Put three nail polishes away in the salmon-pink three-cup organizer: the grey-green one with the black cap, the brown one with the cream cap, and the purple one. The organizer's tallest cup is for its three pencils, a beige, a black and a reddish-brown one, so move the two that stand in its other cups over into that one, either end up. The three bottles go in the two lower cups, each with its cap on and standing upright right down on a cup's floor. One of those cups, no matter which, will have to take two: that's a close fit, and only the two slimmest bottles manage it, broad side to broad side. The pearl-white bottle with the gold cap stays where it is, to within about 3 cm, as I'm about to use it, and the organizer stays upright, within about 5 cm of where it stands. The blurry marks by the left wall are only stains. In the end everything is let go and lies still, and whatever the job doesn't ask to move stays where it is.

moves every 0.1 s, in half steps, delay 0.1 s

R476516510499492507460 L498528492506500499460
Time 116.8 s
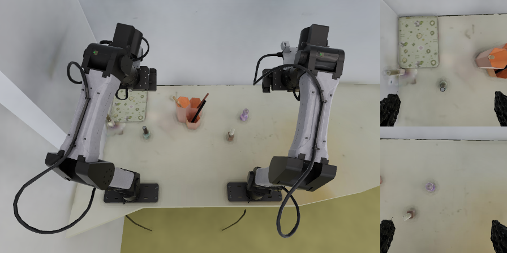C561 R573645364499589546600499505094 L461644371496588547600503502094

R452534520500484513460 L499556485513502500460
R437544527501480520460 L498566479520502499466
R425540533505476524481 L500550487530502498487
R421532539509478527490 L501540497538502496493
R423528539509478527500 L499540503537500497500
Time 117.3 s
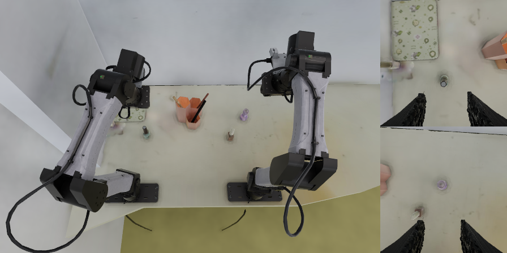C561 R566654366489591541599506514037 L460660365496588547600504500043

R420530540509478527500 L500544504537500497500
R418532541508478530500 L501544506538500496500
R420534540505478529500 L500542504537500497500
R418536541505476531500 L500542504537500497500
R414536543506476530500 L501542506538500496500
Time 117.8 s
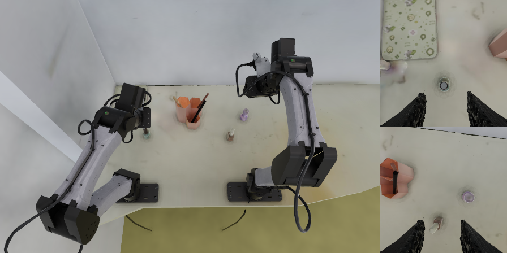C561 R553663371471588538594519528037 L460676360497581558600504500043

R417534539506476530500 L500540504537500497500
R414532539506476530500 L499542503537500497500
R417530539506476530500 L500538504537500497500
R420528536505478531500 L500536504534500496500
R437516527504482525500 L501514511530498496500
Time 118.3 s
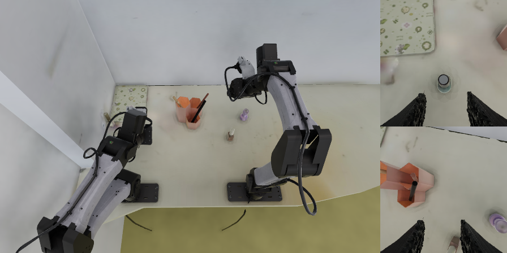C561 R541673377455583533586531540037 L459691355499573568600503498043

R445510523505486522500 L500488518523498497500
R449506519505486520500 L502474521519498497500
R449512514503486519500 L502474517515498499500
R453514513500486518500 L500478513513498498500
R458510510500488518500 L500482513511498499500
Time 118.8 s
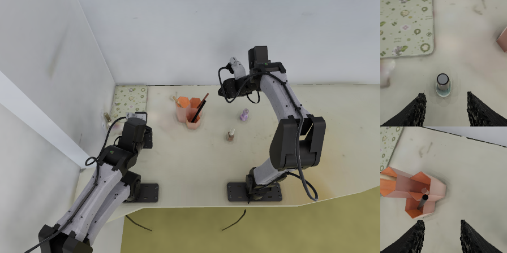C561 R534678381445578531580538547037 L459693355500568574600502498043

R462506508501490515500 L500482513511498499500
R465504506501490515500 L501484511511498499500
R465504506500490513500 L499488507506498499500
R466506504498490514500 L499494503
R468506503497492513500
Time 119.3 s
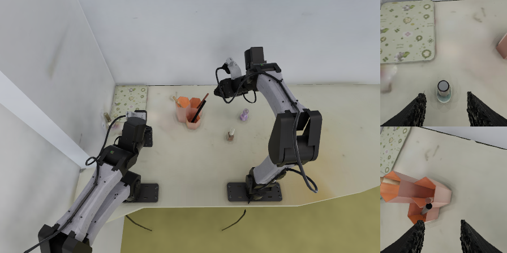C561 R530680383441575529576541550037 L459691357499565576600502499043

R472502498499492512500
R477500498498494510500
R480498496497494508500
R482498496497494508500
R482498496497496508500
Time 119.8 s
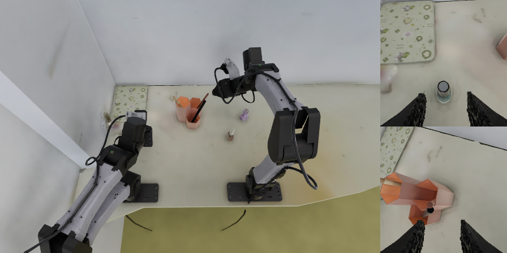C561 R529681384439574528575542551037 L459691357499565576600502499043

R482498496497496508500
R485498496499496507500
R490498498
R495500498
hold
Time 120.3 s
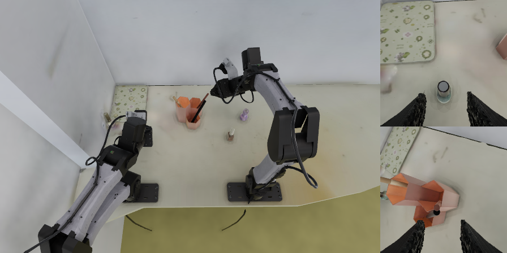C561 R527680384436572527572545553037 L459691357499565576600502499043

hold
hold
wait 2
R488510504505502502500
R478518509511506504500
R479514508511506504500
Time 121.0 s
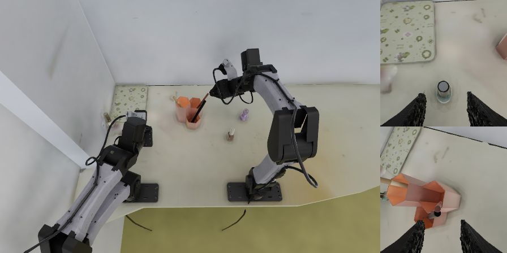C561 R526682383435572526572546552037 L459691357499565576600502499043

R482502513515506504500
R488490521517506503500
R488492517516506501500
R494488514515506499500
R496490513513506498500
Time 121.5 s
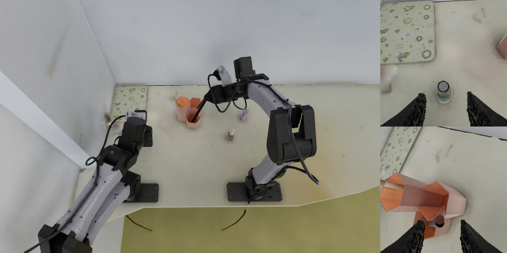C561 R521688383433569527571547552037 L459691357499565576600502499043

R498490514512506496500
R498492514509504496500
R497496513509504496500
R501498511506504495500
R504500512506504495500
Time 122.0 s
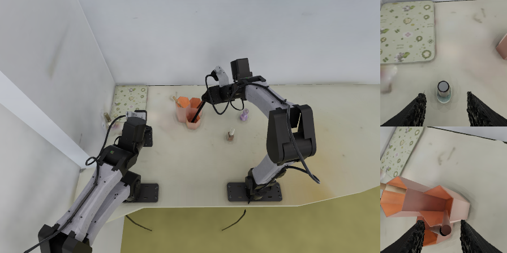C561 R518689383433568529571547553037 L459691357499565576600502499043

R507498510506504495500
R510498511506504495500
R509500509504504496500
R509498509504504496500
R508498507504504496500
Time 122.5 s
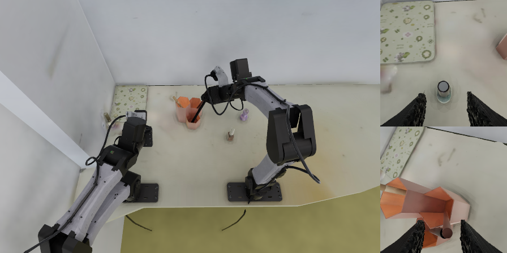C561 R518689384433568530571546553037 L459691357499565576600502499043

R507498505
R504498504
R503496501
R501496502
R500496500
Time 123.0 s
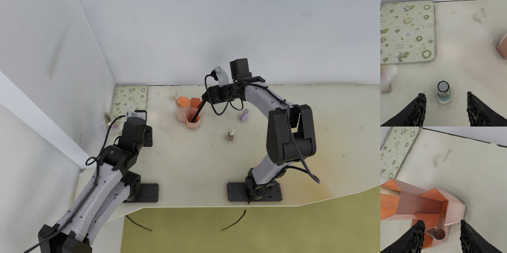C561 R519689385435569531573544553037 L459691357499565576600502499043

R500494500
R500494500
R500496500
R500496500
R500496500
R500496500
R500496500500500500463
R500496500500500500463
R500496500500500500485
R500498500500500500495
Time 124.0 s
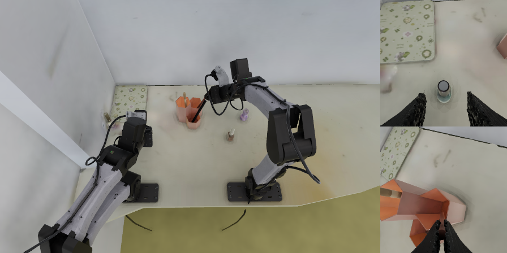C561 R519689385435569531573544553006 L459691357499565576600502499043

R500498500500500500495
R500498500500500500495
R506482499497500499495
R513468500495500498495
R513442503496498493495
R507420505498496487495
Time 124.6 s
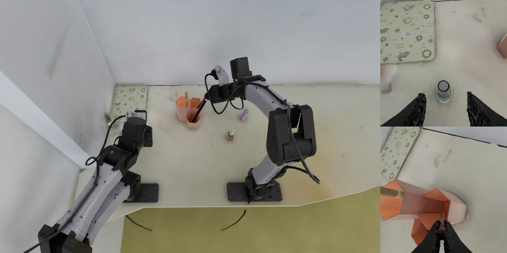C561 R519687385435570531573544552006 L459691357499565576600502499042

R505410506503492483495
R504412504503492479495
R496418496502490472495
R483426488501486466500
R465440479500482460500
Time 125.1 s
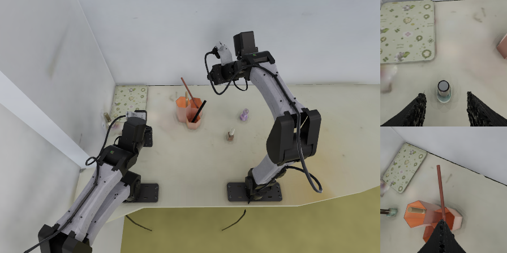C561 R519663390440570538575533558000 L459691357499565576600502499042

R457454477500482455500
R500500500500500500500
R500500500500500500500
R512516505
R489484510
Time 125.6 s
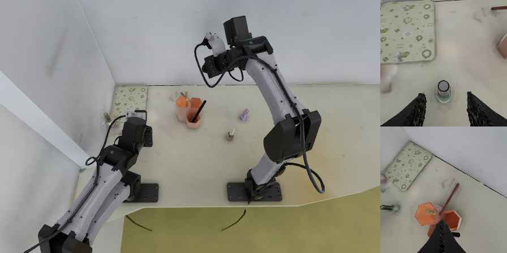C561 R515653389445574539574522563000 L459691357499565576600502499042

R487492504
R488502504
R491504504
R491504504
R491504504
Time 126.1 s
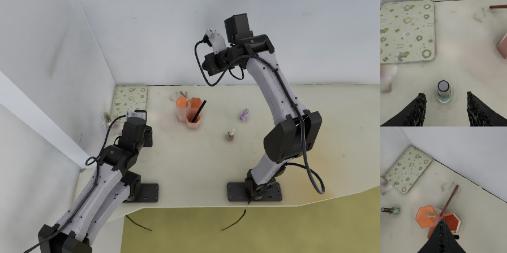C561 R515651389444573540574521564000 L459691357499565576600502499042

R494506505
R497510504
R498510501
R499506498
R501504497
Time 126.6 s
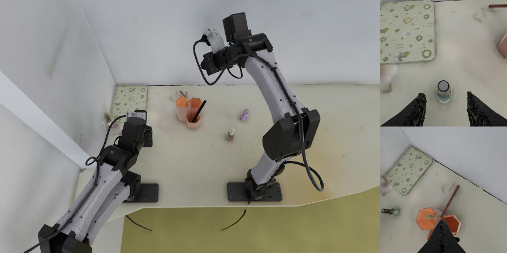C561 R514651390444573540573522564000 L459691357499565576600502499042

hold
hold
R510532493486502503536 L511490517496496491486
R519560488472506507536 L520480535488492481486
R519560488472506507524 L519478533491492482492
R521578485463508507500 L526488547487488473500
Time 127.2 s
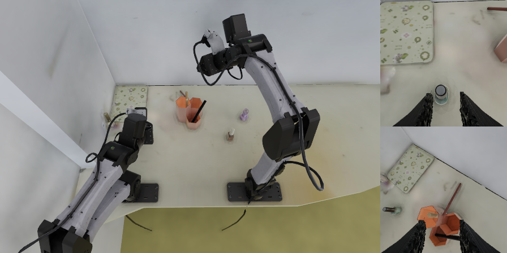C561 R514653389443574537573525563035 L460689359500568574600499501029

R522584482459510512500 L538496557485484465500
R523596475453510513500 L547490575483480457500
R526606471449512514500 L553492583483478453500
R518574478462508513500 L539490559493482463500
R514572475462508513500 L539488559493482463500
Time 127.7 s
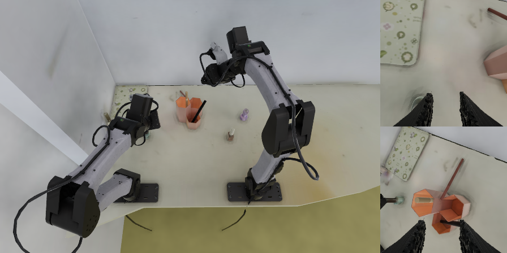C561 R518668386442578522575542551035 L465691369505579561598484513029

R514572475460508513500 L541494564489482461500
R521592470452510515500 L548504579480478456500
R526604467447512515500 L551510580478478453500
R519574470460510513500 L553514579478478453500
R509538478474506511500 L552518577478476451500
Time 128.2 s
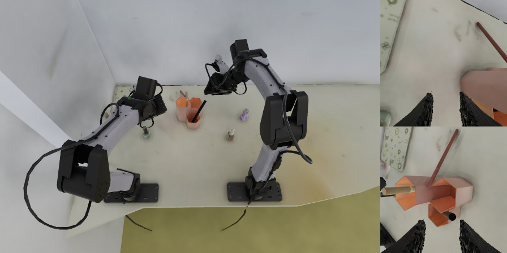C561 R521682383438578508575556535035 L472692382516583553590465528029

R500510482487502509500 L552524577476476452500
R499504485490502507500 L554528576476476452500
R502506486489502505500 L551530571477478454500
R502506486491502504500 L546530560478480457500
R504506485491502504500 L537526551482484464500
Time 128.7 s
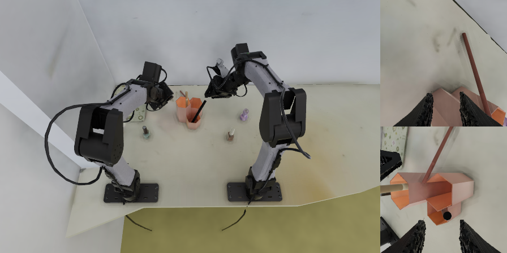C561 R521684383436577505574559532035 L480697396531585543573450547029

R504508487492502502500 L527518536489488474500
R504506489494502501500 L522516531491492478500
R502502495 L521518528490492480500
L519520529490492480500
L517522525490494485500
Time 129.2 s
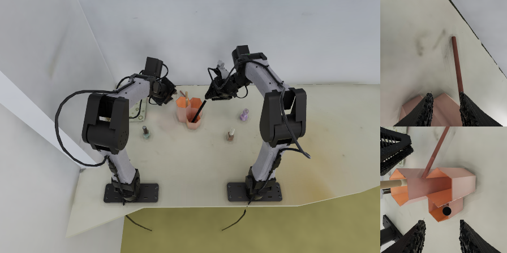C561 R522685381435576503573562529035 L485699402539583540562444555029

L513522522490494485500
L513520522491494487500
L513522521491494487500
L512524519492496488500
L508522516495496489500
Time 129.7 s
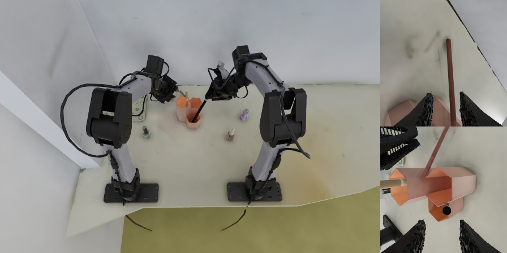C561 R522685381435576502573562528035 L487701405543582538556443560029

L505518511496498493500
L502516508497498495500
L504516507
L503518505
L503518505
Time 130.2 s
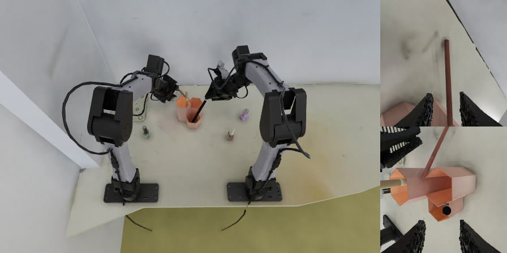C561 R522685381435576502573562528036 L487701406545581538554442561029

L500516504
L499512503
L500506500
hold
hold
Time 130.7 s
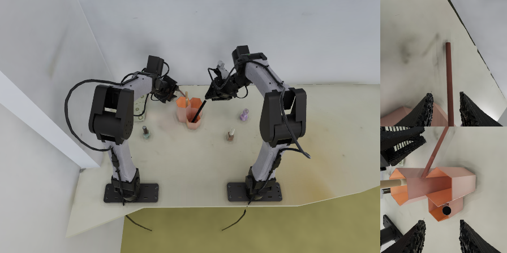C561 R522685381435576502573562528036 L488703407546581537553442562029

hold
L501504497
L513512504
L523520511
L524520512
L526514516
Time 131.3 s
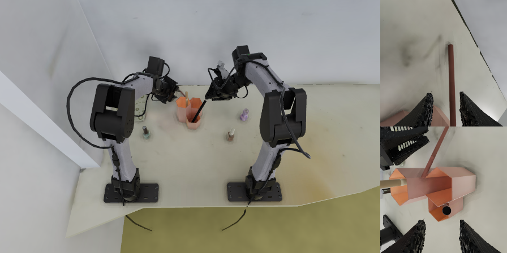C561 R522685381435576502573562528036 L488706407546581536552443563029

L527504518
L524504521
L518504518
L513506513
L512504514
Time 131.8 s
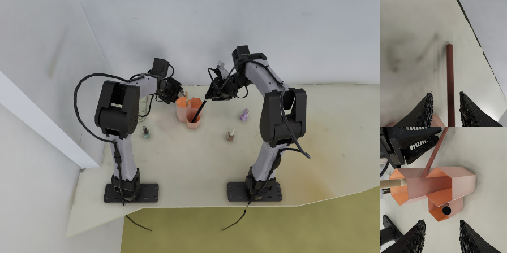C561 R522685381435576502573562528036 L492709409547581535552442563029

L513506513
L515510512
L513506512
L508500512
L503496510
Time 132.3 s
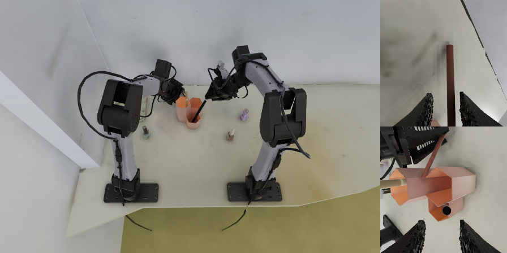C561 R522685381435576502573562528036 L494711410547581535552442563029

L503494510
L502496508
L502496508
L504496507
L503498505
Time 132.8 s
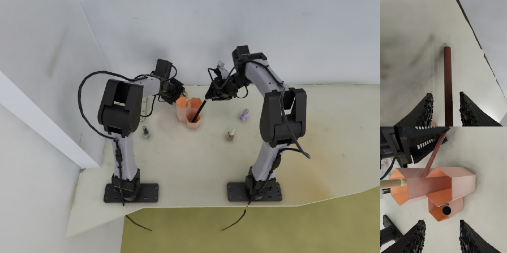C561 R522685381435576502573562528036 L494711411546581536552442563029

hold
hold
hold
hold
hold
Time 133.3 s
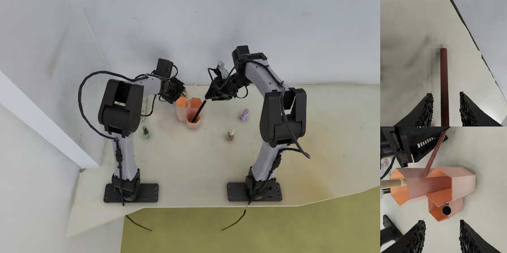C561 R522685381435576502573562528036 L494711411545581537552442562029

hold
hold
L499500498499502498472
L499500498499502498472
L499500498499502498490
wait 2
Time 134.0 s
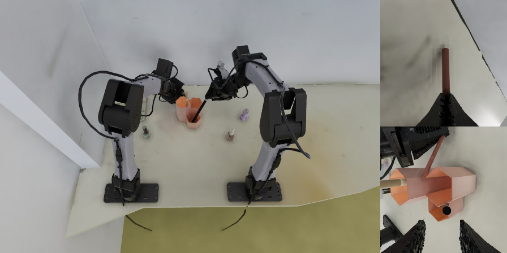C561 R522685381435576502573562528036 L494711411545581537552442562006

hold
L497486499497502499496
L494472501494502501496
L487456504496502504496
L476450501496504509496
L445462489496504518496
L419466480497504526496
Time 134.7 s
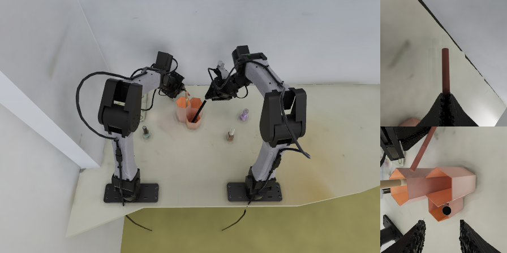C561 R522685381435576502573562528036 L494704415546581538553441561006

L407468475500504531496
L400460474505502536496
L400446479510504538496
L396442480513504538496
L391448474513502543496
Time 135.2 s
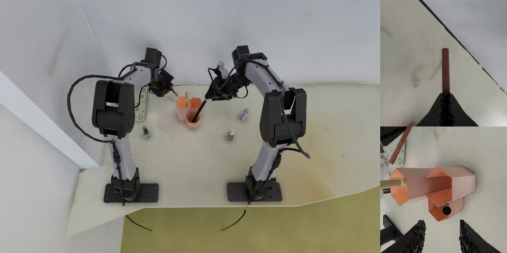C561 R522685381435576502573562528036 L479702413534587536563450560006

L388456464513502547496
L409464461511502544496
L418480443508500547496
L424492433506498553496
L428498420508496556496
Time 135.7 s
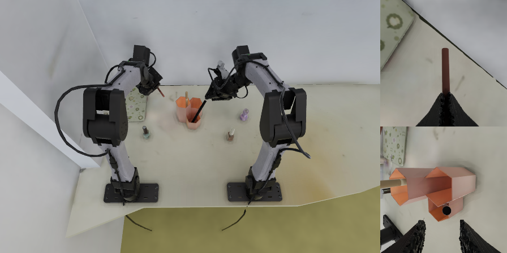C561 R522685381435576502573562528036 L464696410515589543573461555006

L435494419513496561496
L457496419516496559496
L476498420520496557496
L480496443518494545496
L492498448517490538496
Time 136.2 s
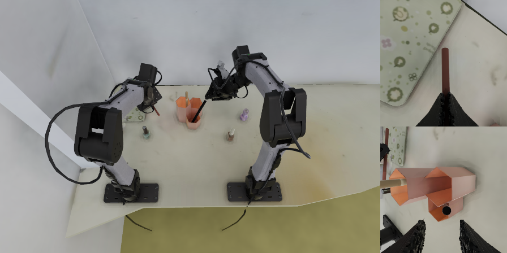C561 R522685381435576502573562528036 L459701393489589545583484553006

L503500452518488531496
L518508437517488529496
L507500452516486523496
L508498458517486521496
L513500460518486518496
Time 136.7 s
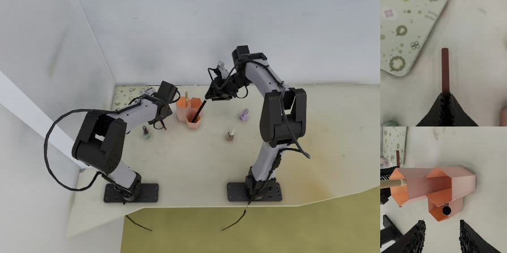C561 R522685381435576502573562528036 L466705383476584548587496550006

L520508452513488518496
L515510454513490516496
L500516464510488515496
L486528467505488518496
L486532471504490516496
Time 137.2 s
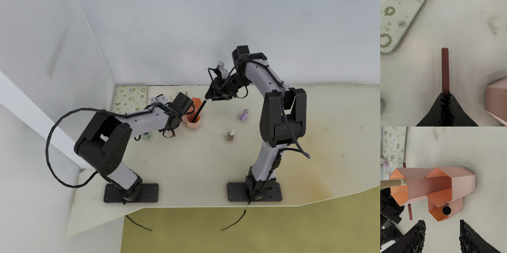C561 R522685381435576502573562528036 L475706377473580553587496549006

L486526476505492515496
L484518481506494513496
L478514487506494513496
L474514488504494512496
L472518489504494512496
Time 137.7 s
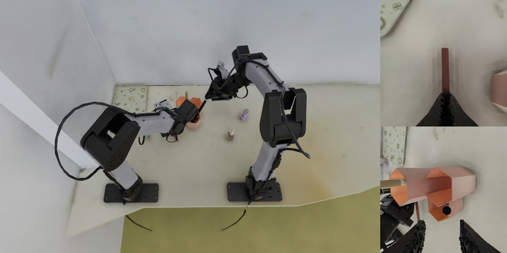C561 R522685381435576502573562528036 L477711374472580553587498549006

L471520488502494513496
L471520488502496513496
L472512489502496513496
L474506488504496512496
L474502488504496512496
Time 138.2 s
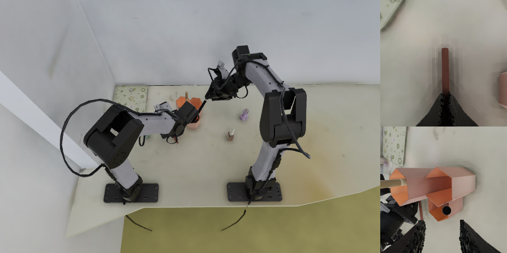C561 R522685381435576502573562528036 L477714374471580552587499549006

L472502489504496512496
L471504488502496513496
L471502488502496513496
L477500489504496512496
L484496495504496507496
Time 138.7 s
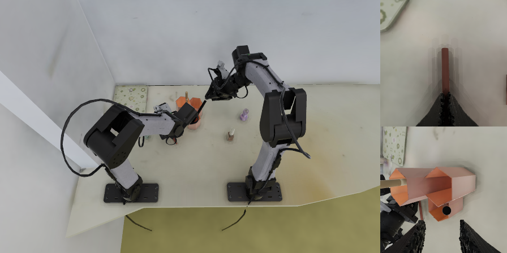C561 R522685381435576502573562528036 L475715373469579552587501550006

L489496496503498505496
L495496498
L496498497
hold
hold
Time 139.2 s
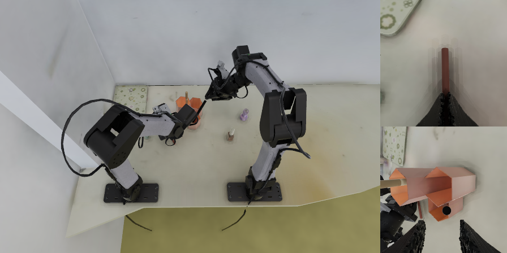C561 R522685381435576502573562528036 L474714373466577553586503551006

hold
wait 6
L501500497499498498526
L500502496497498499526
L510502475494498496518
L520500454488498495500
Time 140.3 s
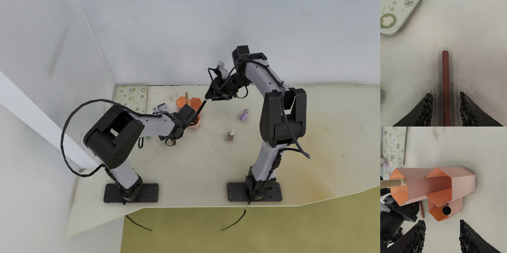C561 R522685381435576502573562528036 L474714372466577553586503551030

L530500440485500492500
L531502437484498490500
L522502451485496492500
L520504459487494493500
L519502466490494494500
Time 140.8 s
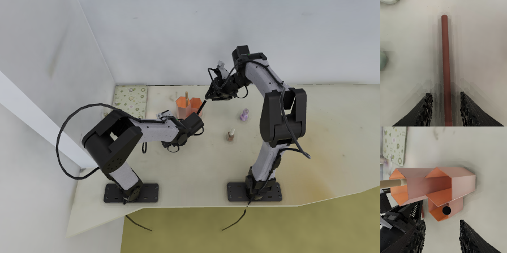C561 R522685381435576502573562528036 L479715363469581549587503550030

L521500470492496493500
L521498474492498493500
L516496483492498493500
L517498485493498495500
L517498485494498496500
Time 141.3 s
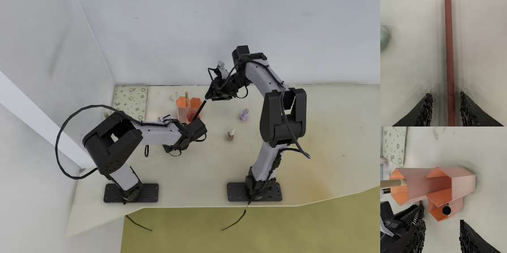C561 R522685381435576502573562528036 L481715358470583547586503550030

L520498486
L520500486496500497500
L515500490
L510500493
L505500497
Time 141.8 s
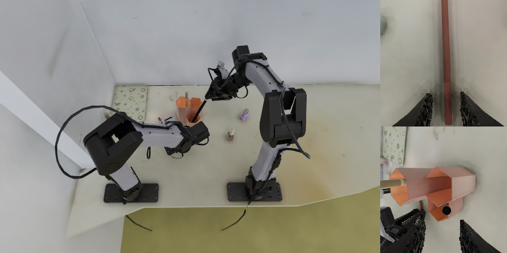C561 R522685381435576502573562528036 L483715355472584547587501550030

L504500498
L504500498
L505500497
L506502499
L504502500
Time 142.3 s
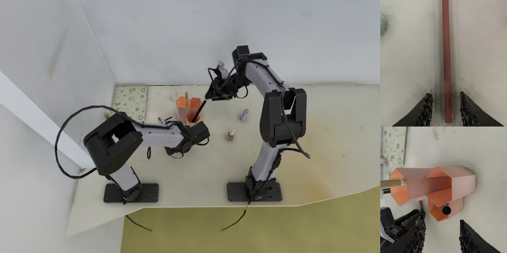C561 R522685381435576502573562528036 L484715355472584546586501550030

L501506497
L496508497
L497506499
hold
hold
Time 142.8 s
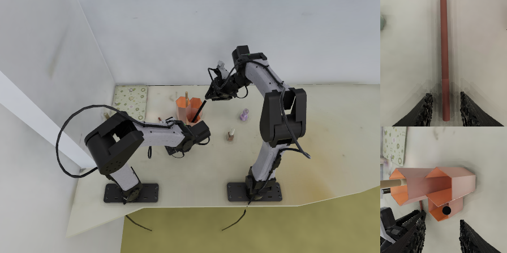C561 R522685381435576502573562528036 L484715355472585545586502550030

hold
hold
L501504502500500500488
L501506502500500500488
L501506502500500500493
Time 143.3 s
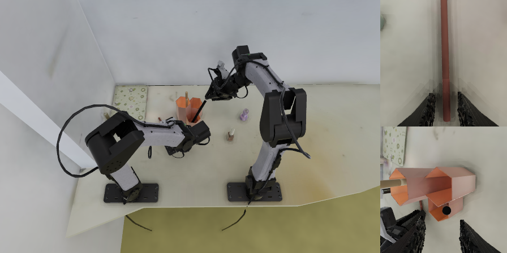C561 R522685381435576502573562528036 L484716355471585545586503550022

L503504501
L503502501
L504502503
L502502504
L504504503
L504502503
L504502503
L503502501
L503502501
L503502501
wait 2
L503502501502500499482
L500502500500500500482
L500502500500500500495
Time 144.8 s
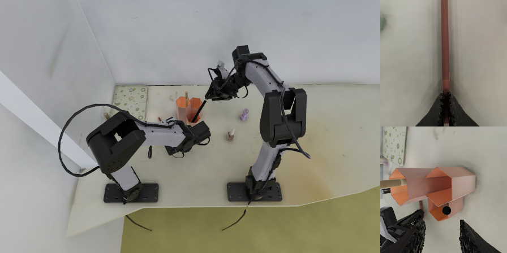C561 R522685381435576502573562528036 L484716355471584545586503550006

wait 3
L496474496495500498496
L489446492490500498496
L497422499485494483496
L499404507481488471496
L494406514478482464496
L490418512475482463496
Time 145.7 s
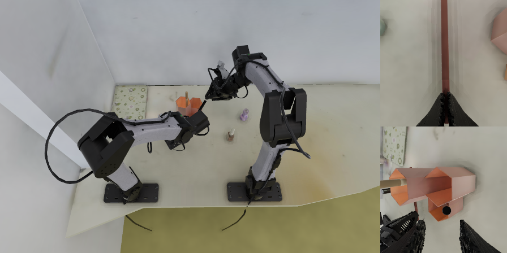C561 R522685381435576502573562528036 L486708358479589539583495556005

L489426505473484464496
L493426504474486462496
L496422504478486460496
L496420506479486459496
L499420503477486458496
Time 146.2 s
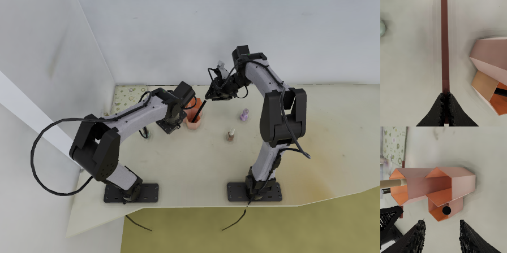C561 R522685381435576502573562528036 L484697365497597525569484571005

L501420502476488456496
L504422498475488454496
L504430496473488455496
L507436492470488454496
L510436493470488454496
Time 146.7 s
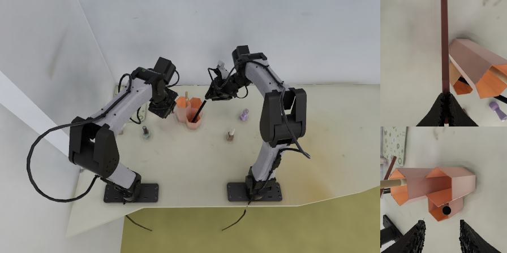C561 R522685381435576502573562528036 L482685371520597517551475582005

L511432495470486453496
L512428496471486452496
L513426496470484450496
L514426493470482450496
L514422493470482448496
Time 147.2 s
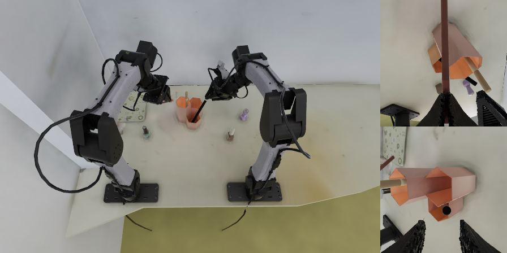C561 R522685381435576502573562528036 L482675377544590508534475591005

L515422495470482448496
L515420495469480446496
L515418495469480446496
L516416496469480446496
L515412499469480446496
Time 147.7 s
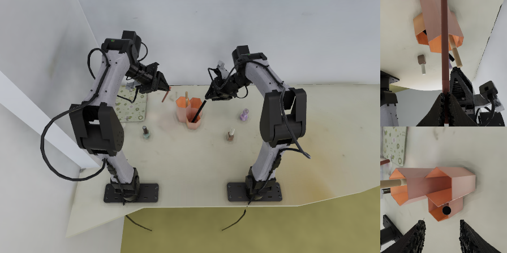C561 R522685381435576502573562528036 L482666381565575505514481597005

L515412499468480445496
L515412499468478445496
L516414501469478442496
L515416504469478442496
L518442500477484454496
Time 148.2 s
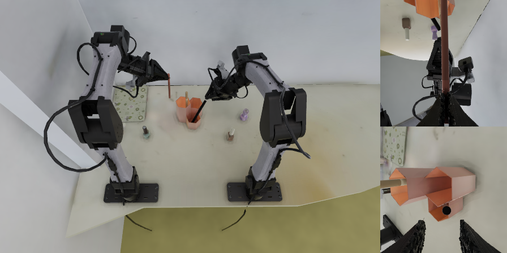C561 R522685381435576502573562528036 L483656385583556506496495600005

L517466498486490467496
L517486494492496475496
L515488490495498482496
L514482488501498484496
L513480487504500485496
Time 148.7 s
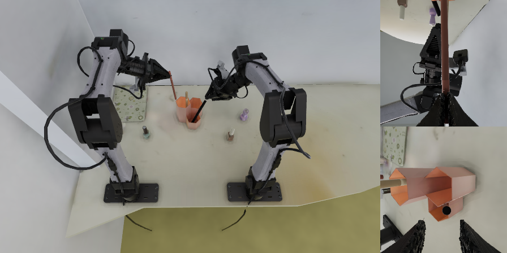C561 R522685381435576502573562528036 L485657386589546507488507599005

L512480485504500485496
L512470483506500486496
L509468482506500490496
L506468481505500493496
L506468481505502493496
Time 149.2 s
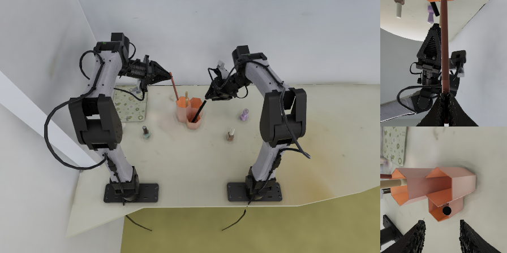C561 R522685381435576502573562528036 L485659387590543508487508599005

L507468479504502494496
L507468479505502493496
L505470479505502493496
L505474484504502494496
L504484491
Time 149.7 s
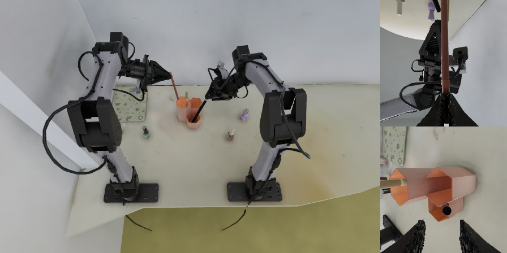C561 R522685381435576502573562528036 L486656385591541509487506599005

L503496496
hold
hold
hold
hold
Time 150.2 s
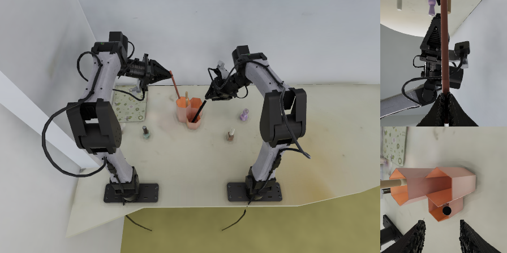C561 R522685381435576502573562528036 L486655385591540509488505599005

L504512498
L508524498499500503496
L513538498
L513542503
L511548508511498504496
L508554512514498502496
L509564513515498504496
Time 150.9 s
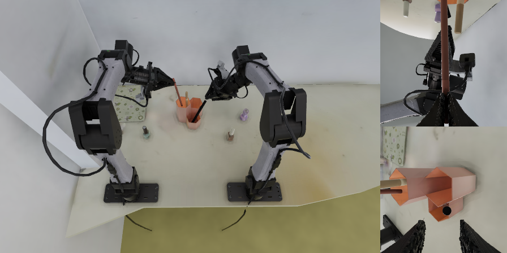C561 R522685381435576502573562528036 L488664382592539506489511599005

L510568515515498504496
L511568517515498504496
L509562518515496504496
L505546520515496504496
L505540520513496504496
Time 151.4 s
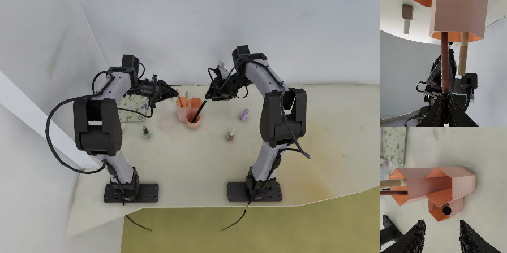C561 R522685381435576502573562528036 L491677381592539506489511599005

L504536521512498505496
L504536516510498506496
L503536514508498507496
L502540513505496506496
L500540513504496507496
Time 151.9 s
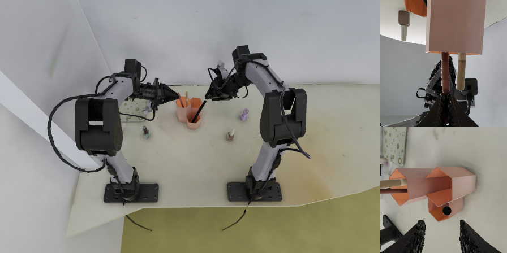C561 R522685381435576502573562528036 L492681381592538507489508599005

L499538512503496505496
L500538513501498506496
L501540511501498506496
L499536512501498506496
L499534512501498506496
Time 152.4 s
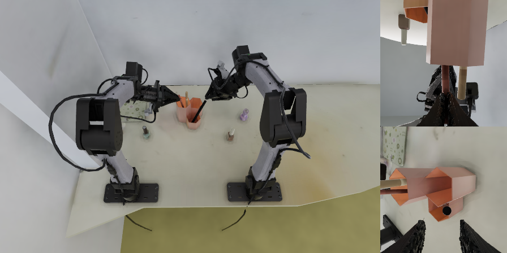C561 R522685381435576502573562528036 L492684381592538507489507599005

L497530513501498506496
L497530513501498506496
L497530513499498507496
L497530513499498507496
L498526510501498506496
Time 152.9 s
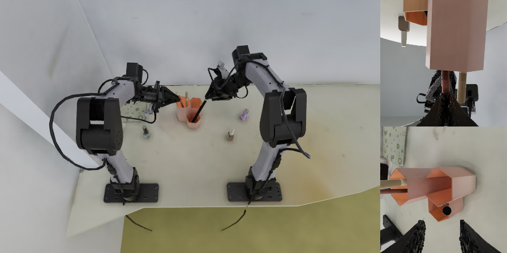C561 R522685381435576502573562528036 L492685381592538507489508599005

L499514507
L500506504
hold
hold
hold
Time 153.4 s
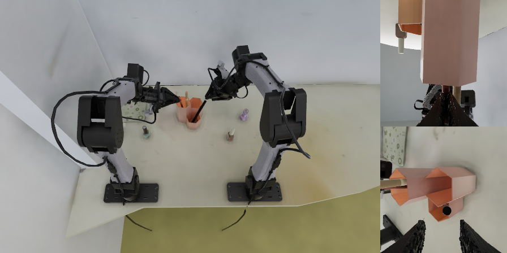C561 R522685381435576502573562528036 L492688382591541508488506599005

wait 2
R486512503 L501500497497500499518
R473526505 L501500497497500499518
R468536503 L499498498497500499514
R462544504
R464544505 L486484485494502501500
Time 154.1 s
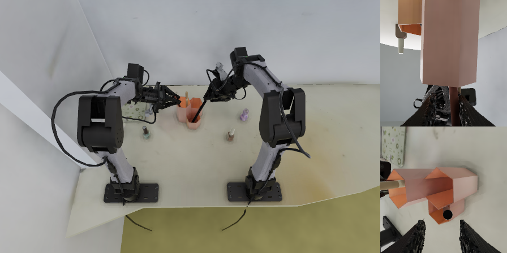C561 R520687380435576502573562528036 L492688382591541508488506599022

R467544505499500498500 L473470473492506502500
R477538507 L457454472501512511500
R484530508 L447440475513516518500
R490528507 L449454479522520527500
R493528504 L457478477525524532500
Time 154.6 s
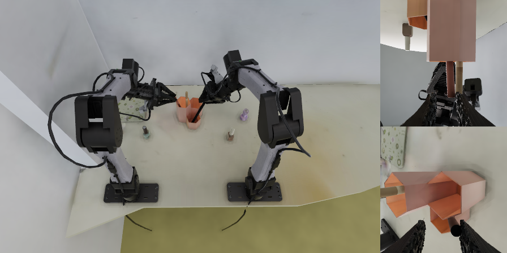C561 R516690380435576503573562529036 L487682381589545505493502600022

R493528504 L466494472525526537500
R494526501 L470502472525526537500
R496518500 L472506471525526537500
R499508498 L471504470528526538500
L468500471530528538500
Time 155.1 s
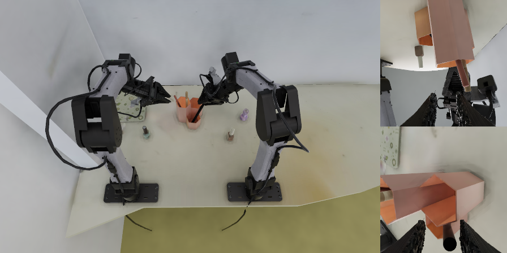C561 R515694381436576502574562527036 L482682379579561502508487599022

L469494469534530541500
L469490469537532542500
L469486469539534543500
L466490468538534544500
L465498466536532545500
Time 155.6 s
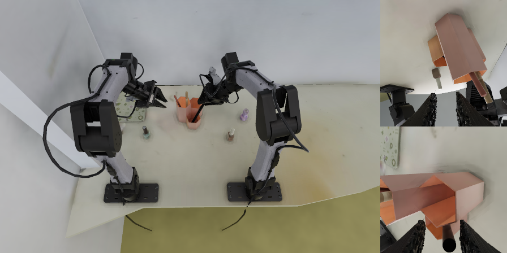C561 R515694381436577502574562528036 L478684376564577501529474592022

L461502463534532546500
L461508463534532546500
L461506471536532545500
L461506475539532546500
L460504482540532545500
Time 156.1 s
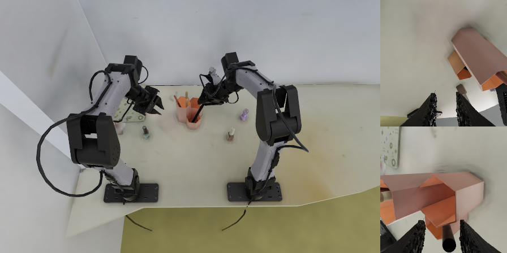C561 R515694381436577502574562528036 L474686370545589504552470580022

L458504488543532546500
L458502492543532546500
L457502495543530546500
L458500496545530545500
L457498499545530545500
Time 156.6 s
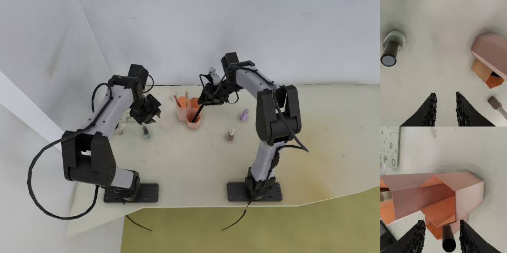C561 R515694381436577502574562528036 L470689364525596513573472562022

L458496501545530545500
L458494505546530546500
L458494505546530546500
L458494505547530546500
L460490509546528542500
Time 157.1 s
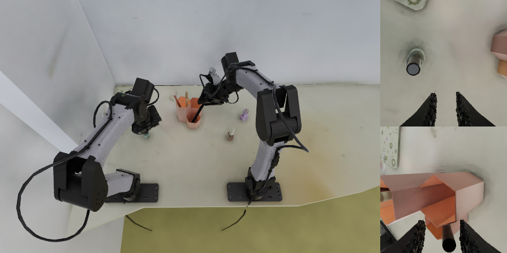C561 R515694381436577502574562528036 L466693359508596528589481541022

L462486513542524539500
L466482517539520534500
L472480521531512527500
L476480519530510523500
L476478519532510524500
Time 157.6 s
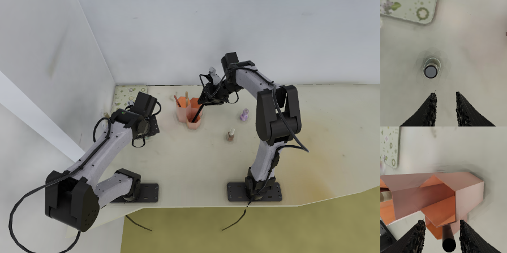C561 R515694381436577502574562528036 L462694357497591541597493525022

L475482513533514526500
L475480513532512524500
L480476519527508518500
L484474521522502513500
L487472522520500508500
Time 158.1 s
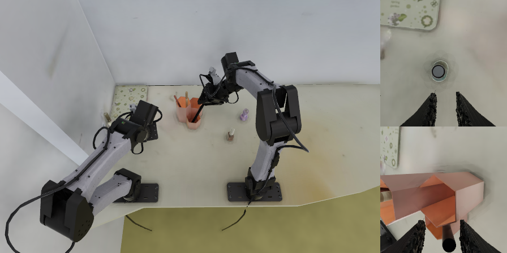C561 R515694381436577502574562528036 L460695356492587549599500516022

L488474521517500507500
L489474519516498505500
L489476519516498505500
L490478516515498504500
L493484513511498504500
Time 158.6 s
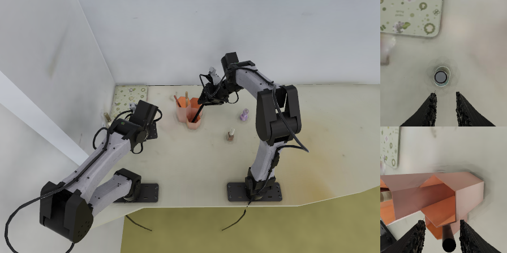C561 R515694381436577502574562528036 L460694357490584553599502516022

L496492506
hold
hold
hold
hold
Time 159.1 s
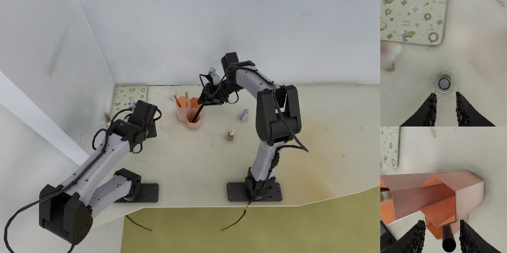C561 R515694381436577502574562528036 L459692358488582556599503517022

hold
R507502501502500499464
R516504501502500499464
R516504501502500499485
R513500503503498501492
R517492498502498499492
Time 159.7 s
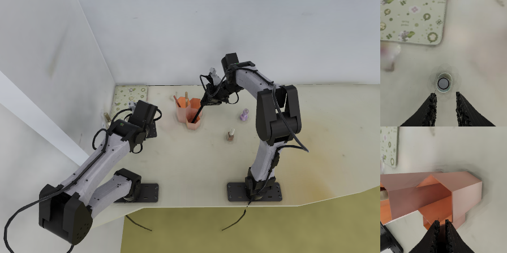C561 R515694380436577501574561527009 L459692358488582556599503516022

R522486495500496500493
R529472495
R532458497499500498493
R516432501504500494493
R502412504508498489493
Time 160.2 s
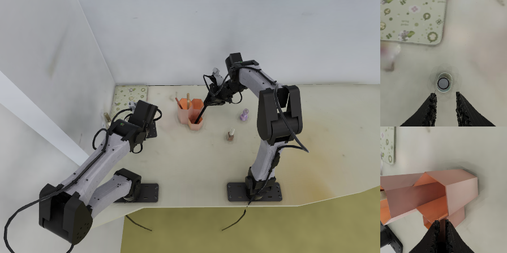C561 R519693380436577500575561526008 L459692358488582556599503516022

R491394500518494482493
R483384493521492476493
R486378480526490467493
R493376477530490462493
R501380475533492459493
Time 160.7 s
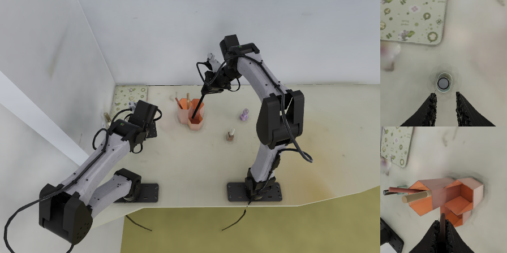C561 R515675381445583507578549538008 L459692358488582556599503516022

R504384476537494457493
R485402483538496456493
R469420491541496457493
R453448497538498461493
R450474507534502465493
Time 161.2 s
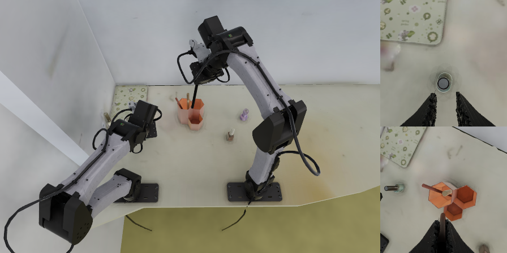C561 R507656377462590523581520556008 L459692358488582556599503517022

R460496518525506470493
R465508524519508475493
R472504525515508481493
R476498519515506486493
R479494515515504490493
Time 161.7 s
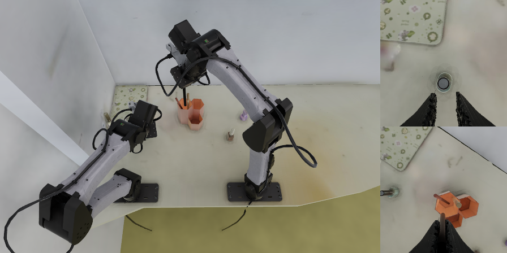C561 R496655376474591532579501561008 L459692358488582556599503517022

R482494513512504492493
R483494515510504493493
R482496518510504493493
R483498515510504493493
R484498513510504493493
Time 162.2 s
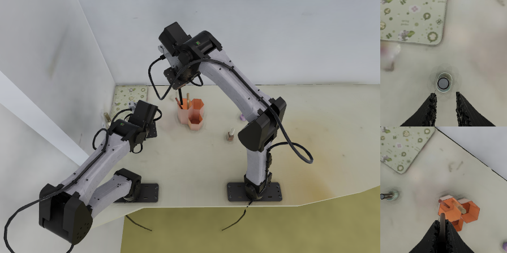C561 R492655376476590535578496563008 L459692358488582556599503517022

R487496513509504496493
R492496515507504496493
R497496517507506496493
R497494517507506496493
R497494517507506496493
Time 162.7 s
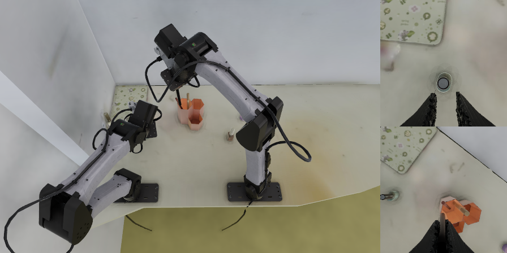C561 R491655375477590536577494563008 L459692358488582556599503516022

R496496515505506497493
R499498512505504497493
R501500506
R502498504
hold
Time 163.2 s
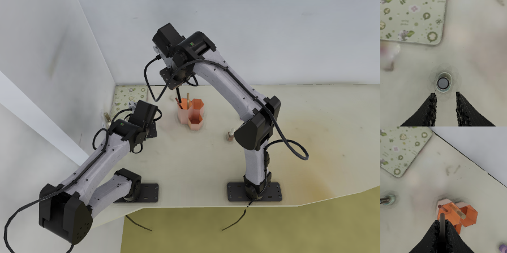C561 R490655377479590539578491562008 L459692358488582556599503516022

hold
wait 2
R505504502498500505493
R513508503496500511493
R517520503497500513493
R518518500499498516493
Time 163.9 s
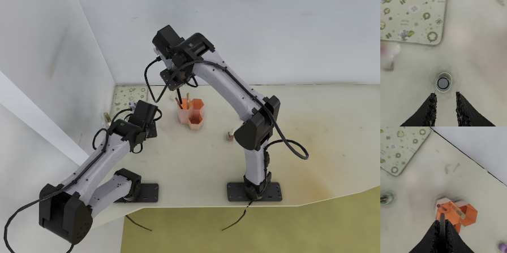C561 R491658377481591537578491561008 L459692358488582556599503516022

R513508503505498518493
R502504504510498520493
R497516504511496517493
R496530504510496515493
R496534504510496515493
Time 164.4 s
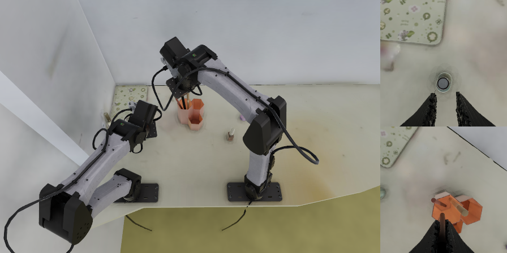C561 R495668376482592535580493560008 L459692358488582556599503516022

R495534507511496517493
R495530507511496517493
R493524508511496517493
R493510508511496517493
R493504508510496515493
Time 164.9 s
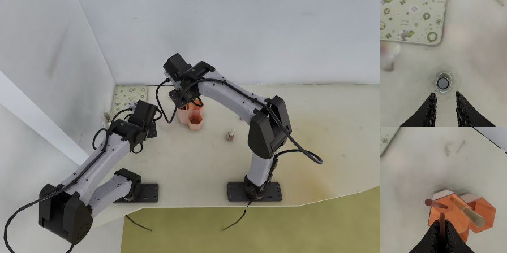C561 R496681375482592535580493560008 L459692358488582556599503516022

R495498507510496515493
R496498506509496513493
R499494503507496514493
R499492503506496513493
R501490502506496513493
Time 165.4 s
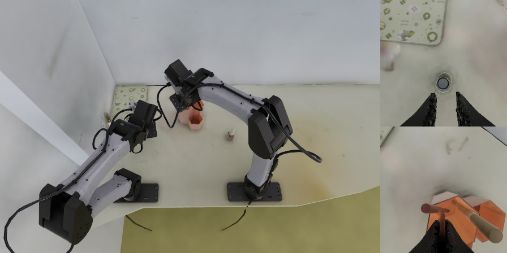C561 R496687375481591536580493560008 L459692358488582556599503516022

R501492502506496513493
R504494500505496511493
R504494500505496511493
R503488501505496511493
R503488501504496509493
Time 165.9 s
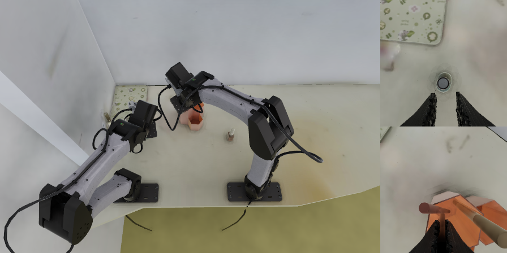C561 R496689375480591536580493560008 L459692358488582556599503516022

R501490502503496510493
R503488501503496510493
R503490501503496510493
R503490501504496507493
R500490500504496507493
R498490501503496505493
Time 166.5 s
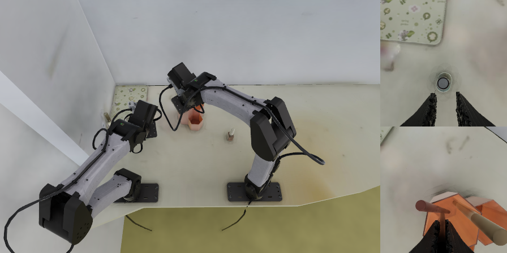C561 R497689375478590537580495560008 L459692358488582556599503516022

R498490501
R498492501
R498496501
hold
hold
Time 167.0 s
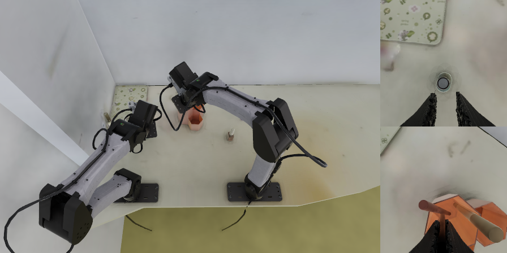C561 R496687375475589537579496561008 L459692358488582556599503516022

hold
R500502500499500498515
R502500499499500498515
R502500499499500498512
hold
R506486486498500496500
R512472474496498496500
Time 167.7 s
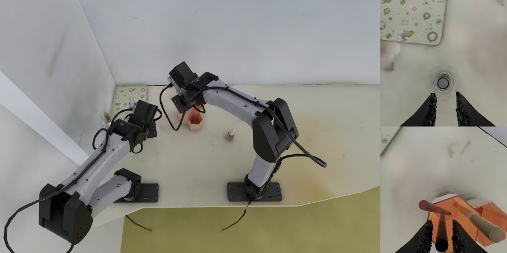C561 R496687375475589537579496561022 L459692358488582556599503516022

R526454467499494498500
R538440463502488504500
R557456462505484506500
R576490460504482504500
R581524461500484500500
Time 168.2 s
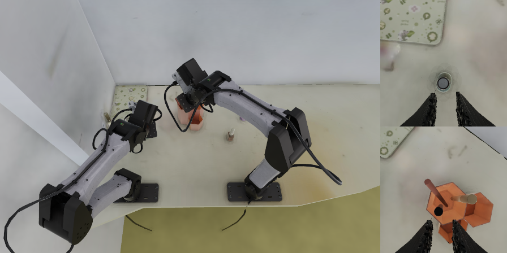C561 R503679370470587539576496565022 L459692358488582556599503516022

R571530467501484502500
R563522473503484505500
R564518472504484507500
R540510482505486506500
R540512482505486506500
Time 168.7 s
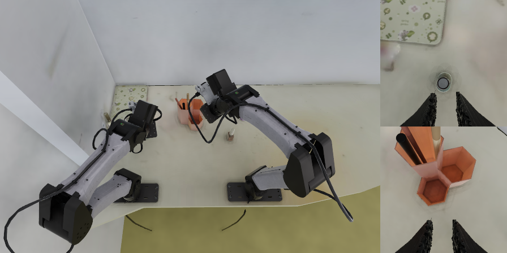C561 R521684363469587537573497568022 L459692358488582556599503516022

R546516481504488507500
R563522475504488507500
R569520472504486507500
R564520468504480507500
R556520465504478507500
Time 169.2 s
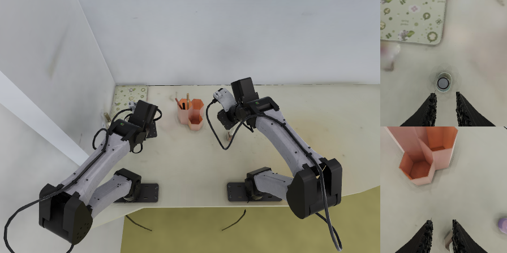C561 R535687360465585540572497570022 L459692358488582556599503516022

R533520468498478505500
R522520464496478506500
R516520465494478505500
R520522463492482506500
R516518465492484506500
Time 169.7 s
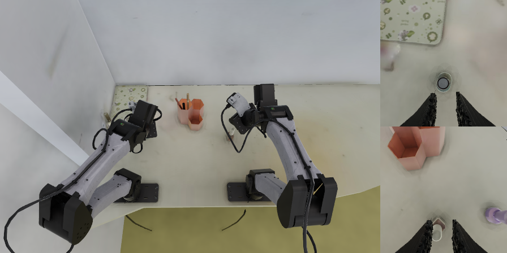C561 R545689358461582542567495574022 L459692358488582556599503516022

R510518466492484506500
R504516467492486506500
R502516468492488506500
R501516470490490507500
R503516470490490507500
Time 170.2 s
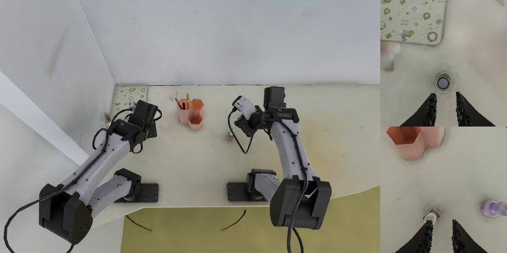C561 R550690356459581541564494577022 L459692358488582556599503516022

R501516470490492507500
R495516471488492508500
R489514474488492508500
R486512476489494510500
R487512478489496510500
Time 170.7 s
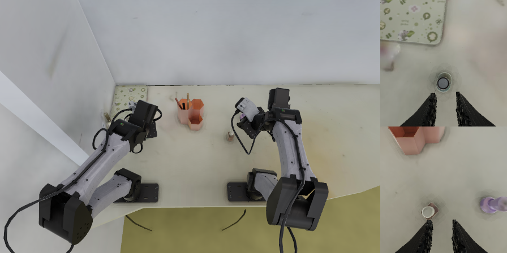C561 R552690355458581541562493578022 L459692358488582556599503516022

R487512479488498508500
R487510479488498508500
R491508482490498507500
R493508486492498506500
R496506491495500503500
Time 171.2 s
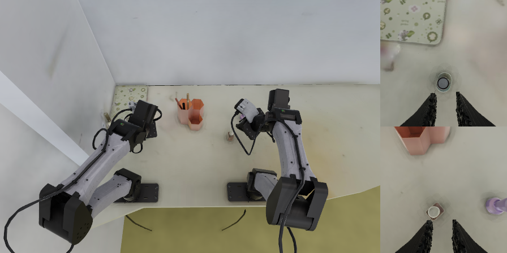C561 R551691353455581538561496579022 L459692358488582556599503516022

R498504496
hold
hold
hold
R492516506499500498519
R486530512499500498519
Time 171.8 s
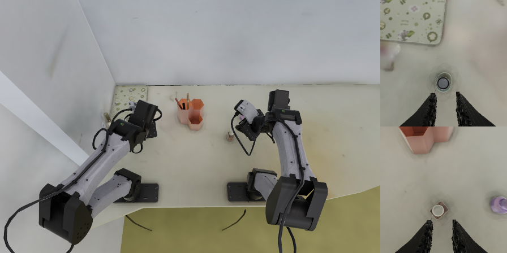C561 R551691352455581537561498579026 L459692358488582556599503516022

R486530512497500499510
R493524521
R497516530508504494500
R496518529508504494500
R500512527508504494500
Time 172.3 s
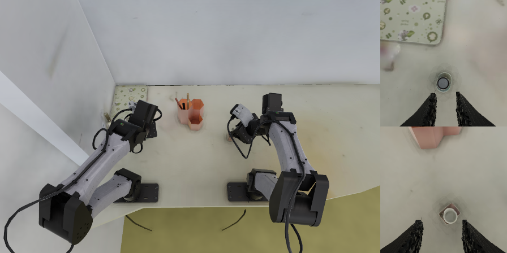C561 R547698351452582531559504581040 L459692358488582556599503516022

R502510526508506494500
R504510525509506496500
R500514522506504495500
R502514521506504495500
R500512522506504495500
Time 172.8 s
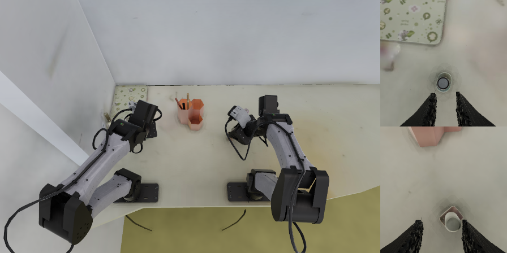C561 R546701351453583531559504580040 L459692358488582556599503516022

R503506523509504496500
R505502522509504496500
R506498521509504496500
R506496521508504494500
R505496520508504494500
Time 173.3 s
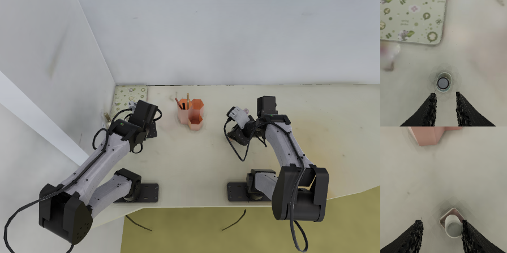C561 R545702351453583531559504581040 L459692358488582556599503516022

R505496520506504495500
R505496518507504496500
R504498513505502497500
R502498508
hold
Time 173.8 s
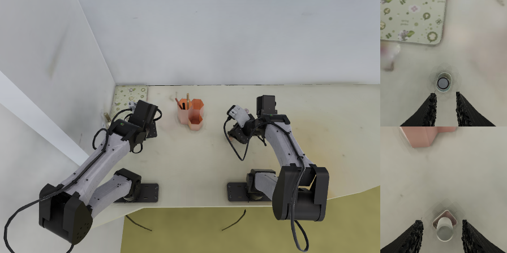C561 R546702354455583534561500580040 L459692358488582556599503516022

hold
hold
hold
R499500498498500501468
R499500498498500501468
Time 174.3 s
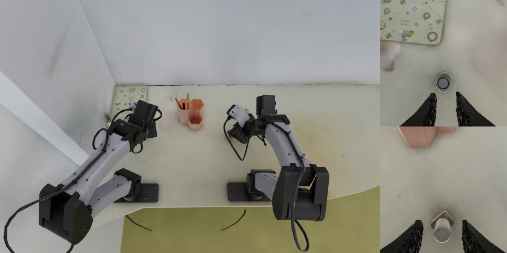C561 R546702354455583535561499580033 L459692358488582556599503516022

R499500498498500501484
R499500498500500500493
R499500498500500500493
R499500498500500500493
R494474496496498500490
R487448496494498501490
R465434506496490500490
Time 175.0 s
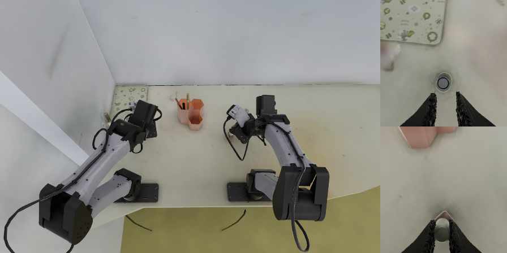C561 R546701354455583534560500580016 L459692358488582556599503516022

R445432521498484501490
R433444522497478499490
R455464513496486500490
R455462513497486499490
R450458516497484499490
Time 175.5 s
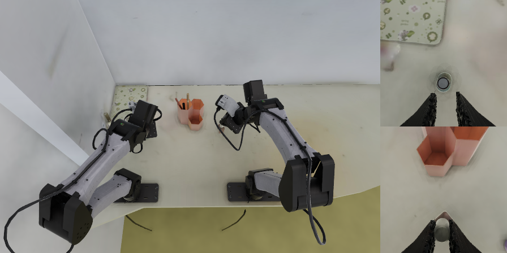C561 R535692358451583527549500587016 L459692358488582556599503516022

R432450521497478499490
R428446525500476500490
R430446526500478500490
R434450524500478500490
R454462516500484500490
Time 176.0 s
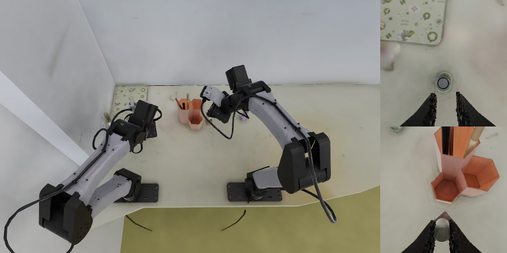C561 R521684364447583519534500594016 L459692358488582556599503516022

R461476515500486500490
R464488513500488500490
R460490518502486499490
R462488519503488501490
R473484518505492502490
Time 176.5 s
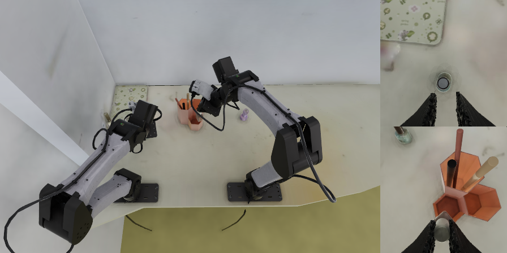C561 R513682367446583514526501596016 L459692358488582556599503516022

R484490513505494502490
R489496510505496502490
R490502512505496502490
R490506512505496502490
R492512511
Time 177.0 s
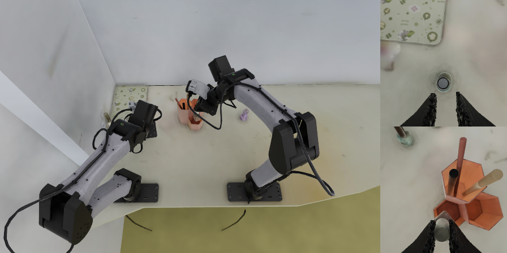C561 R510683368446583512525502597016 L459692358488582556599503516022

R493516508
R495516507
R495510507
R493504508
R495502507
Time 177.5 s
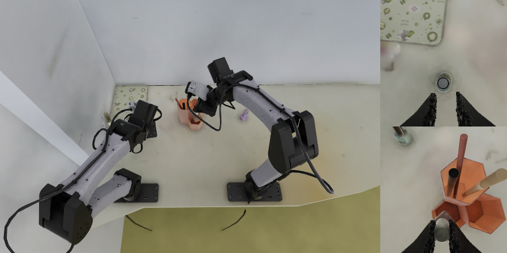C561 R510685368446583513524501597016 L459692358488582556599503516022

R496502506
R496502506
R497502504
R497502504
hold
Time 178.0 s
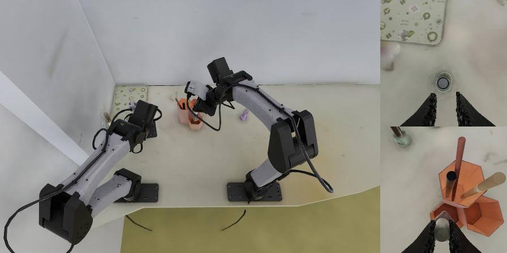C561 R510685369445583513524500597016 L459692358488582556599503516022

hold
hold
hold
hold
R496506502 L500508509508516498520
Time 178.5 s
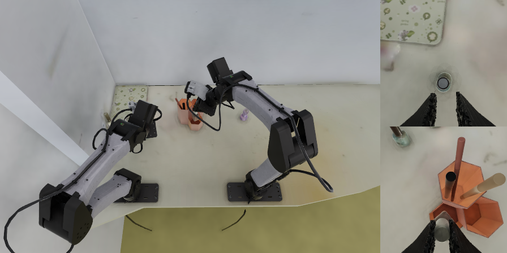C561 R509685369445583513523500597016 L459692358488582556599503516022

R492514506 L500518518515532499520
R491526504 L498530523520536499511
R493534504 L502536526522536500500
R495538503 L510534529518528500500
R493536504 L511532530513518498500
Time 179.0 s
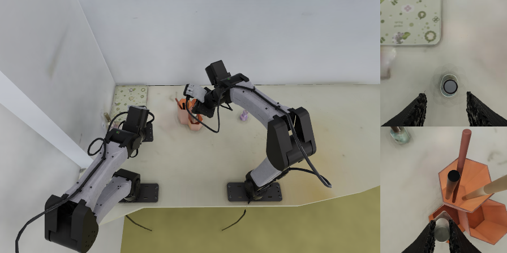C561 R509690369446583512522500597016 L457698359494580559600503505042

R491534504 L512516528513512498500
R491532504 L507506523510508497500
R494520505 L505502515508506498500
R494518505 L503502510507504496500
R494516505 L504502507505502497500
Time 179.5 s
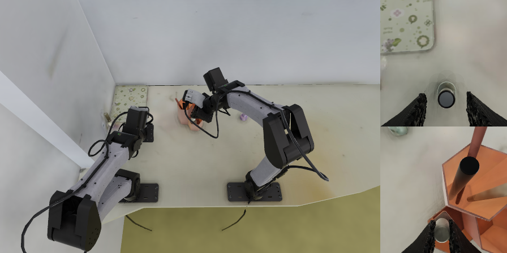C561 R507696368445583512521500598016 L458701361498579562600503499042

R496520504 L503504505
R497518504497506499490 L503502505
R499516503497506499490 L502502504
R501516502497506499490
R502518499496506500490
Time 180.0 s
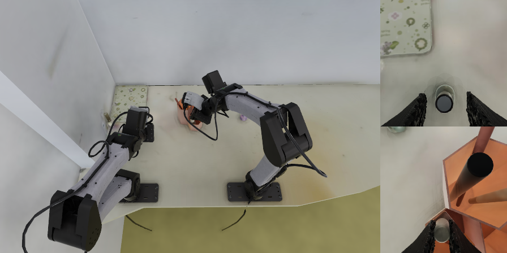C561 R507700369445583512520499598016 L459701362499577563600502499042

R502516499496506500490
R501510502497506499490
R501504502498506501490
R501502502498506501490
R501502502497506499490
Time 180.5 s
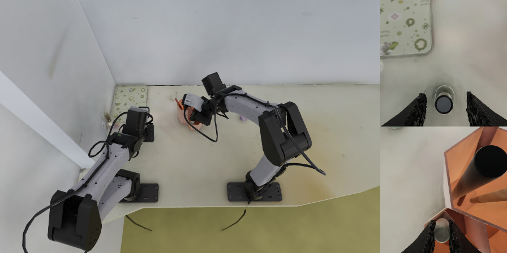C561 R507702368445583512520499598016 L459701362500577564600502498042

R503502501496506500490
R503502501497506499490
R502502499497504499514 L500500500500500500468
R502502499497502499514 L498500501500500500468
R502502499499502498511 L498500501500500500483
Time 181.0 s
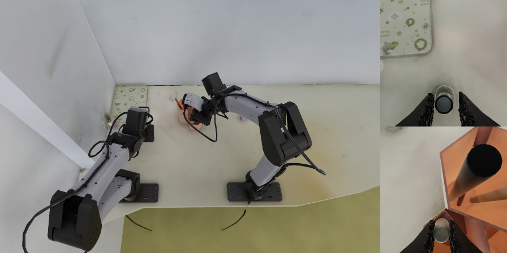C561 R507702368445583512523500597023 L459701362500577564600502499022

L499500498500500500493
L502500499500502500493
L502500499500502500494
R513494494495500498500
R522488487492502497500
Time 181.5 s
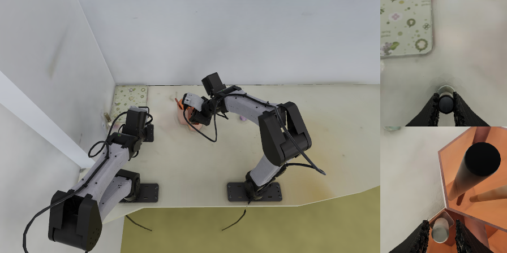C561 R507702369446583513523500597028 L458701362499577564600502499016

R531474482489506496500
R537460479487508497500
R555440488486520498500
R566422498487530500500
R572428511487538502500
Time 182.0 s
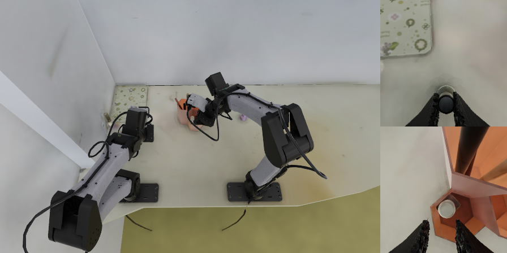C561 R512700366449586509529507595028 L459701362500577564600502498016

R574446514485542501500
R576464513479544499500
R577470515479544499500
R576470518481544498500
R575472516480544496500
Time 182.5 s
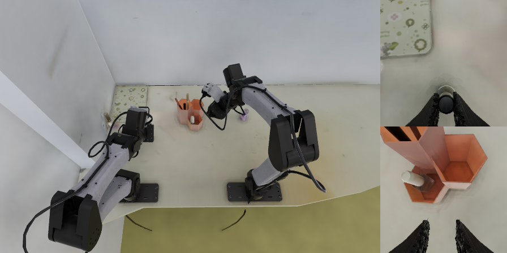C561 R526694370453587515553515583028 L459701362500577564600502498016

R569476512479546497500
R567482509474548497500
R564488506471548496500
R561492505470548497500
R555494502470550497500
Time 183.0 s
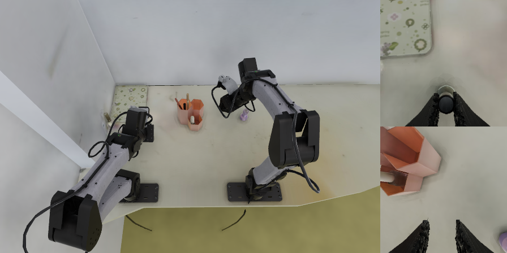C561 R537692374459589518575523562028 L459701362500577564600502498016

R551494499470550497500
R548494498469550496500 L498476492496488502490
R547492501469552496500 L498454483495478503490
R544492498471548496500 L523442479496470502490
R539494494474544497500 L543434483503464501490
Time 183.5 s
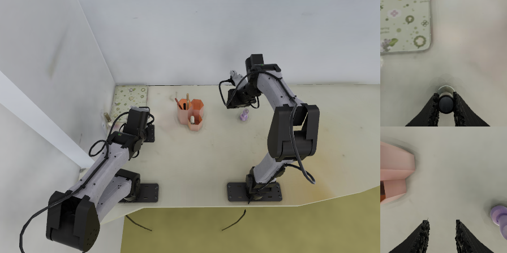C561 R544692376465592515590529534028 L460699361499578562600502500016

R534494492476540496500 L551444481504458500490
R532494493476536496500 L545456482504456503490
R530492494479534497500 L540462487503456505490
R530492494479534497500 L544460489504460504490
R527492491481528498500 L527460495507466505490
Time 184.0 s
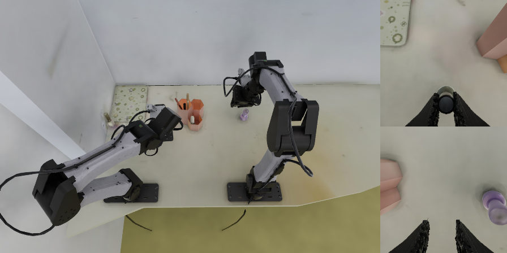C561 R548692377469594512595530510028 L477691357494579561600501509016

R525492492480528496500 L531458504507468505490
R525494492480530496500 L536458509504470509490
R527494491480532496500 L553456512504474512490
R524492490483526497500 L538462510505478511490
R526492489480528496500 L531464518505478511490
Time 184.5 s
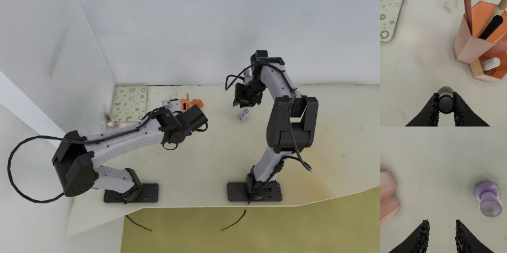C561 R550692377472595509595529492028 L491685358488579560598499521016

R527492491480530496500 L531464527504476513490
R527494491479532497500 L547460537504478516490
R525494487481526498500 L531468527505482515490
R524492486480526496500 L524470530505484515490
R524492486479528497500 L521470537505482518490
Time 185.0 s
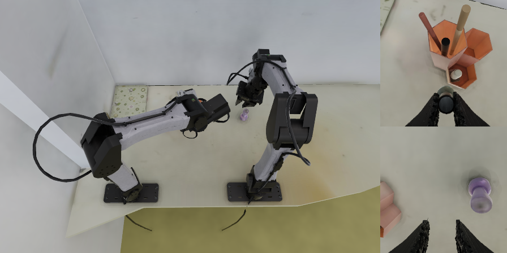C561 R552693378473596506593527476028 L502679364483580558595498531016

R526492489479532497500 L537464551504482516490
R523494488480526496500 L526472543504484516490
R526494485478532496500 L514488542505484515490
R526494485476534496500 L504500543505484515490
R527492487476534496500 L504506543505484515490
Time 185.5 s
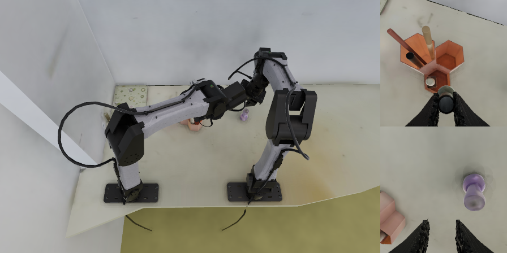C561 R554693380474597503588525460028 L513675371481580557593496537016

R529494486476534496500 L488518530504488516490
R527494482476532496500 L474524515505492518490
R526494480476530496500 L466526508505494518490
R523492479479526497500 L468526507504494516490
R524492481476530496500 L479510511506494513490
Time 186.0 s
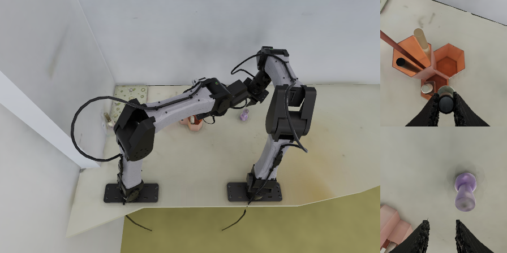C561 R557693381475597499579520442028 L513680374476580555591500540016

R527492482474534497500 L484498513509496509490
R527494482474534497500 L487496511509496509490
R528494479471536496500 L485496510508496512490
R527494478470538497500 L484496508508496512490
R525492478471534496500 L484496508508496512490
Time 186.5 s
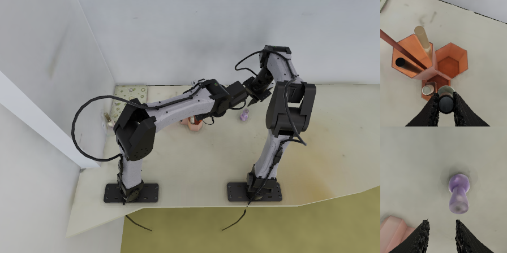C561 R559694383475597495568514428028 L512681375475580555591500541016

R521492476476526496500 L486496507507496510490
R515490472481516498500 L489500505504498507490
R512490471484508499500 L492502502501498506490
R512490474486506498500 L496504500
R512490474486504498500 L496506497
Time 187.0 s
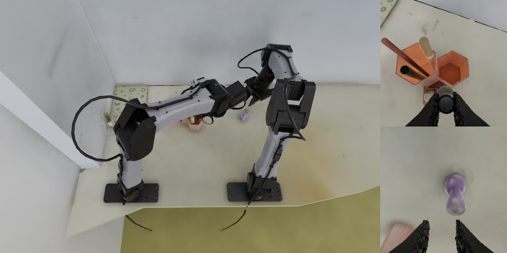C561 R560694383475597493559509420028 L511679376473577558591500542016

R512490476486504498500 L496506497
R511492477488502499500 L498504496
R505496479491502500500
R501498484493500499500
R499498489
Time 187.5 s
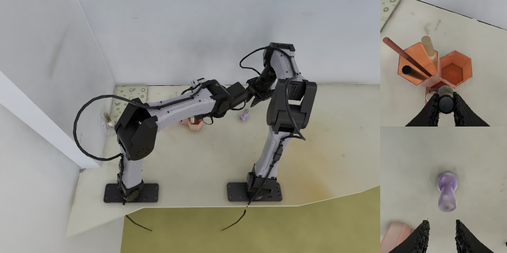C561 R562693381476596489557505418028 L510680376471577557590503543016

R500500496
L503498501
L503498501
L503498501
L503498501
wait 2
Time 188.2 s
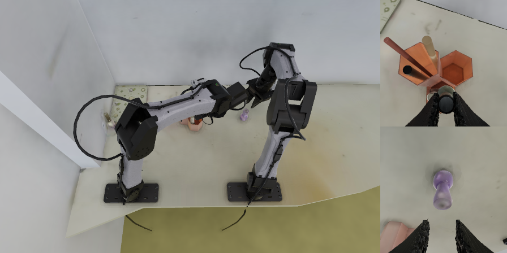C561 R562693380476596487557503418028 L510680376471577557590503543016

hold
hold
R494518501500500500522 L503512501
R491534500502500499522 L503524501501502497490
R490548498500500500512 L503536501
R488556499 L502546499
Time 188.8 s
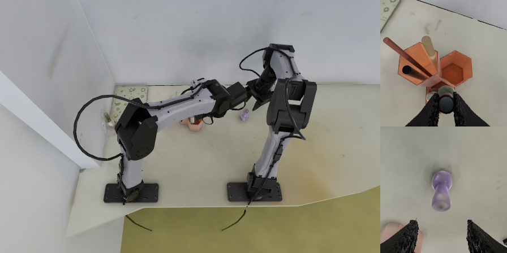C561 R562695379476596486557502418049 L510681376471577557590503543016

R488550504 L503542501
R487550504504500498500 L504538503
R488536508 L505534502
R492522511 L506530504
R494516510 L513526503
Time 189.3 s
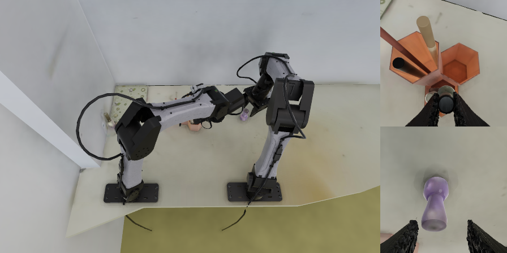C561 R561702377476596484557501418049 L510687375471577557590503542016

R495514507 L516526501
R496514504 L513538500
R495514503 L511546499
R495512503 L508548498
R496508502 L505548497
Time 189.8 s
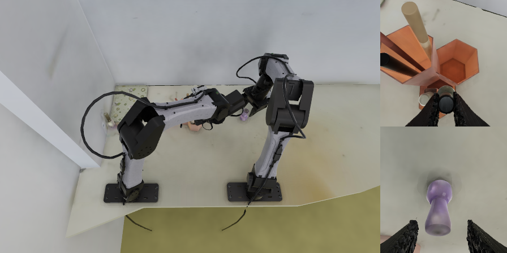C561 R560703378476596486557502418049 L511691376471577557590503542016

R499504503 L505542497
L506532499
L506528499
L505528497
L502532495
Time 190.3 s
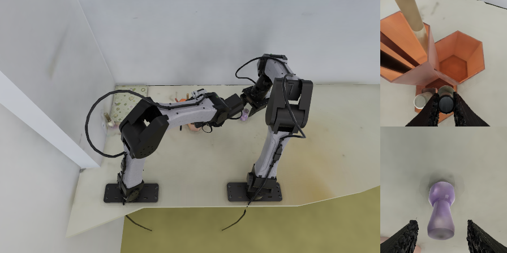C561 R560703379477596486557502418049 L511695376471577557591503542016

L500534496
L501532497
L503526496
L504520498
L503516496
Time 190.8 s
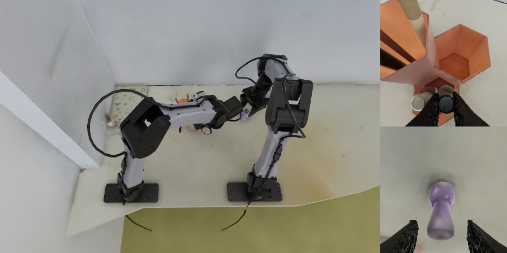C561 R560703379477596486557502418049 L511698376471577557591503542016

L501516497
L500516496
L501514497
L504508498
L504504498
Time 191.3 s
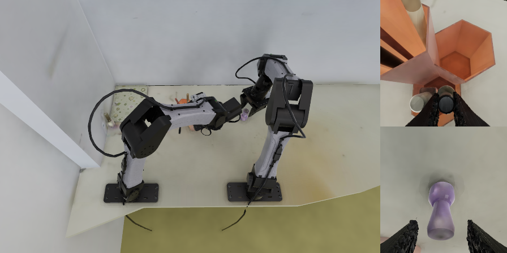C561 R560703379477596486557502418049 L510700376471577557590502543016

hold
hold
hold
hold
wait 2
R499502498500498500466 L500498500498500501514
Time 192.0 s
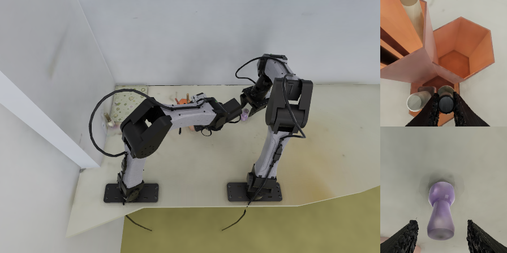C561 R560703379477596486557502418049 L511700376472577557591502542016

R497502499501498502466 L500498500498500501505
R497502499501498502482 L497490490496498502500
R498502501501498502492 L495482482496498504500
R489474496498506501492 L495472473496496504500
R479446495495512503492 L497462468496496506500
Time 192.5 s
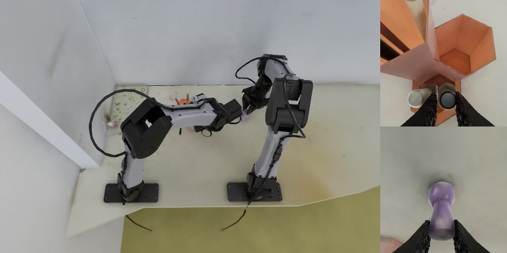C561 R560704378477596486557502418024 L511700374471577557590502543021

R479442495495512503490 L495464476497496504500
R456432502499518503490 L489456474497496504500
R436434505501524502490 L484448472497494504500
R417430508502530504490 L487434466499492503500
R433432509504526504490 L488438472
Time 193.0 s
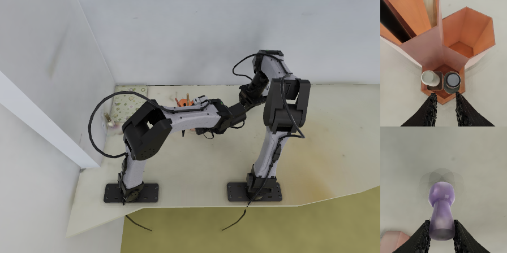C561 R554699379478596484551498414024 L512697369468577555590505544021

R434424511508530507490 L467438474502492499500
R430420508508532507490 L441438476501488497500
R416410511510534506490 L427432474503486496500
R429416506511526508490 L436446479502488499500
R431416505509526509490 L430456481499488503500
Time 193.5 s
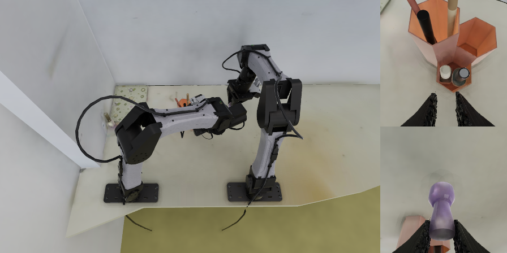C561 R541694382477597488538497408024 L508689365468577555588502548021

R430416504506530508490 L420462484497486504500
R419410507508532507490 L404458483497484504500
R432422503506524508490 L422458488498486501500
R435428499504526509490 L421460490500486500500
R436430501504528509490 L414468494499486503500
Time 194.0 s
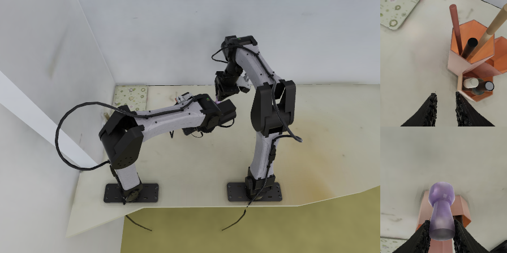C561 R528685384476597494526501404024 L498684363465577553584501554021

R422424505506530508490 L397468496497482504500
R432436503504522509490 L418468497497486504500
R438458502501520506490 L418468497497488504500
R445480503496518504490 L411472496496488504500
R438486506496516502490 L396470498496486504500
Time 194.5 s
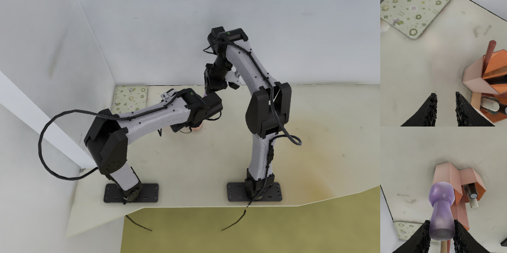C561 R516676386474596501514505401024 L485680365461577550578499563021

R446496500498510501490 L390466499496486504500
R466504495498506501490 L395466497496488504500
R485510496498504501490 L403472495494490505500
R494510501 L428478491494494505500
R493504504 L439482490494496505500
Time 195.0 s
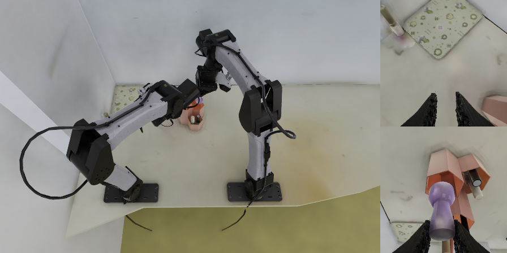C561 R509679385475597497511500401024 L466676367454577545569498572021

R491498509 L445484489494498505500
R489494510506500504490 L444482490493496504500
R490492512506500504490 L451480491
R490492512506500504490 L459482489496500502500
R491494509506500504490 L468484489
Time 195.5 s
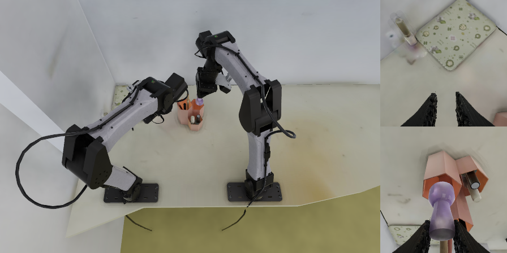C561 R509680384475597496511499401024 L458674368451577541565501576021

R493494508 L470486488497500499500
R494494505 L470488490
R496494502 L473488491497498499500
R498494501 L476488492
R500494500 L482488491
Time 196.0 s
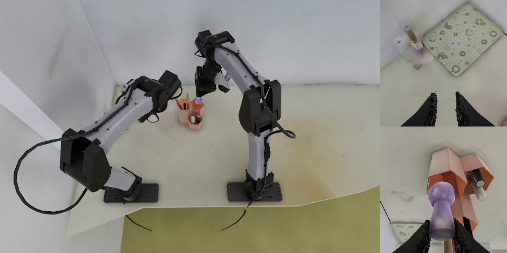C561 R508680386474597498511501401024 L453673368449576540564503577021

R500494500 L487488491
R500494500 L491488491
R500496500 L493490490
R500496500 L493490490
R500496500 L494490492
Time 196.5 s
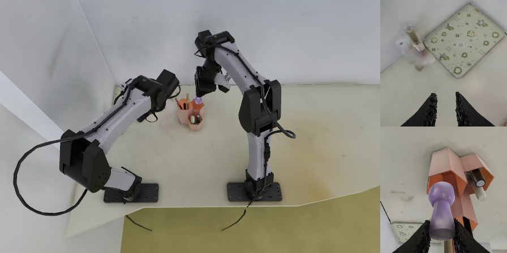C561 R508680386474597498511501401024 L452673368449576540564503577021

R500496500 L496496493
R500496500 L497502495
R500496500 L498502496
R500496500 L498502496
R500496500 L498502496
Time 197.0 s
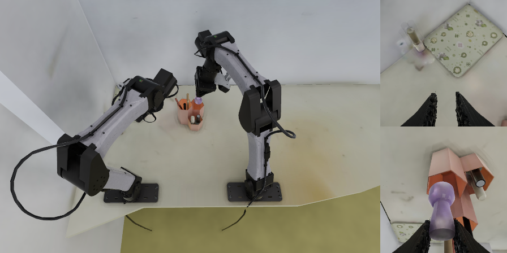C561 R508680386474597498511501401024 L452672367451577540565502576021

R500496500
hold
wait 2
R494502496
R488506495
R486518494
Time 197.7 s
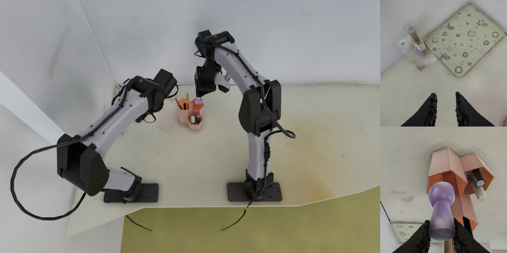C561 R508680386474597498511501401024 L451672367450577540565502576021

R485530492
R492546493
R496550496
R497550499
R496544502
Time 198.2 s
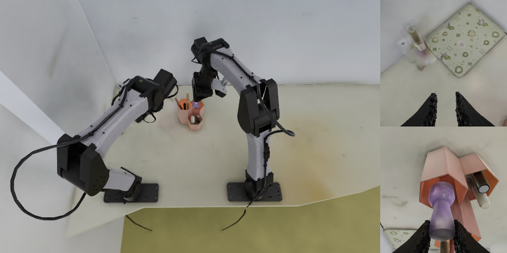C561 R506687384475597497511499401024 L451672367450577539565503576021

R496530502505502502490
R496524502505500502490
R497520499
R501520497
R502518495
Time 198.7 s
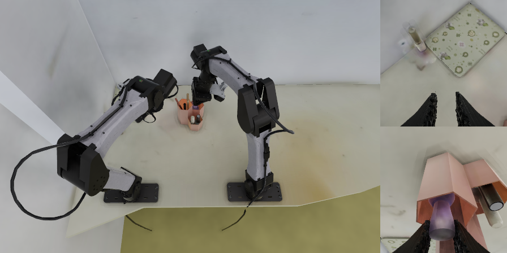C561 R505694385474597497511500401024 L451672367450577539565503576021

R502516495
R503516492
R503516492
R503510492
R501504493
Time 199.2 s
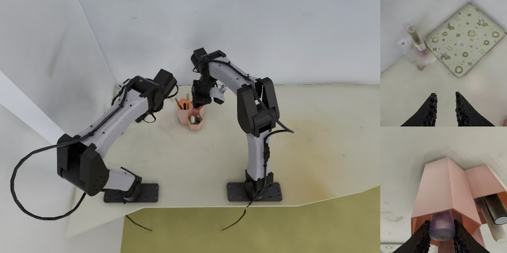C561 R506698384474597498511501401024 L451672367450577539565503576021

R501500493
R503500492
R504500491
R504500491
R503500492
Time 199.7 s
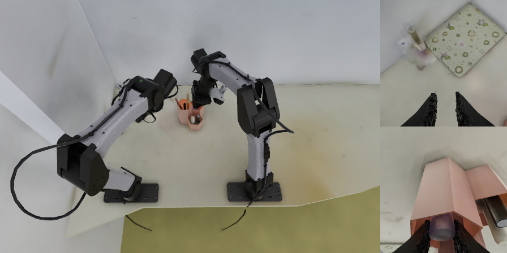C561 R505698384474597498511501401024 L451672367450577539565503576021

R503500496
hold
hold
hold
R500500500499500498514
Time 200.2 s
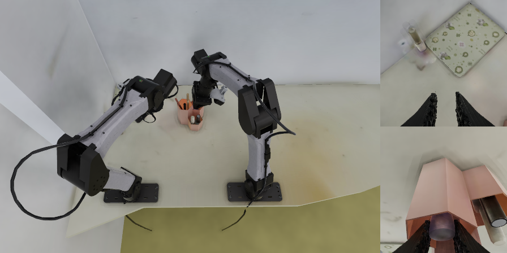C561 R506698383474597499511502401024 L451672367450577539565503576021

R500500500499500498506
hold
hold
R509490496496500497500
R516480492494500496500
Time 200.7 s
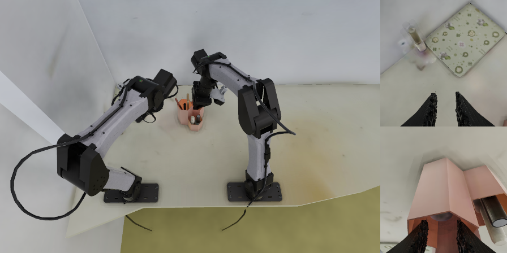C561 R506698383474597499511502401030 L451672367450577539565503576021

R522464491494500496500
R527452491493500495500
R530430489498496492500
R533414486504494489500
R528394484515490486500
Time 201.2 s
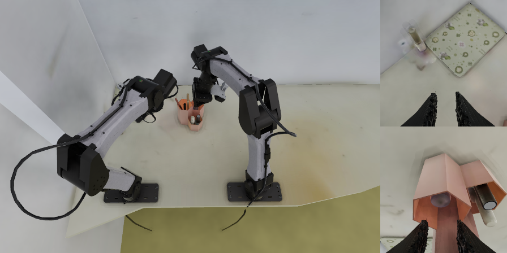C561 R506691383475597499511502401030 L451672367450577539565503576021

R522384482523484484500
R512380480530480485500
R499382476531478487500
R503424479519482488500
R509462487508488489500
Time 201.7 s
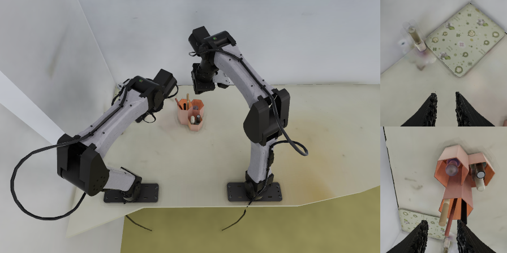C561 R506668382478596516519521404030 L451672367450577539565503576021

R516496492499494489500
R515506495497496490500
R510506497498496492500
R508504498497496495500
R506504499497496495500
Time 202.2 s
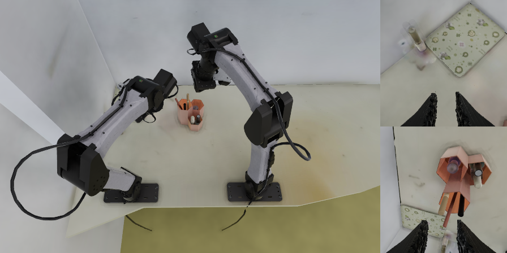C561 R507665381481596518521522405030 L451672367450577539565503576021

R503502501
R502504504
R499510503
R499512503
R499512503
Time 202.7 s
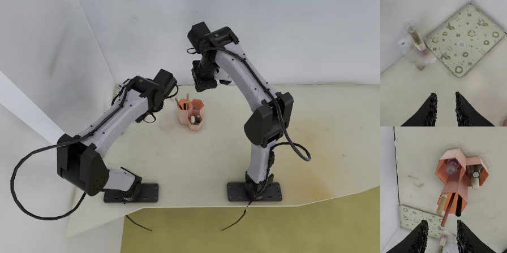C561 R507664380482597518523522405030 L451672367450577539565503576021

R499510503
R499506503
hold
hold
hold
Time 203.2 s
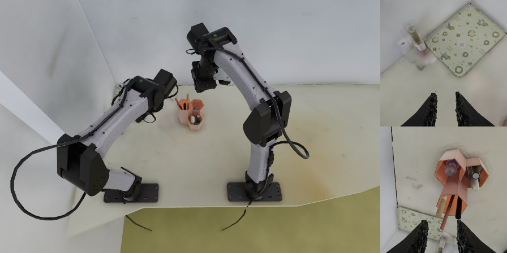C561 R507665380483597517524521405030 L451672367450577539565503576021

hold
hold
hold
hold
hold
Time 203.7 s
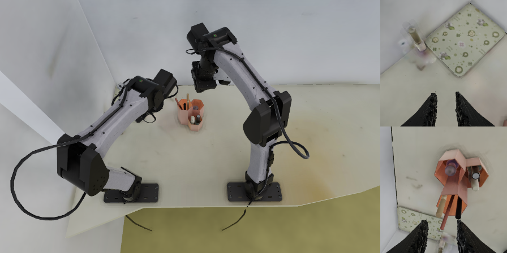C561 R507665380483597517524521405030 L451672367450577539565503576021

hold
hold
hold
hold
hold
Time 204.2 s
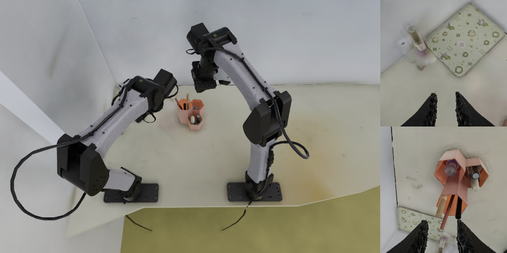C561 R507665380483597517524521405030 L451672367450577539565503576021

done
